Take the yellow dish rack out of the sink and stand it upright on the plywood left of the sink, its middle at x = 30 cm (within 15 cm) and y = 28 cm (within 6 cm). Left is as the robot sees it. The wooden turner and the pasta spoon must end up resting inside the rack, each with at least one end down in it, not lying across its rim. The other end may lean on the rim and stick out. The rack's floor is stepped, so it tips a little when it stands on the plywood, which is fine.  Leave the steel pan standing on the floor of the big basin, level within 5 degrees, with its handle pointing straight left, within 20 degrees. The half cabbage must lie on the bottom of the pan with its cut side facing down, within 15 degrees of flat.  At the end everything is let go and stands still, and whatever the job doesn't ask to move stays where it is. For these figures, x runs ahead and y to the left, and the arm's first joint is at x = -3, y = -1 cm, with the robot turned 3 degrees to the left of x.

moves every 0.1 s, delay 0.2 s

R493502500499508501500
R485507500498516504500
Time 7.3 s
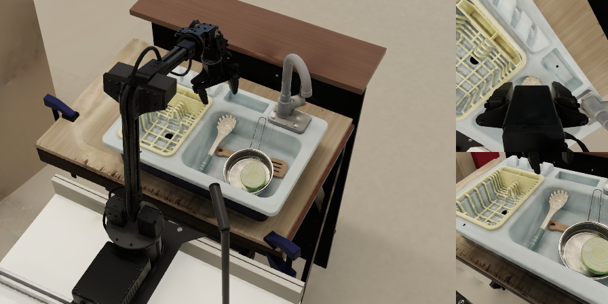C551 R495748492510599502407510464056

R483506500499517504500
R481505501499516503500
R482505501498516503495
R481504502499516504495
R481505502499516504494
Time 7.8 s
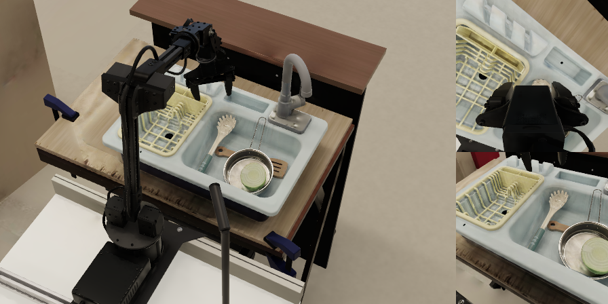C551 R490748492509600501401509494055

R481506501499517504500
R480508501498517504500
R480508502499516504500
R478510502499516504500
R478512501498516504500
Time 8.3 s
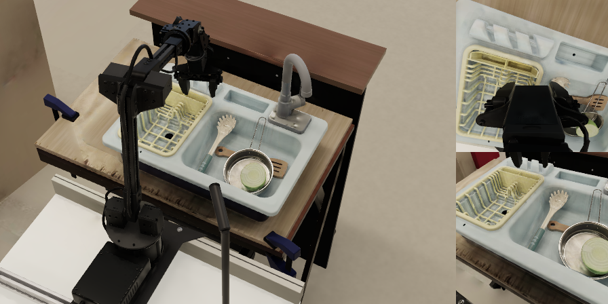C551 R483749494505600502403504525049

R484510499498509503500
R486510499498505502495
R487511500498505502495
R487512500498504502500
R488511499499503502500
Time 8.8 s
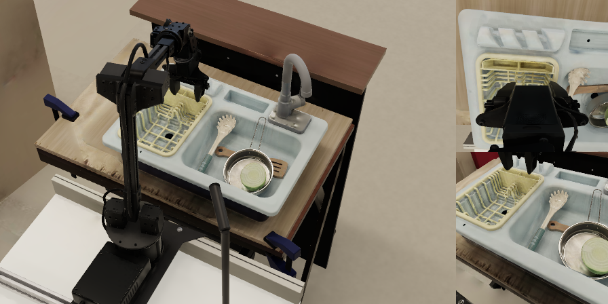C551 R476752495502600501409502542045

R488510499499503502500
R488510499498503503500
R489509499498503502500
R490510499498503502500
R492508498
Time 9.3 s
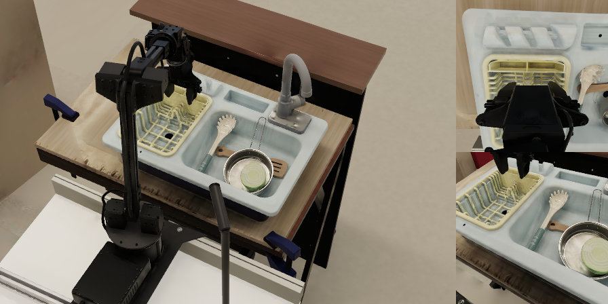C551 R473754495501600501412500547045

R494506498
R495505498
R495505498
R495505498
R495504498
R496504498
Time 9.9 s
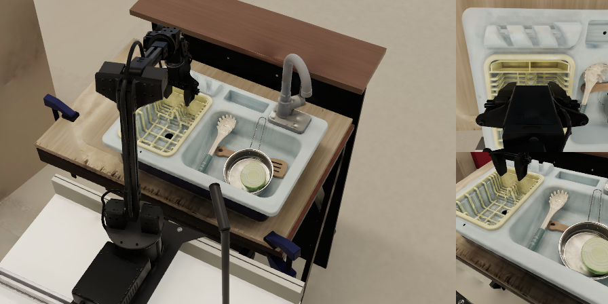C551 R472755495500600501412500548045

R498502499
R499502499
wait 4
R502512500500501500500
R503524499
R503523496
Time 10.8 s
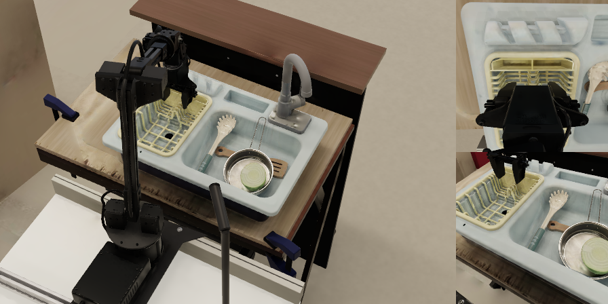C551 R471757496500600501412499548045

R501514497
R502505500500501500460
R502502499500501500460
R502500500500501500469
R501500500500501500484
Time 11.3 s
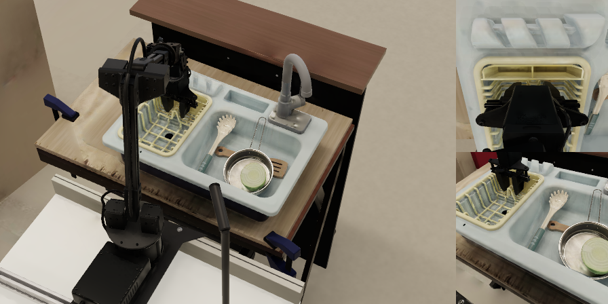C551 R471764495499600500412500548017

R501500500500501500484
R501500499500501500484
R502480502
R502461504502501500490
R499454501501499500490
R498451502502497500490
R499470502502497499490
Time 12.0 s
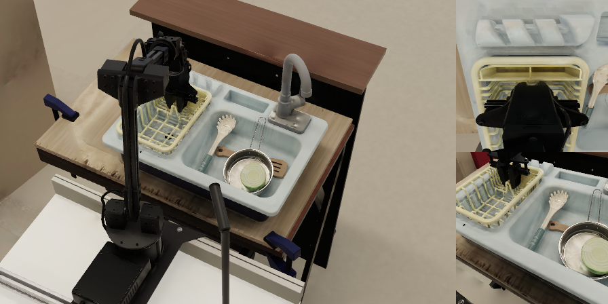C551 R471754494499600498413500549017

R500486503503498499490
R500494501
R500495501
R500495501
R499495501
R500496501
R500497501
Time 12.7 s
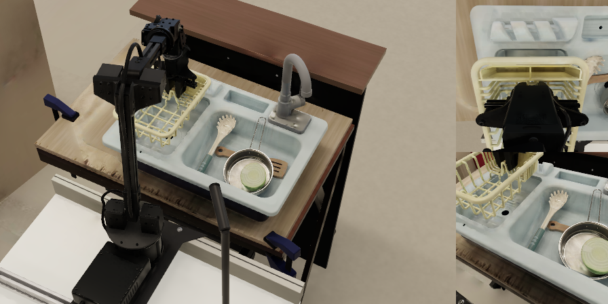C551 R471749495499600499412499548017

R500498501
hold
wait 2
R490500511500501500490
R479501521499502500490
R473503527
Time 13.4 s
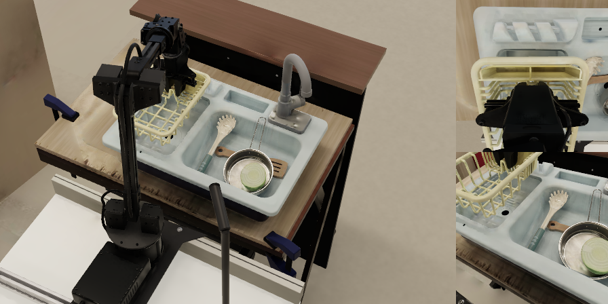C551 R470747496499600501412499548017

R472506525
R474504525
R474502526
R473504526
R474504526
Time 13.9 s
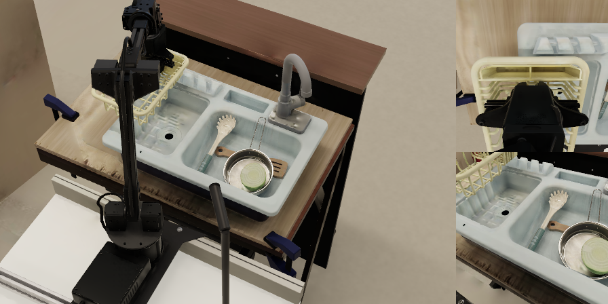C551 R457746510498600501412498548017

R474504526499501499490
R474506526
R474508526498500500490
R474509526
R486523520496500501490
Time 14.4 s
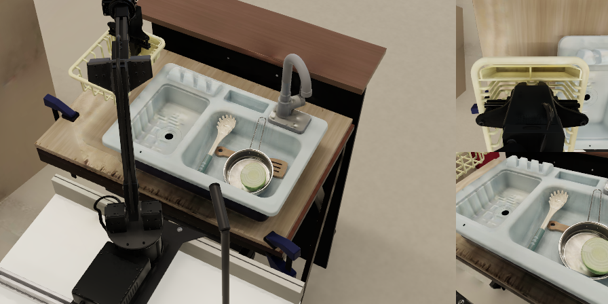C551 R444746523498600501413498549017

R496537513494499502490
R503542509492500503490
R505540507493501503490
R508535505494502503490
R509531503495502502490
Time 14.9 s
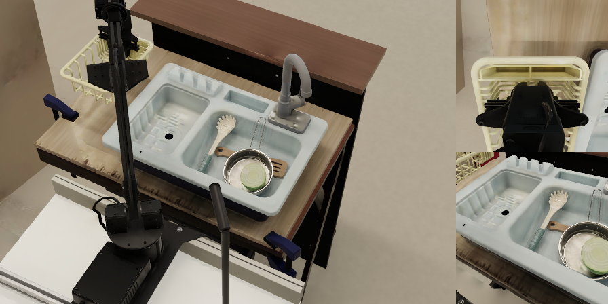C551 R438759530496600493411499546017

R509525503496502502490
R507520503497501502490
R506517501498501501490
R505515499
R506514499498502501490
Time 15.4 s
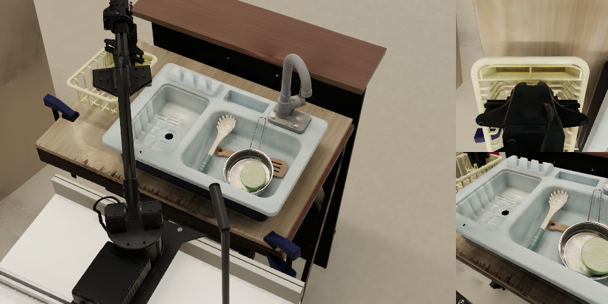C551 R440768531494599489411500546017

R505513499
R505514499
R505514499
R505515498
R505511499
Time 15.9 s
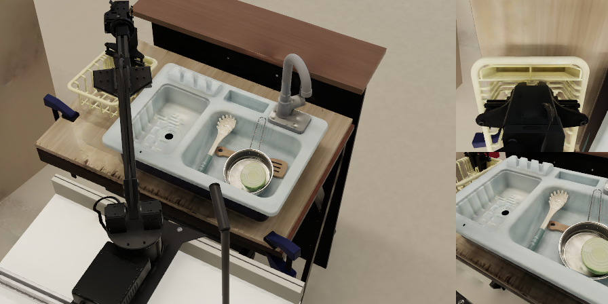C551 R440771531493599489411499546017

R506507499
R505506499
R506506499
R505506499
R506506500
R505505500
R502503500
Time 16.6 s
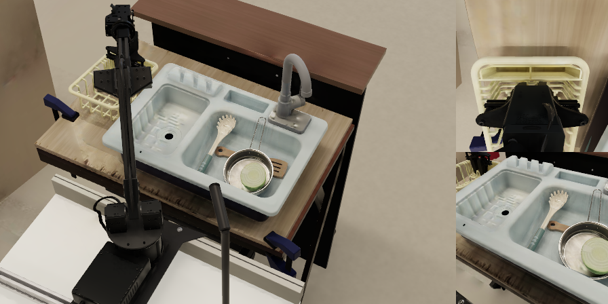C551 R440773531493599488412499547017

hold
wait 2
R500501500499500500520
R500501500499500500520
R500502499499500500516
hold
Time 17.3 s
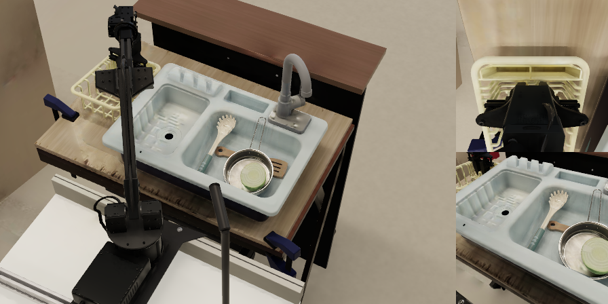C551 R441775531492599487412499547033

hold
hold
hold
hold
hold
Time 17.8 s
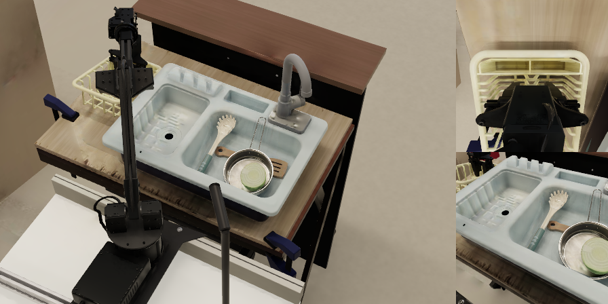C551 R441775531492599487412500547035

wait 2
R499478500504501497500
R497457499506501495500
R498443500509500495500
R500443500510499495500
R510464490507498496500
R519482481505496497500
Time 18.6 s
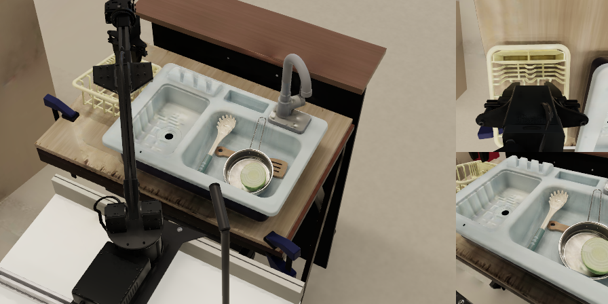C551 R443756532496600498413498549035

R526491479504496497500
R530494478503497498500
R533496477502498498500
R530498476502498498500
R529498477502498498500
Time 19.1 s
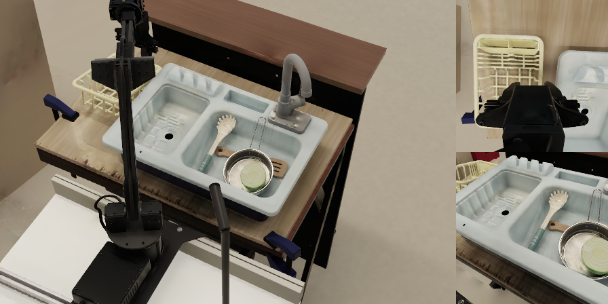C551 R453752521499600502410498544035

R529497476502498499500
R529498477502498499500
R530498477502498498500
R529498476503498499500
R526499477
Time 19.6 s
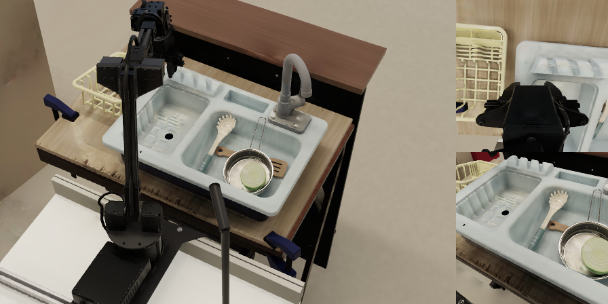C551 R467751510500600504408499539035

R528498476502499499500
R529498476502498499500
R528499477502498499500
R528499477502499499500
R527500476502499499500
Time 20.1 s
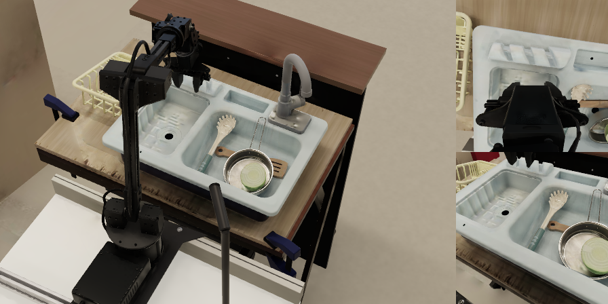C551 R482751497502600507406500534035

R526499477503499499500
R527499477503499499500
R529499476502499499500
R527499477502499500500
R527500477502499500505
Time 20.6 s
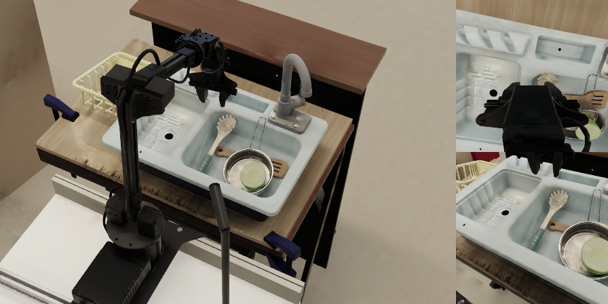C551 R494751487503599510405500530035

R527502476502499499505
R526503478
R516502485502501499500
R511505490
R509509490
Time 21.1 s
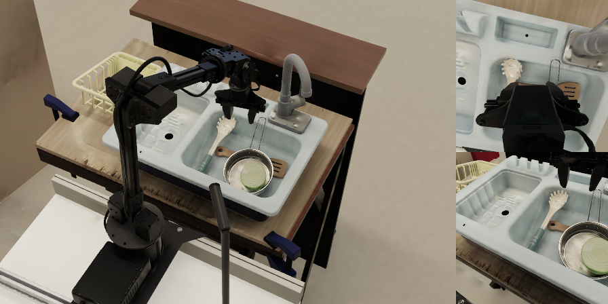C551 R507751477504599512404500528039

R510510490500500500500
R508509491
R507508493
R505508494
R504508494
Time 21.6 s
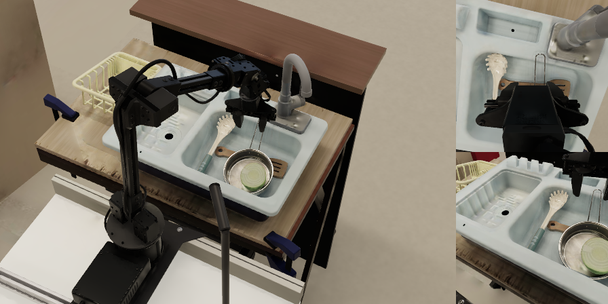C551 R511753473505599514404501527039

R504508495499500501500
R504508495
R504507495
R502505497
R500504498
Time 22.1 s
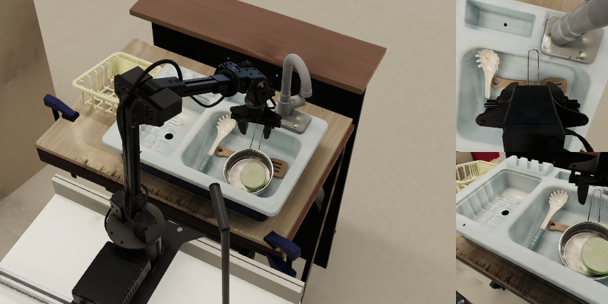C551 R513755471504599513404500527039

R500503499
R499503499
R499504499
R500503500
R500503499
hold
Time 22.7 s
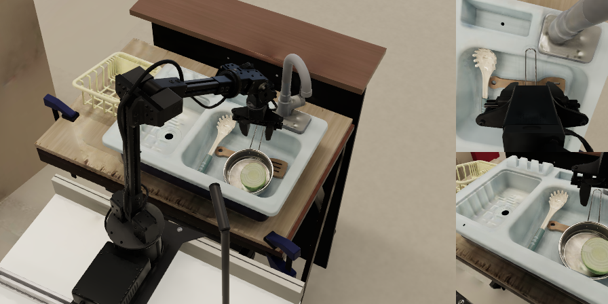C551 R513756471504599513404500527039

hold
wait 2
R500511501
R499522500500499500500
R497521501
R496513502499498501500
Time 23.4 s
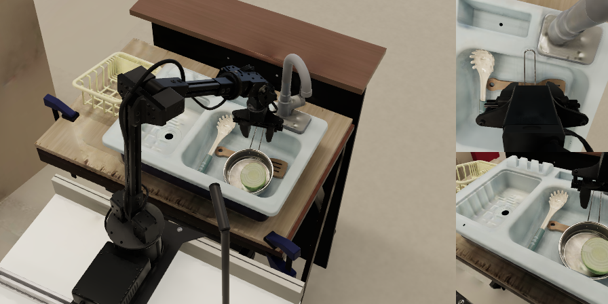C551 R514760471505599514404501527039

R497505502500499501460
R498502502500499500460
R498501501500499500474
R499500501500499500481
R499500502500499500481
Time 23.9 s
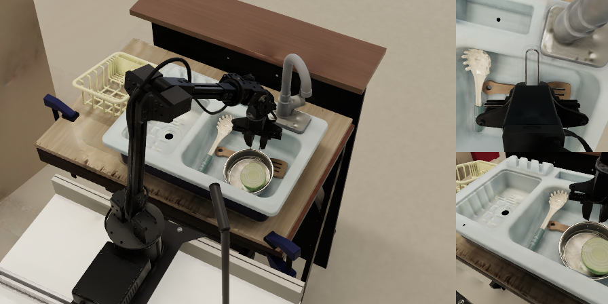C551 R513763471503599513404500527020

R498500502500499500481
R501479501501501499490
R505458501501502498490
R505448500
R505445503502501497490
R503467500
R503486500
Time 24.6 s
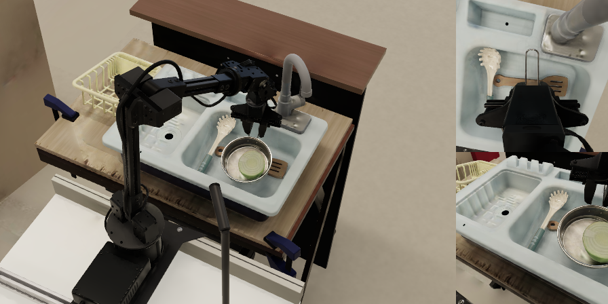C551 R512749471501599513404497528020

R502495498
R503495498
R503495499
R502495499
R502496499
R501498499
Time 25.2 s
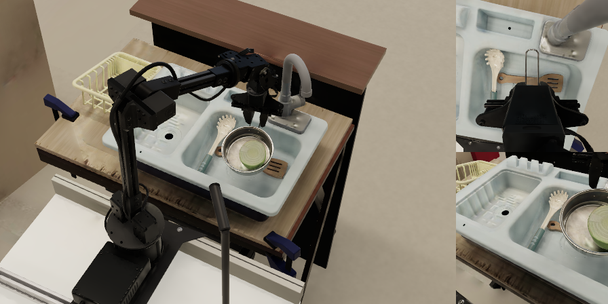C551 R513746471502599514404498528020

hold
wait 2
R487500506500502500490
R474502513500503500490
R466503518500501500490
R461503520499500501490
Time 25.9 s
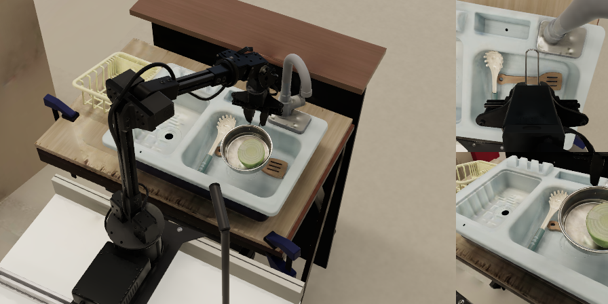C551 R511744473504599514406499534020

R462502520499501500490
R468501518500500499490
R467502519500500500490
R466502520500502500490
R467502519499500500490
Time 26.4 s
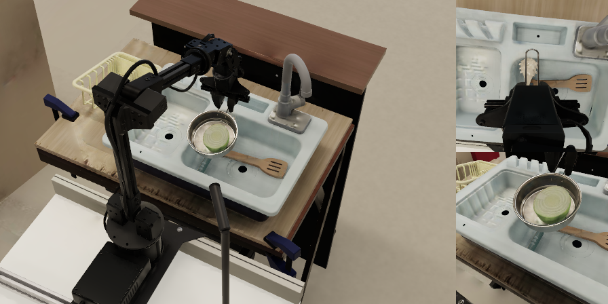C551 R493745482505599513409499542020

R467502519499500500490
R465503519499502500490
R467502518500501500490
R468511517499500500490
R469519517499501500490
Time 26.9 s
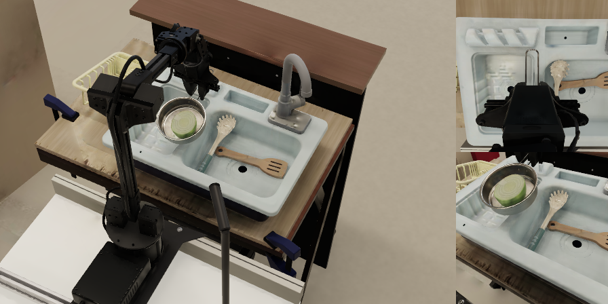C551 R480744490506599514412499547020

R474519514
R484522506
R493525501
R495525498498499501490
R495523496497499501490
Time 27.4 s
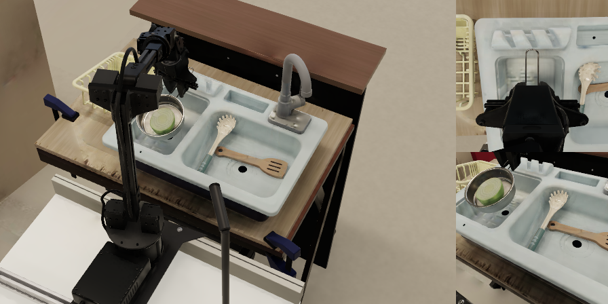C551 R472752496506599515413498549020

R495520497
R496516497
R496512498
R496511498
R496512499
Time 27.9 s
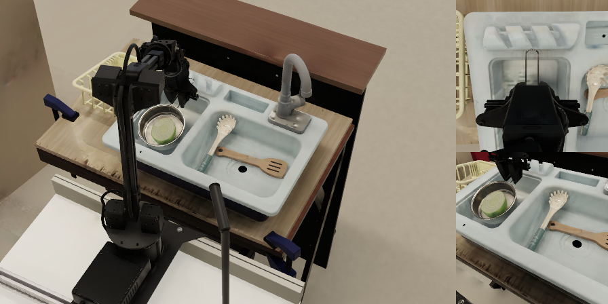C551 R472758495506599513413499549020

R496513498
R496513498
R496512498
R496509499
R496506498
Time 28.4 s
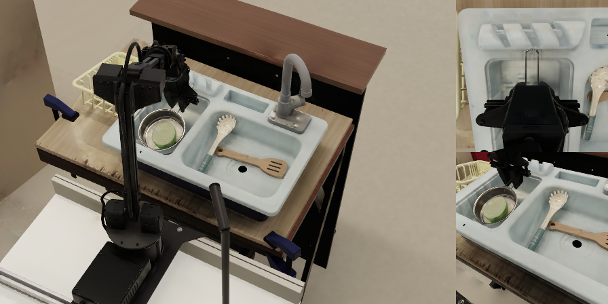C551 R472761495506599514413498549020

R496505498
R496505498
R496504499
R496505499
R496504499
R497502499
R498502499
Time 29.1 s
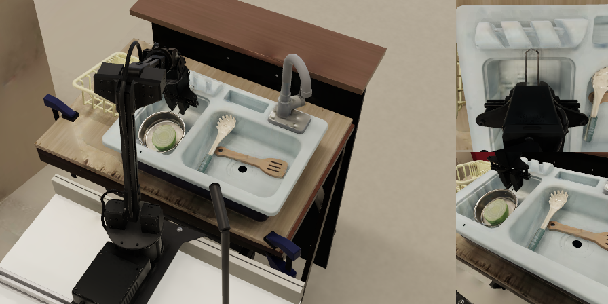C551 R472762495506599513413499549020

R498502500
R498501500
R498501500
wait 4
R500500500499500500517
R500500500499500500517
R500500499500500500514
R502498500
R502498500
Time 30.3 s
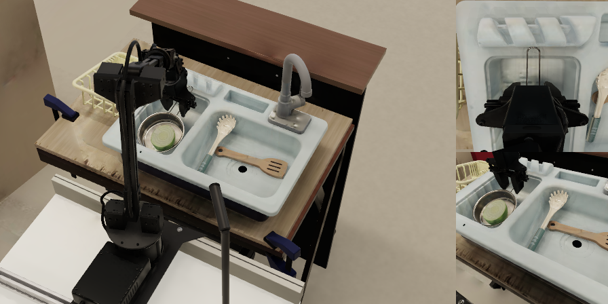C551 R471764495505599512412499548035

R502498500
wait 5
R504476498501499501500
R507453495502499502500
R516461486503499506496
R522481479502500510500
R525495471498501511500
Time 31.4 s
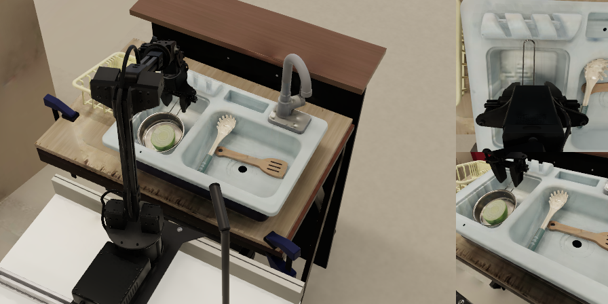C551 R473752492501599513410496543034

R525501469498501511495
R525505470499501510495
R523506473499502509500
R514503484499502506500
R509507490499502503500
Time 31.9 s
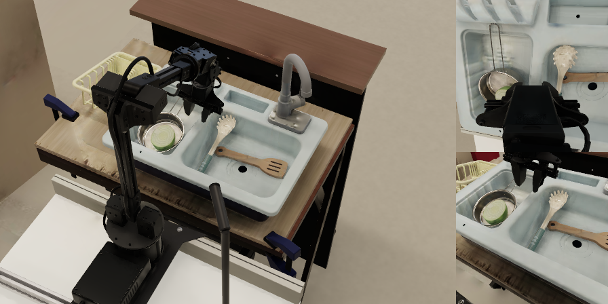C551 R485753479484598510411481542028

R507513492
R507515491500501502500
R506513492500502503500
R505511494
R505509495
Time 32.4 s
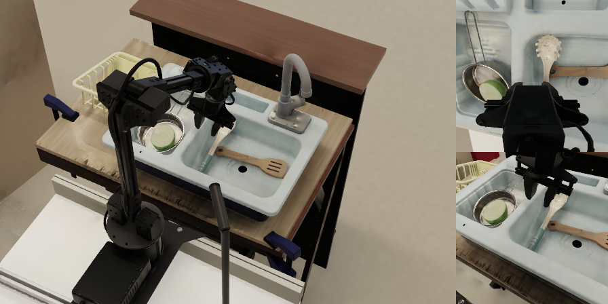C551 R488757474481598510412478542028

R504509496
R503508496
R504508496499501502500
R504508495
R503506497
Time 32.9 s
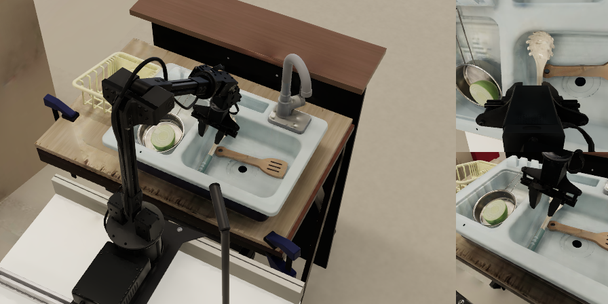C551 R490761472480597509412478542028

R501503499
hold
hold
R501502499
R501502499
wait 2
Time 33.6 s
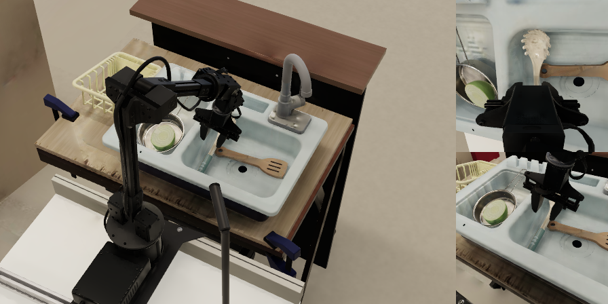C551 R490762472479597509413477543028

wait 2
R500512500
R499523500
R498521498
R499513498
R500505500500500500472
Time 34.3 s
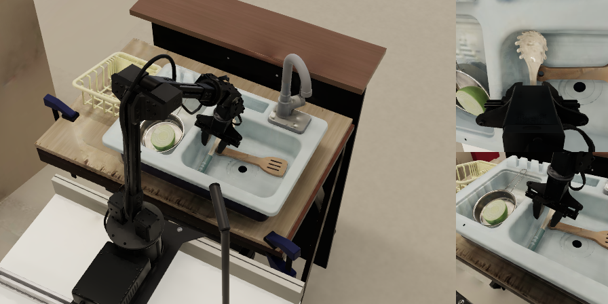C551 R490768472479597509413477543028

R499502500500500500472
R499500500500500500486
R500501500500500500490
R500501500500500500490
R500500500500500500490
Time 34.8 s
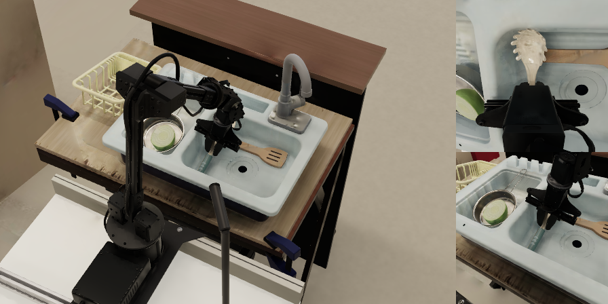C551 R490769472479597509413477543010

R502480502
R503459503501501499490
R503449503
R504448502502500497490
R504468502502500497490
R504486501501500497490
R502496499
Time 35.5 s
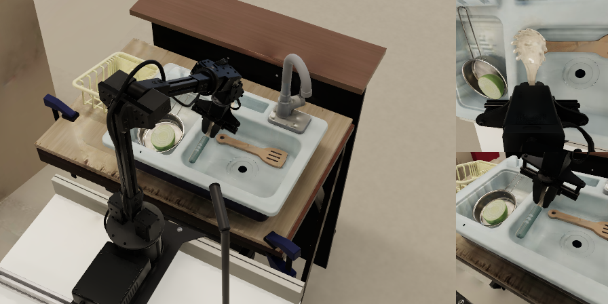C551 R490752472478597510414475545010

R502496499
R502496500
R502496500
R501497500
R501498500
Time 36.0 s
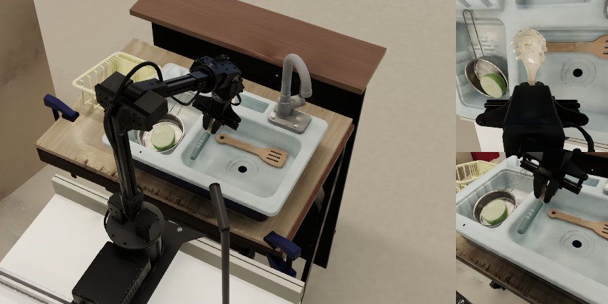C551 R490752472478597510414476545010

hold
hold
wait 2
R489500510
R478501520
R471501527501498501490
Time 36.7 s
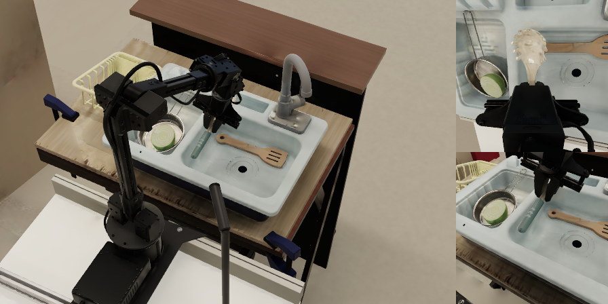C551 R490751472479597510415477548010

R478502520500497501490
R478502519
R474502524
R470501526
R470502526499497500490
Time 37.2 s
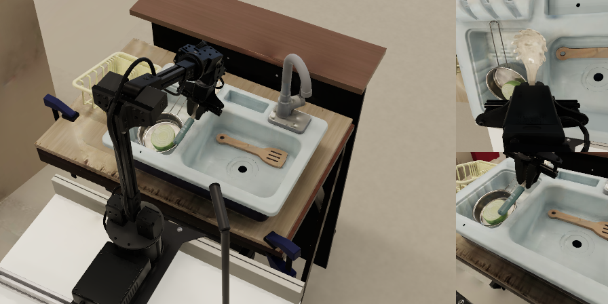C551 R478750484479597510415477547010

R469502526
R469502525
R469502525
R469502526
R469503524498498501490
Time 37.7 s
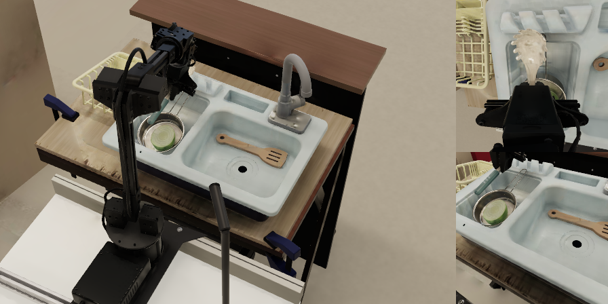C551 R466749495479597510415476548010

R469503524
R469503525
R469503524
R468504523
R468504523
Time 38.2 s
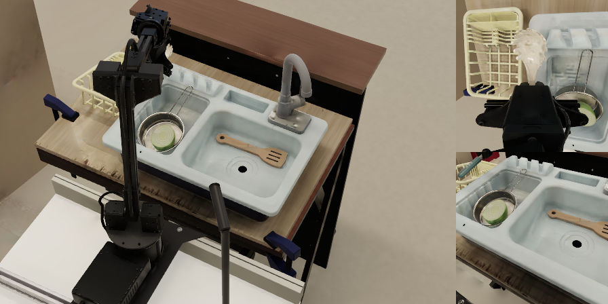C551 R452748509478597511416476548010

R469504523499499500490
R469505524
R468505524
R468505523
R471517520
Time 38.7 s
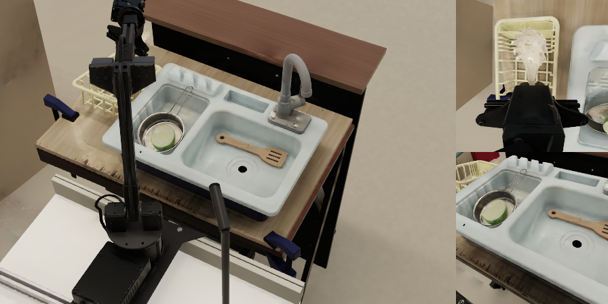C551 R441747521478597511416475549010

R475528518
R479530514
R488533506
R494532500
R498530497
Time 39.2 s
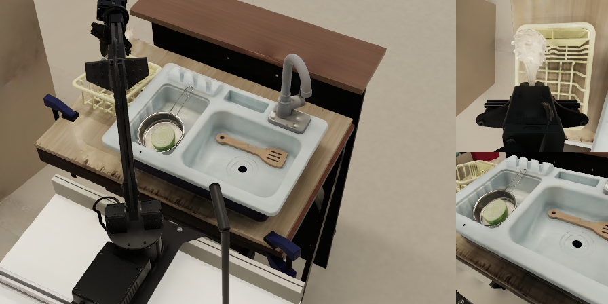C551 R432756529477597510416476548010

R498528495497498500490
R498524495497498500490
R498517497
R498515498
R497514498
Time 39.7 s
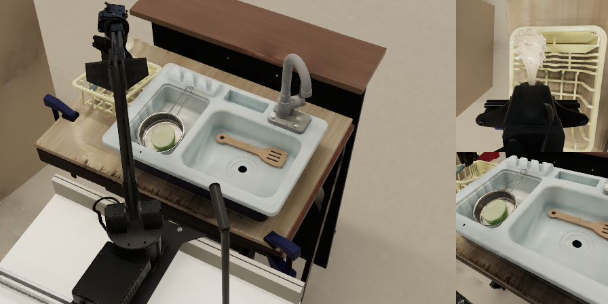C551 R432764529478597509415477548010

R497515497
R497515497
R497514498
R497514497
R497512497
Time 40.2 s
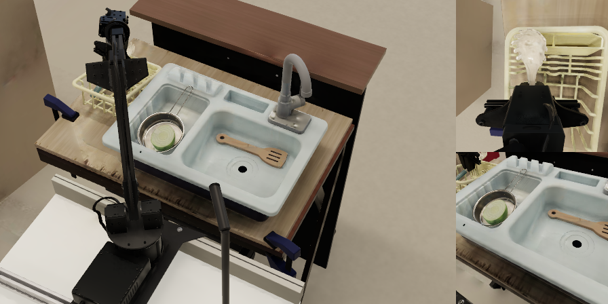C551 R432769529479597510415477547010

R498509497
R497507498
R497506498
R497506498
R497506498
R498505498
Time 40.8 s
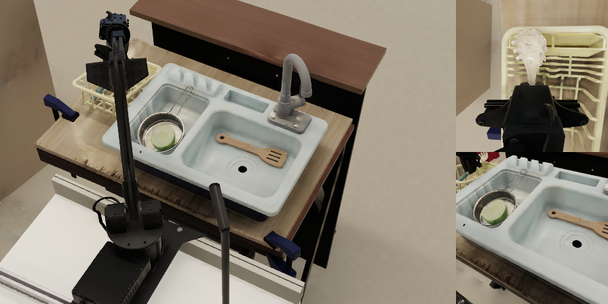C551 R432770529479597509415477547010

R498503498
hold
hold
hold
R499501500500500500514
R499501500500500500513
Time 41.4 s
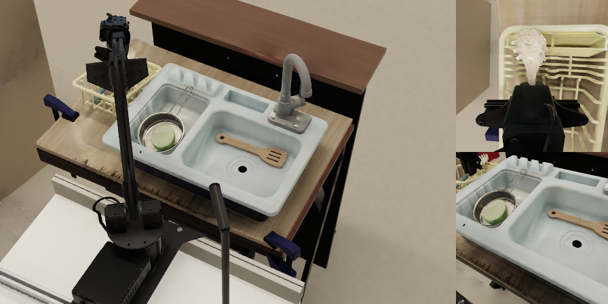C551 R432771529479597509415477547010

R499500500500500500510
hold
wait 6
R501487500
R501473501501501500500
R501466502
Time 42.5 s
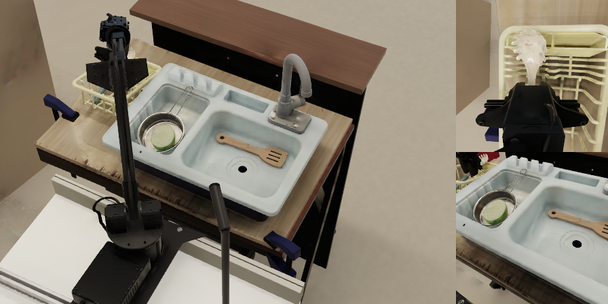C551 R432771529479597508415477547021

R502460503
R510456498502504499500
R518454491500508499500
R527468484500513499505
R535483481502517498505
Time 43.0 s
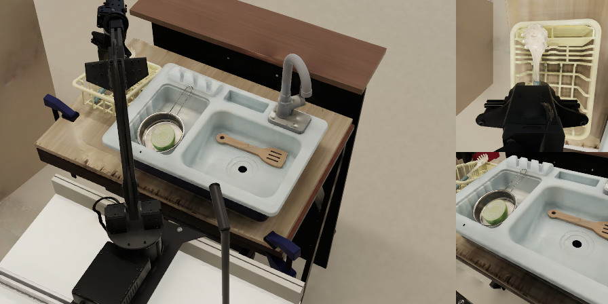C551 R432754527477597508417476551021

R532495485501514498500
R530495485500514498500
R532495481500516498500
R528496484500513498500
R531496485500514498507
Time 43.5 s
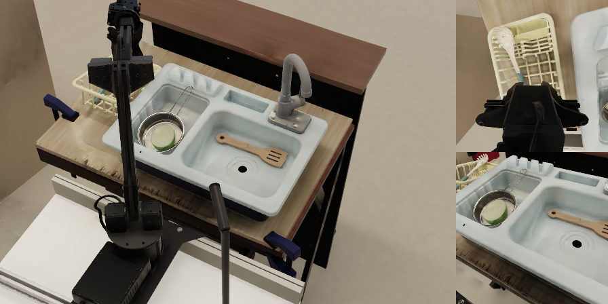C551 R443751517481597511432478570026

R533496481500517498507
R528495484501513498500
R529495484501513498500
R532497480500516498500
R528496483500513498500
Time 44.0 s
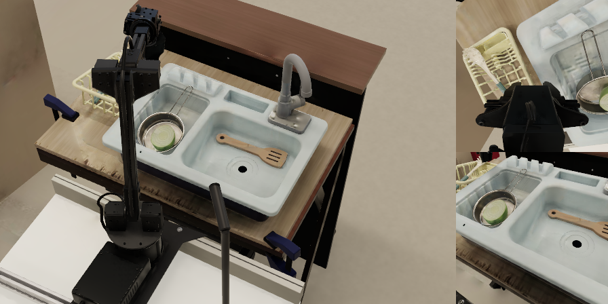C551 R454751509484598514449480583032

R529496483500514498507
R531496480500517498507
R527497483500513498500
R530496483501514498500
R532497479500516498500
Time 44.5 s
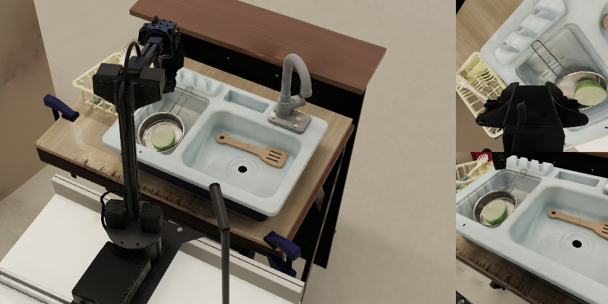C551 R466750500489598516470482594038

R528497482500514498500
R528497482500514498507
R530497479500516498507
R528497482500514498505
R529497481500514498505
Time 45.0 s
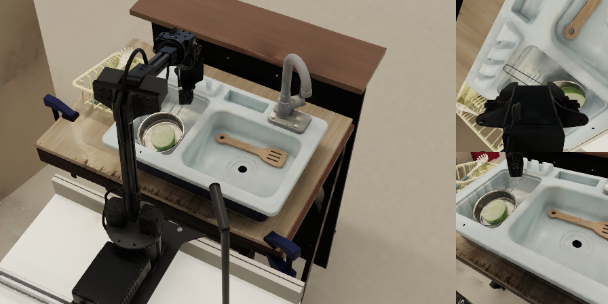C551 R477750492494598516493483598044

R531498478499516498500
R527497481499514498500
R527497481499514498500
R529498478499516498500
R526498480499514498500
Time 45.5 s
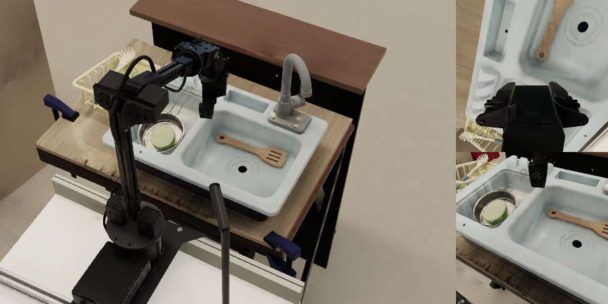C551 R488750484498599516515484598048

R526503480499513498507
R528509479499515498507
R528510479498514499500
R521519484499508499500
R515526490499504499500
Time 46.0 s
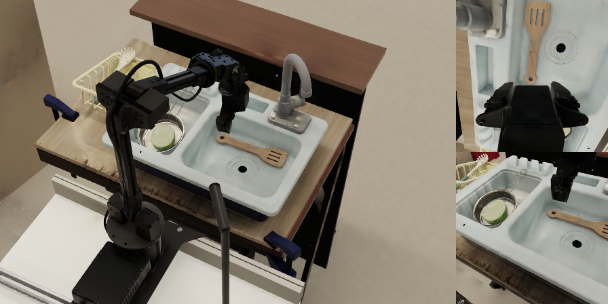C551 R499752476503599515537484591055

R510528490498503501500
R508523492
R506513494
R504511496
R504511497
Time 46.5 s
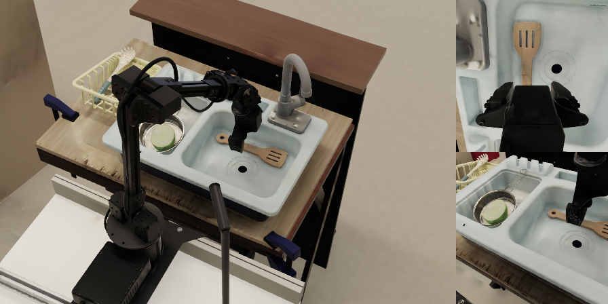C551 R504763473505599514540485591055

R504512496
R503510496
R503508496
R503508497
R504509497
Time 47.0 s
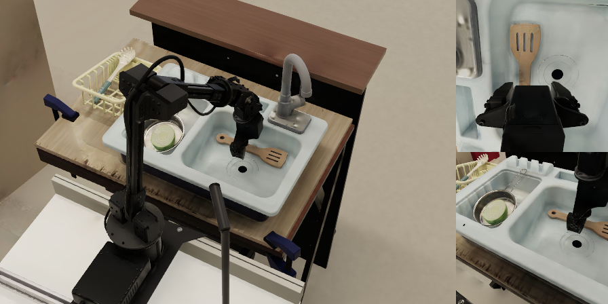C551 R505767473505599514539485591055

R503509497
R503505496
R503502496
R503501497
R502501497
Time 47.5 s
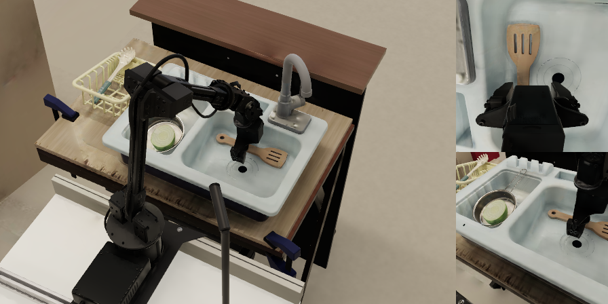C551 R505770473505599514540485591055

R502500497
R503500498
R502500498
hold
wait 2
R501502502
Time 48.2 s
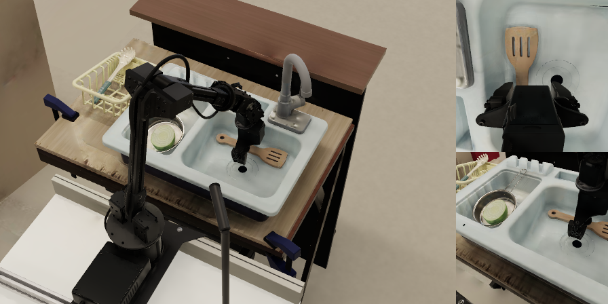C551 R505771472505599513541486590055

R502503505499501499500
R502503505
R500502503498499500500
R499503501496499501500
R500502502496499501500
R498502502495499502500
R499500502497498501500
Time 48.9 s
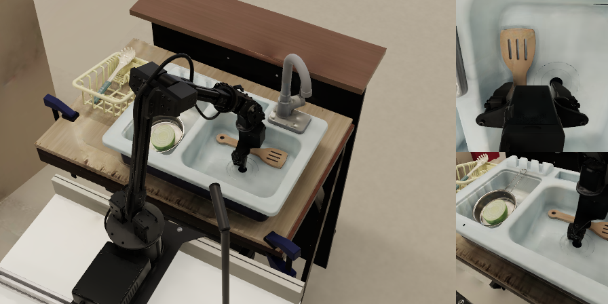C551 R506773472503599510544490589055

R499499503
R499499503
R498499503
R499499503
R499499502
hold
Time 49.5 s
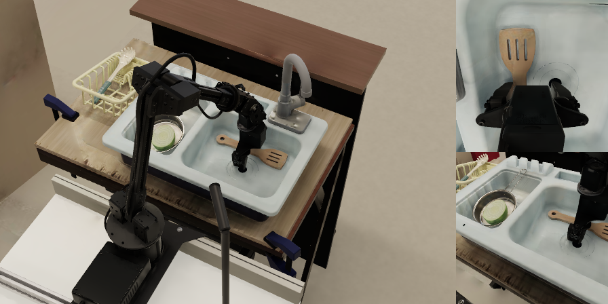C551 R505773472502600508544492590055

hold
hold
hold
R499500499496500501489
R498501496493500503489
R498501498496500502460
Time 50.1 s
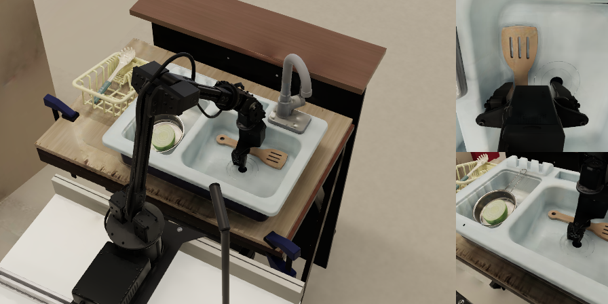C551 R505773472501600504542496591048

R499501499499501500460
R500500500500501500468
R500500500500501500482
R500500500500500500482
R500500500500500500482
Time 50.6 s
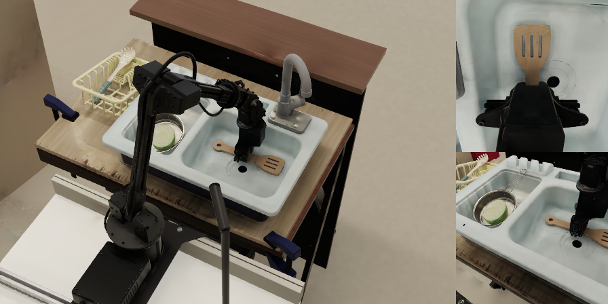C551 R505773472500600501542499591019

R500478501
R501457501501500499490
R504445502503501498490
R505443501503502497490
R504466500502502498490
R504486500502501498490
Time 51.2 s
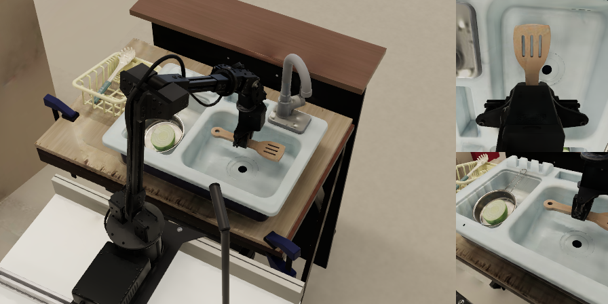C551 R504754471499600500542500591019

R502497499
R502498499
R502498499
R502498499
R501499499
R501499499
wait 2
R494500504500496500490
R486500509500491499490
R482501512499488499490
R478502514499485499490
R475499520500483499490
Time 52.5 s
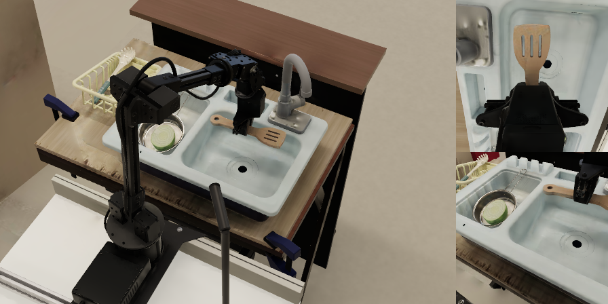C551 R502752474501600501536498593019

R472496524501481498490
R479497518501486498490
R477500517500486499490
R472501520499482499490
R478502515499486499490
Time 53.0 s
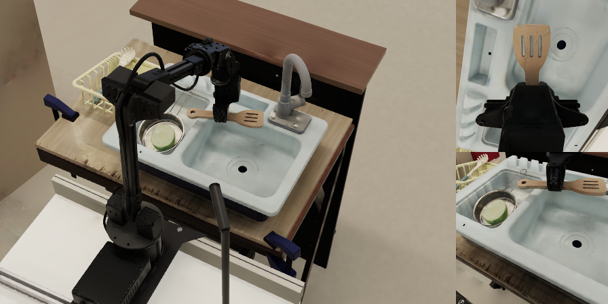C551 R493752481502600501514498599019

R477501516499486499490
R473501520499483498490
R477502515499487499490
R475502515499486499490
R473501519498483499490
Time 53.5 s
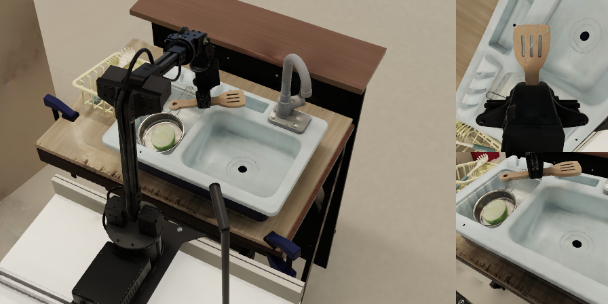C551 R481750490505600503487497599019

R477502515499486499490
R476502515499486499490
R473502519499483498490
R478502515499487499490
R475503514499486499490
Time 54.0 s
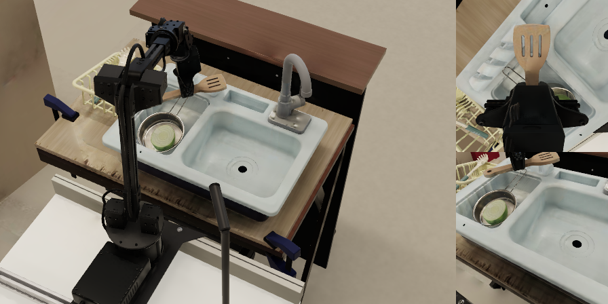C551 R473749497507600505467498594019

R472502518499482498490
R477502514498487499490
R474503514498486499490
R471502518499483498490
R477503514499487499490
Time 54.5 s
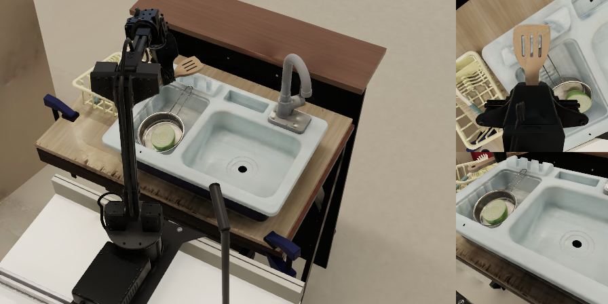C551 R463748506508599506445500583019

R474503514499486499490
R472501518499483498490
R478503513499487498490
R474504514499486499490
R471504518498483498490
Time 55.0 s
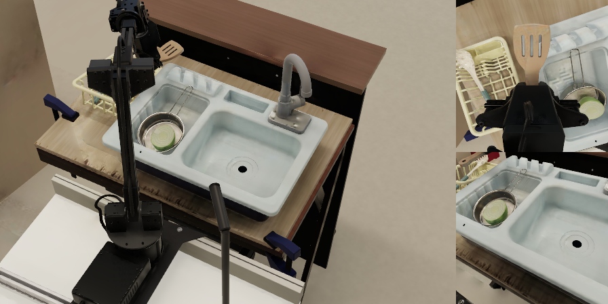C551 R453748513509599508429501570019

R477504514499488498490
R477516510499488499490
R479526513499487499490
R481525512499489499490
R488528504499494499490
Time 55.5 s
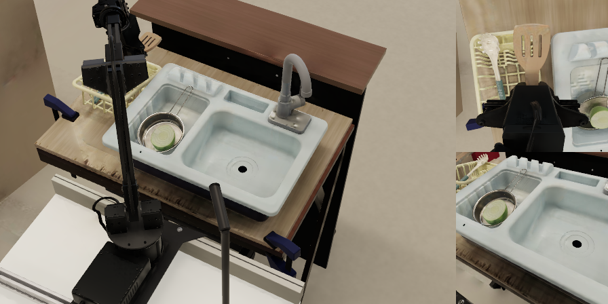C551 R444753520510599508415504553019

R495528499500498499490
R500528496499500499490
R500527495497501499490
R500523496
R499516498
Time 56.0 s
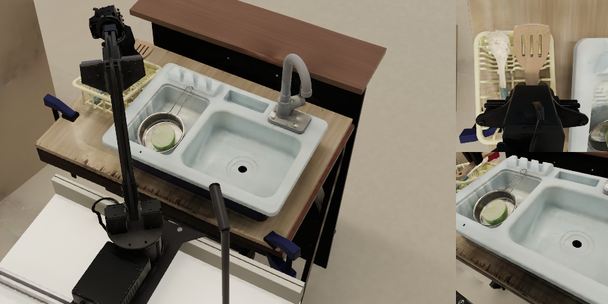C551 R443762522510599510414504551019

R499515497
R498514498
R498514498
R498513497
R498513497
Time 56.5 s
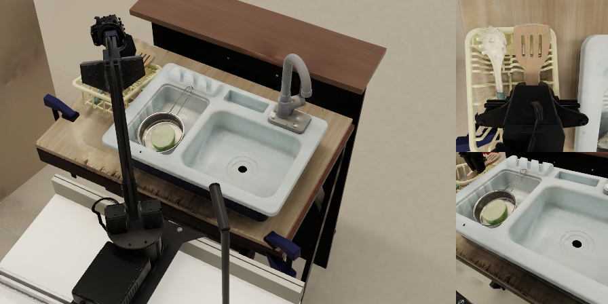C551 R443766522510599510414504551019

R498514497
R499511498
R499508497
R498506498
R498506498
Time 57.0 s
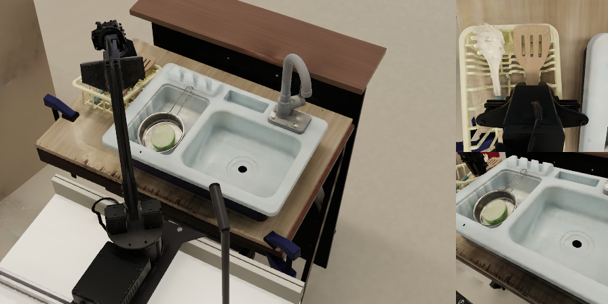C551 R443769522510599510414504551019

R499505498
R498505498
R499505498
R499503499
hold
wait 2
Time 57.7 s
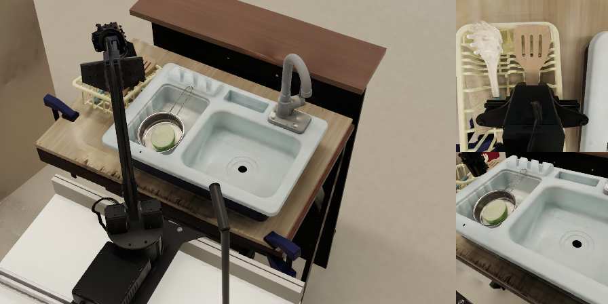C551 R443770521510599509414505551019

R500500500500500500514
R499500500500500500508
R499500500500500500506
R500500500
hold
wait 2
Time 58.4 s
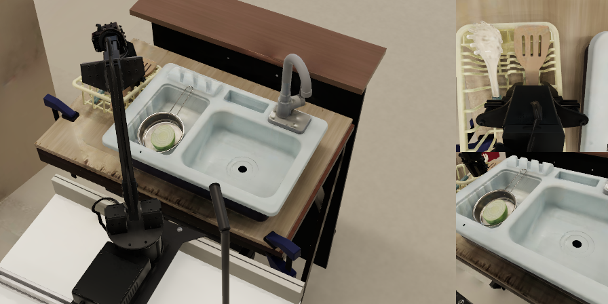C551 R443770521510599509414504551027

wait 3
R497477501501499501500
R494454503502497501500
R500445499
R504443498503500502500
R515465488501500502504
R524484481
R526494479500501503500
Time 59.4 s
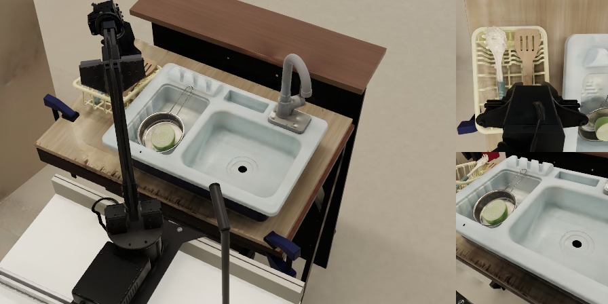C551 R445751518511599510412505547029

R528497478500502503505
R529496478501501503505
R526496480501501503500
R526498480501502503500
R526500479501501503500
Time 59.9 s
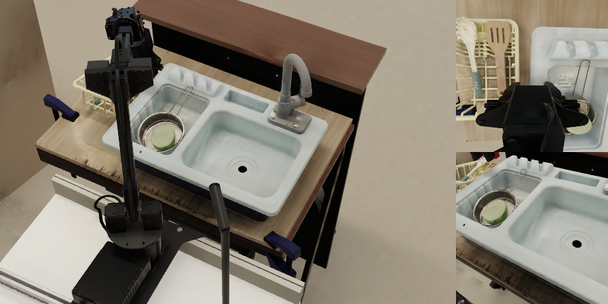C551 R458751507508599509412503547034

R524500481501501503500
R516498489
R512501492501502501506
R511504492501501501506
R511505491
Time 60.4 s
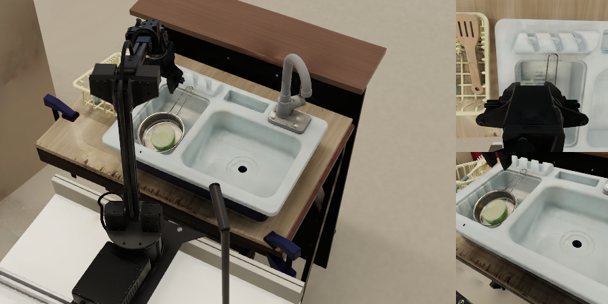C551 R466752501507599510412501547036

R510503493
R508502495
R506502495
R506502495
R506501496
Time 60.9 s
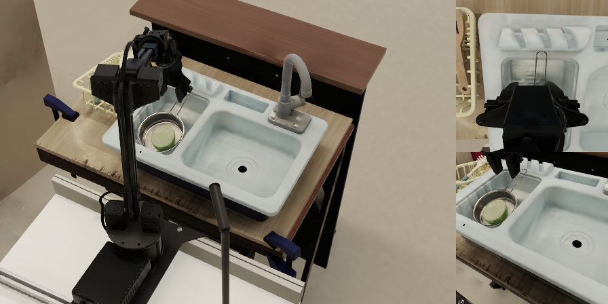C551 R470756497507599509412502547039

R507502496
R505500497
R503499498
R501497499
R501497500
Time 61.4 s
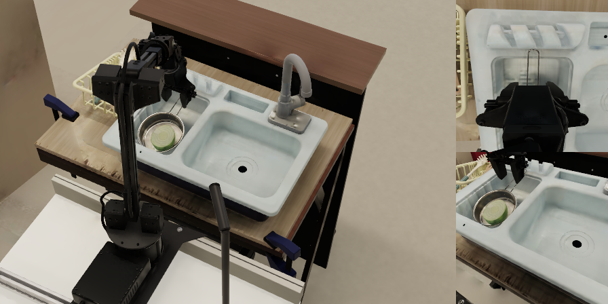C551 R471757496507599509412502547039

R501498500
R501498500
R501498500
hold
hold
hold
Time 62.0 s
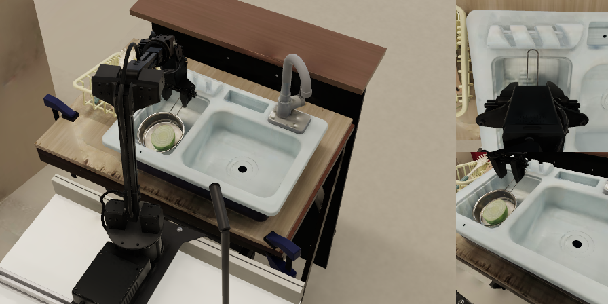C551 R472756496506599510412500547039

hold
R500512499500500501500
R500525499
R501523497
R501517497497502500500
R501508498498502500460
R501504500499501500460
R501503500499500500474
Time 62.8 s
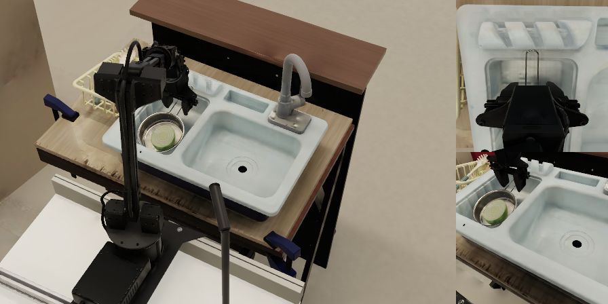C551 R472763496505599511412499548026

R500503500499500500481
R500503499499501500481
R501503499499501500481
R498482502500499500490
R497461505502497500490
R497453503501497500490
R498447506504498500490
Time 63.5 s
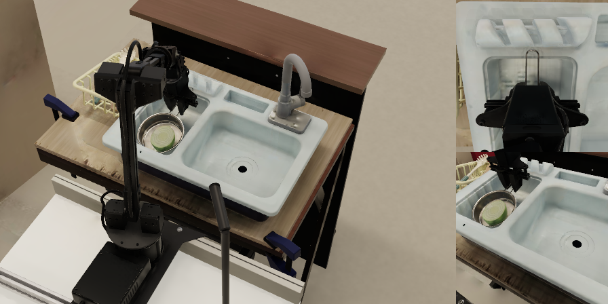C551 R472757494505600507412501547020

R498467503503499500490
R498486502
R498495501
R498496501
R498496501
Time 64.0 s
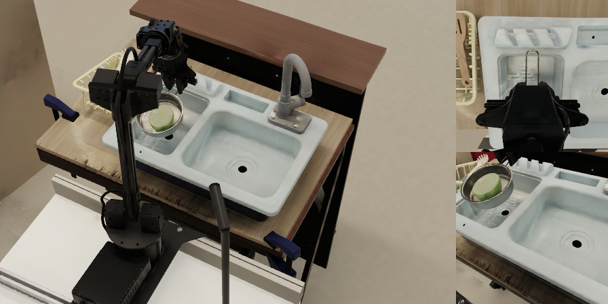C551 R472747495505599510412499547020

R498496501
R498496501
R498497500
R499498501
hold
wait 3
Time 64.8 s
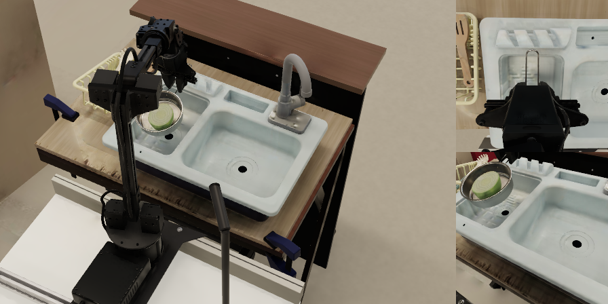C551 R472746496505599511412499547020

R506503493498493500490
R511505486496486500490
R513505484496484500490
R515505484497485499490
R514505485497485499490
R513504485497485500490
R513504485497485500490
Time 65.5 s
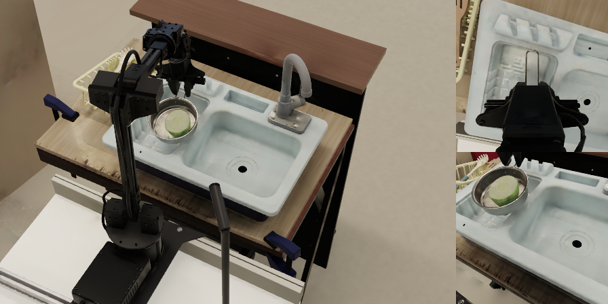C551 R477747491504600508401502517020

R513504485497484500490
R513504485497484500490
R514504484497485499490
R514504484496485499490
R514504484496484499490
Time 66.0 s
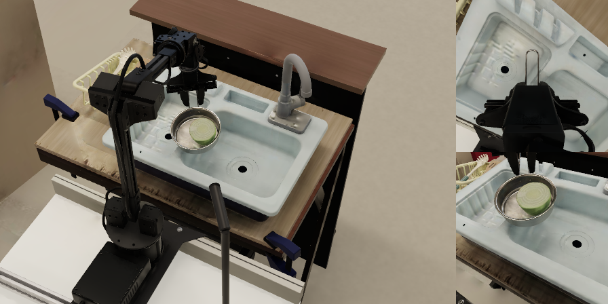C551 R483748486503600505401504485020

R514504484497484499490
R513504484497484499490
R514503484497484499490
R514504484496484499490
R514504484497485498490
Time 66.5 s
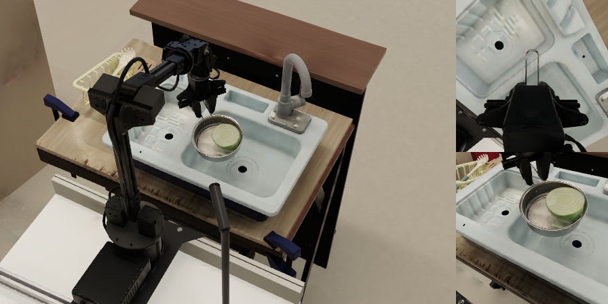C551 R488749480503600501411503454020

R514504485497484498490
R514504485497484498490
R515504484497484498490
R514505483497484498490
R515505484497484498490
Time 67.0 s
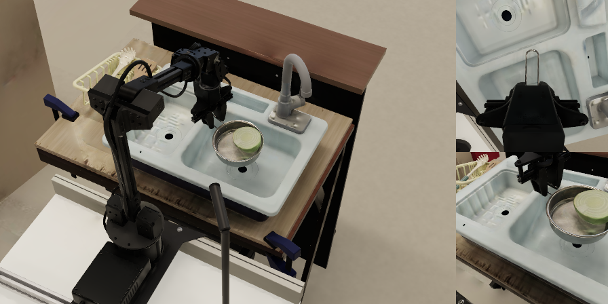C551 R493750474504600497430501428020

R515513484496484498490
R514521485496484499490
R509528488497491500490
R504529492
R501526494
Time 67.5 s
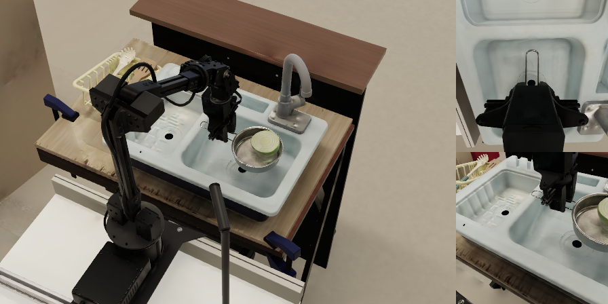C551 R499756469508600497452501412020

R502521495498501499490
R502518495
R501515495
R501513496
R502512496
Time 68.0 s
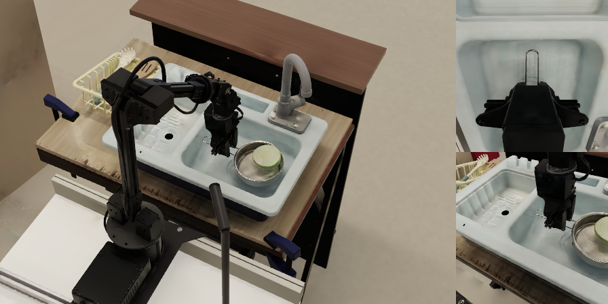C551 R499764469508600496452500412020

R501512496
R501512496
R501511496
R501508495
R501505496
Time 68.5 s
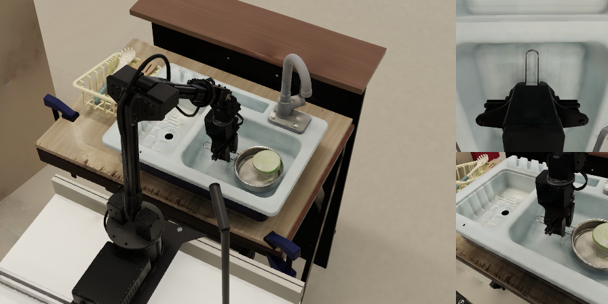C551 R499768469508600496452500412020

R501504496
R501504496
R502504496
R501504496
R501503497
R501502498
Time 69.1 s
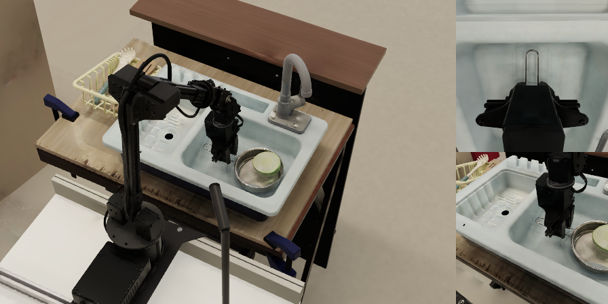C551 R499769469509600495452500412020

R500502498
R500502498
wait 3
R500501499499500500537
R500501499499501501537
R500500500500501501530
R500497503501500499510
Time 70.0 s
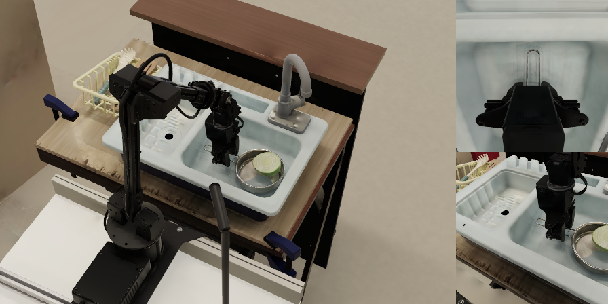C551 R499770467508599493451498413046

R500497503
R500498503
R499499502
hold
hold
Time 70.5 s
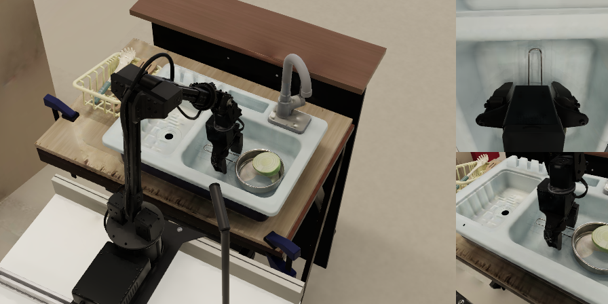C551 R499770467508599493450498413055

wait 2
R502481502500499496500
R504463504499498493500
R505471502498497487500
R506487501496496483500
R504500498493495483500
R505502498493496483500
R505503498493496484500
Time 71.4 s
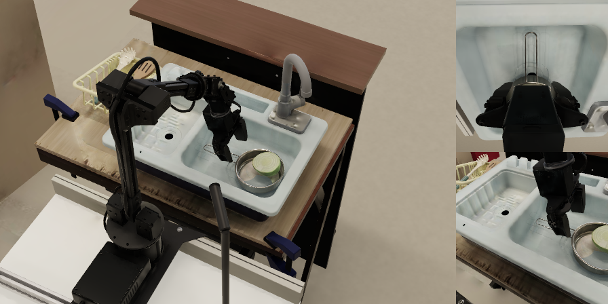C551 R503760467531594486453503412055

R505502498492496483500
R505503497492496483500
R504504497492496484500
R505504496491496483500
R506503497491496483500
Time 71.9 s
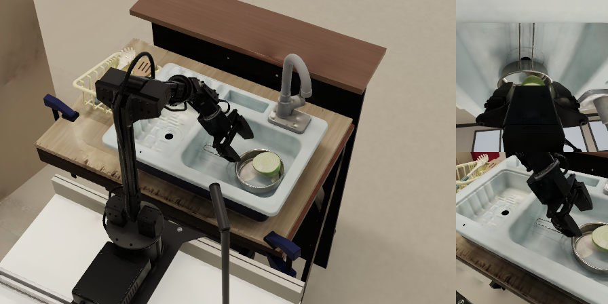C551 R507759467560578480458509410055

R505504497491496484500
R506503497492497483500
R505504496493498488500
R504505496495499494500
R506504496497500495500
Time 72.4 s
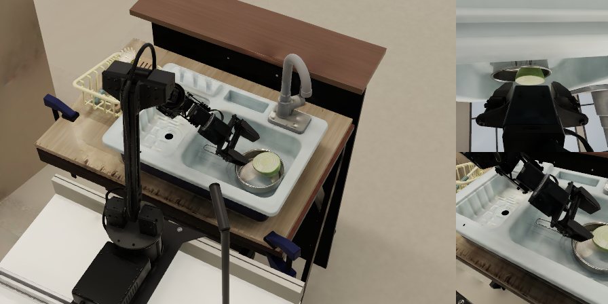C551 R510760466580554474464509407055

R506504496497500495500
R506504494496500496500
R506503494496501496500
R504503495497501498500
R503502496
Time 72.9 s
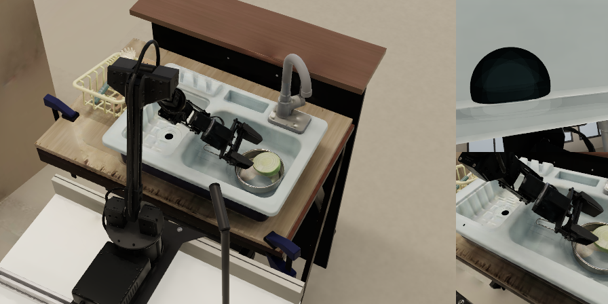C551 R512761466585547474466508406055

R502501496
R502501496
R502501497
R501501497
R501501497
hold
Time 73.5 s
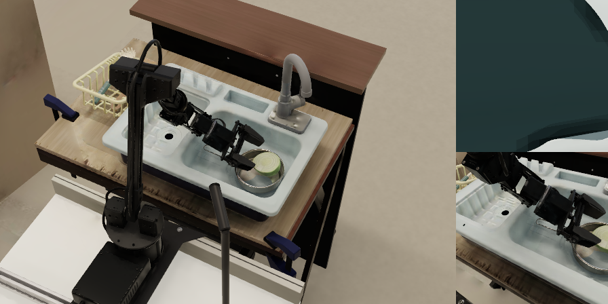C551 R512762465585546473466508406055

hold
hold
hold
R503502499500500498500
R506504497500501497500
R511503497499501496500
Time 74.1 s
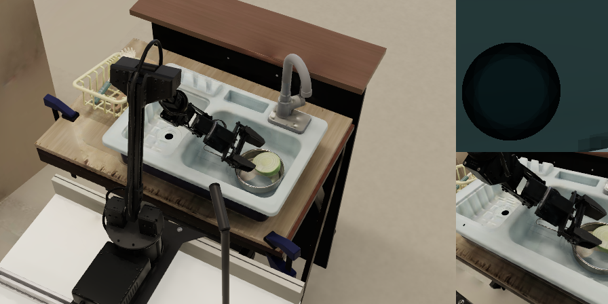C551 R513762465585545473466508406055

R513500499499501495500
R512499499500501495500
R510499498500501496500
R505499499
R502499500
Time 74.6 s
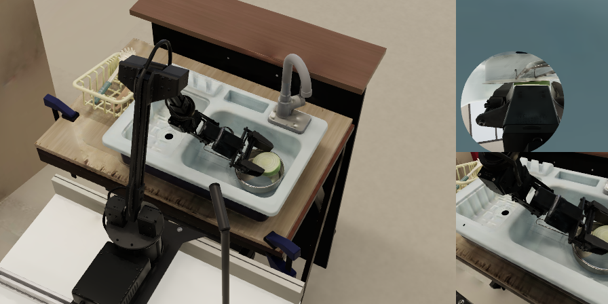C551 R518763462588538471466507406055

R501499502501500500460
R501499502501500500460
R501499502501500499460
R501499502501500499460
R500499502501500500460
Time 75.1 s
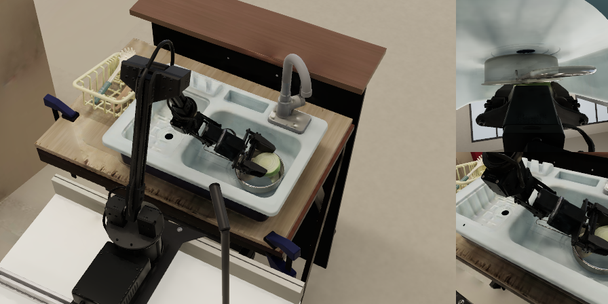C551 R518763462588538470465507406051

R495482496500498501490
R490465491499496502490
R492472494501497501490
R495490497
R497499500
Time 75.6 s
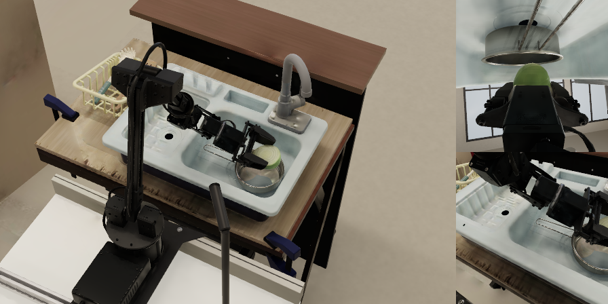C551 R518753461589538474468508405051

R496501500
R496501499
R497501500
hold
hold
hold
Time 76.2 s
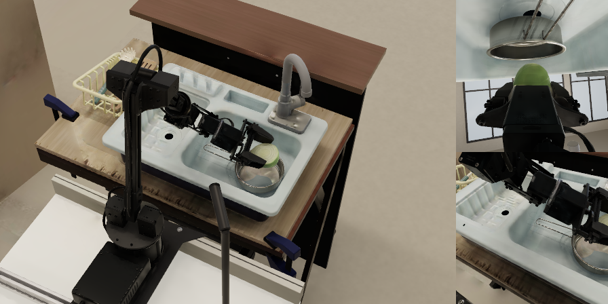C551 R517754460589538474469507405051

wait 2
R500500500520509495490
R500500500539518489490
R500499500544521487490
R501499501544520487490
R501499501545520487490
R501500501545520487490
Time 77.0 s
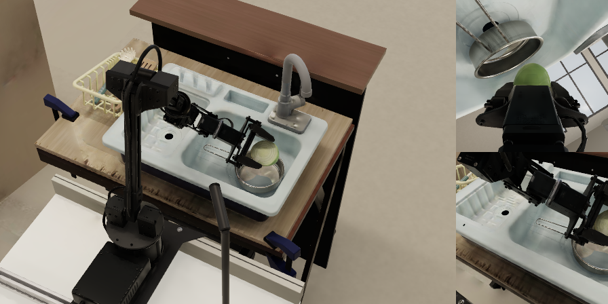C551 R516754459588540473452564440051

R501499502544520487490
R501499501544520487490
R501499501545520487490
R501499501545520487490
R501499501545521487490
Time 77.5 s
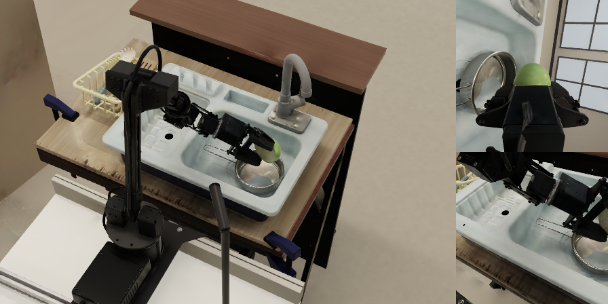C551 R515754457587541474466590526051

R501500501544520487490
R501499501544521487490
R501499501544521487490
R501499501545520487490
R501500500545520487490
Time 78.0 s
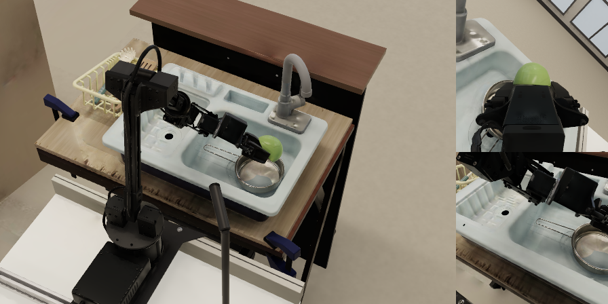C551 R515756457587541475512532594051

R503508500525512492490
R504515499506504498490
R504519497
R504517499
R504513498
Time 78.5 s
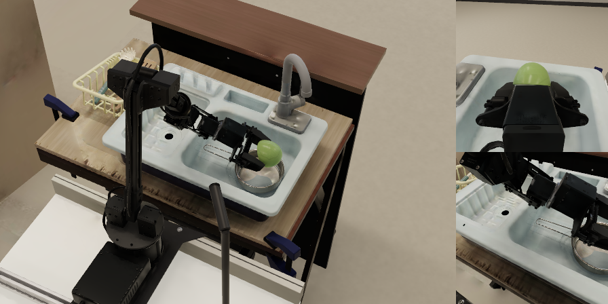C551 R515760458588541475528498596051

R504511497
R504508497
R504508499500501500490
R504508500
R504509501501500499490
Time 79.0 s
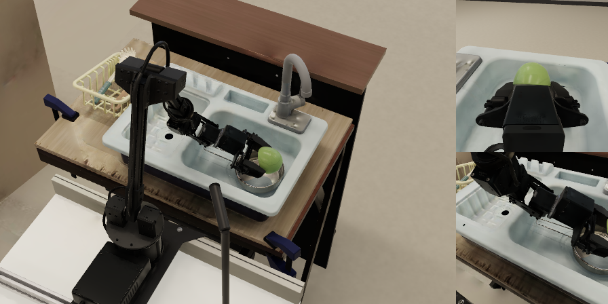C551 R515764458588541475528499596051

R504508502
R504506500
R503503499
R503502500
R503502500
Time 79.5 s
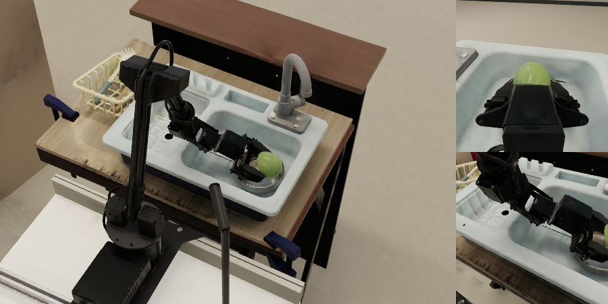C551 R515767458588541475528499596051

R503502499
R503501499
R502501500
hold
hold
hold
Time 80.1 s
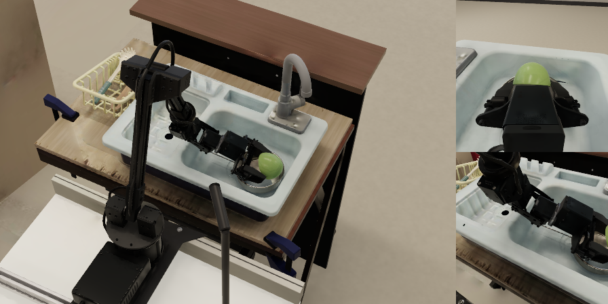C551 R515768457588541475528499596051

hold
hold
R501500500500500500514
R500500500500500500506
R500500500500500500505
hold
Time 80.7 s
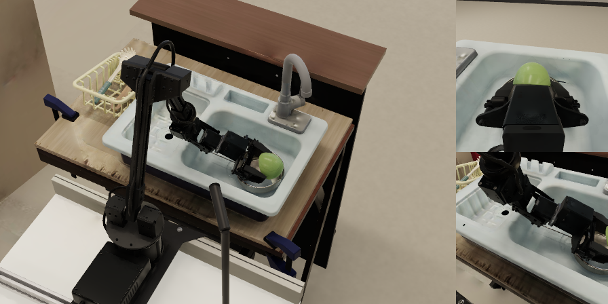C551 R516767457588541475528499596054

hold
hold
R492478505
R484457509498499500500
R473451517
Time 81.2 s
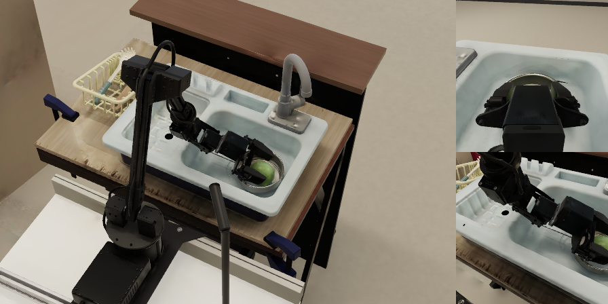C551 R515766457587542474528502596055

R464457523503498499500
R459463524
R458464524
R473478516
R489492507
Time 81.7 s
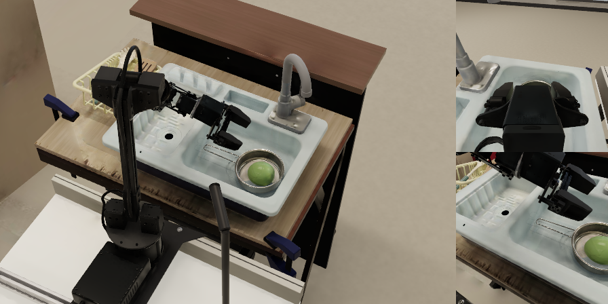C551 R500746466588540474528501596055

R497498500
R497498499
R498499499
R498499499
R498499499
hold
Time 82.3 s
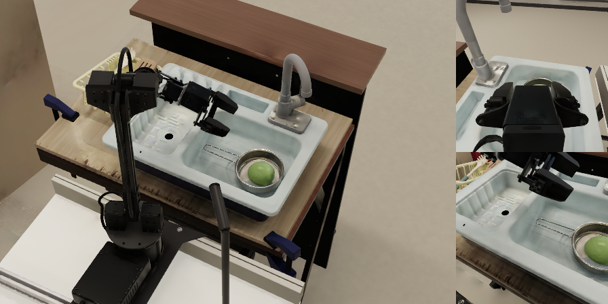C551 R498744468588541476527500596055

hold
hold
hold
hold
hold
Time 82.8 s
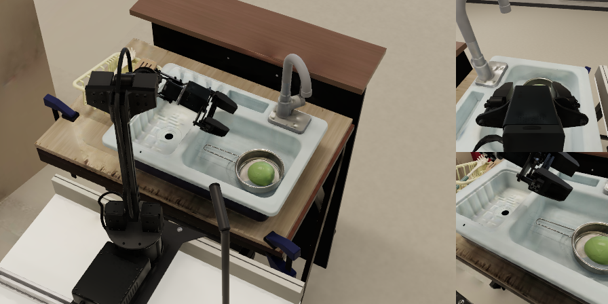C551 R497743468588541476527500596055

hold
hold
hold
hold
hold
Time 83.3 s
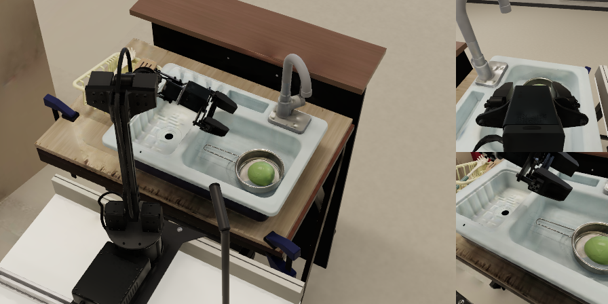C551 R497743468588541476527500596055

hold
hold
hold
hold
hold
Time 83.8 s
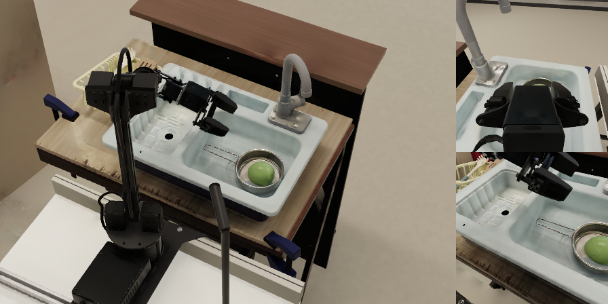C551 R497743468588541476527500596055

done
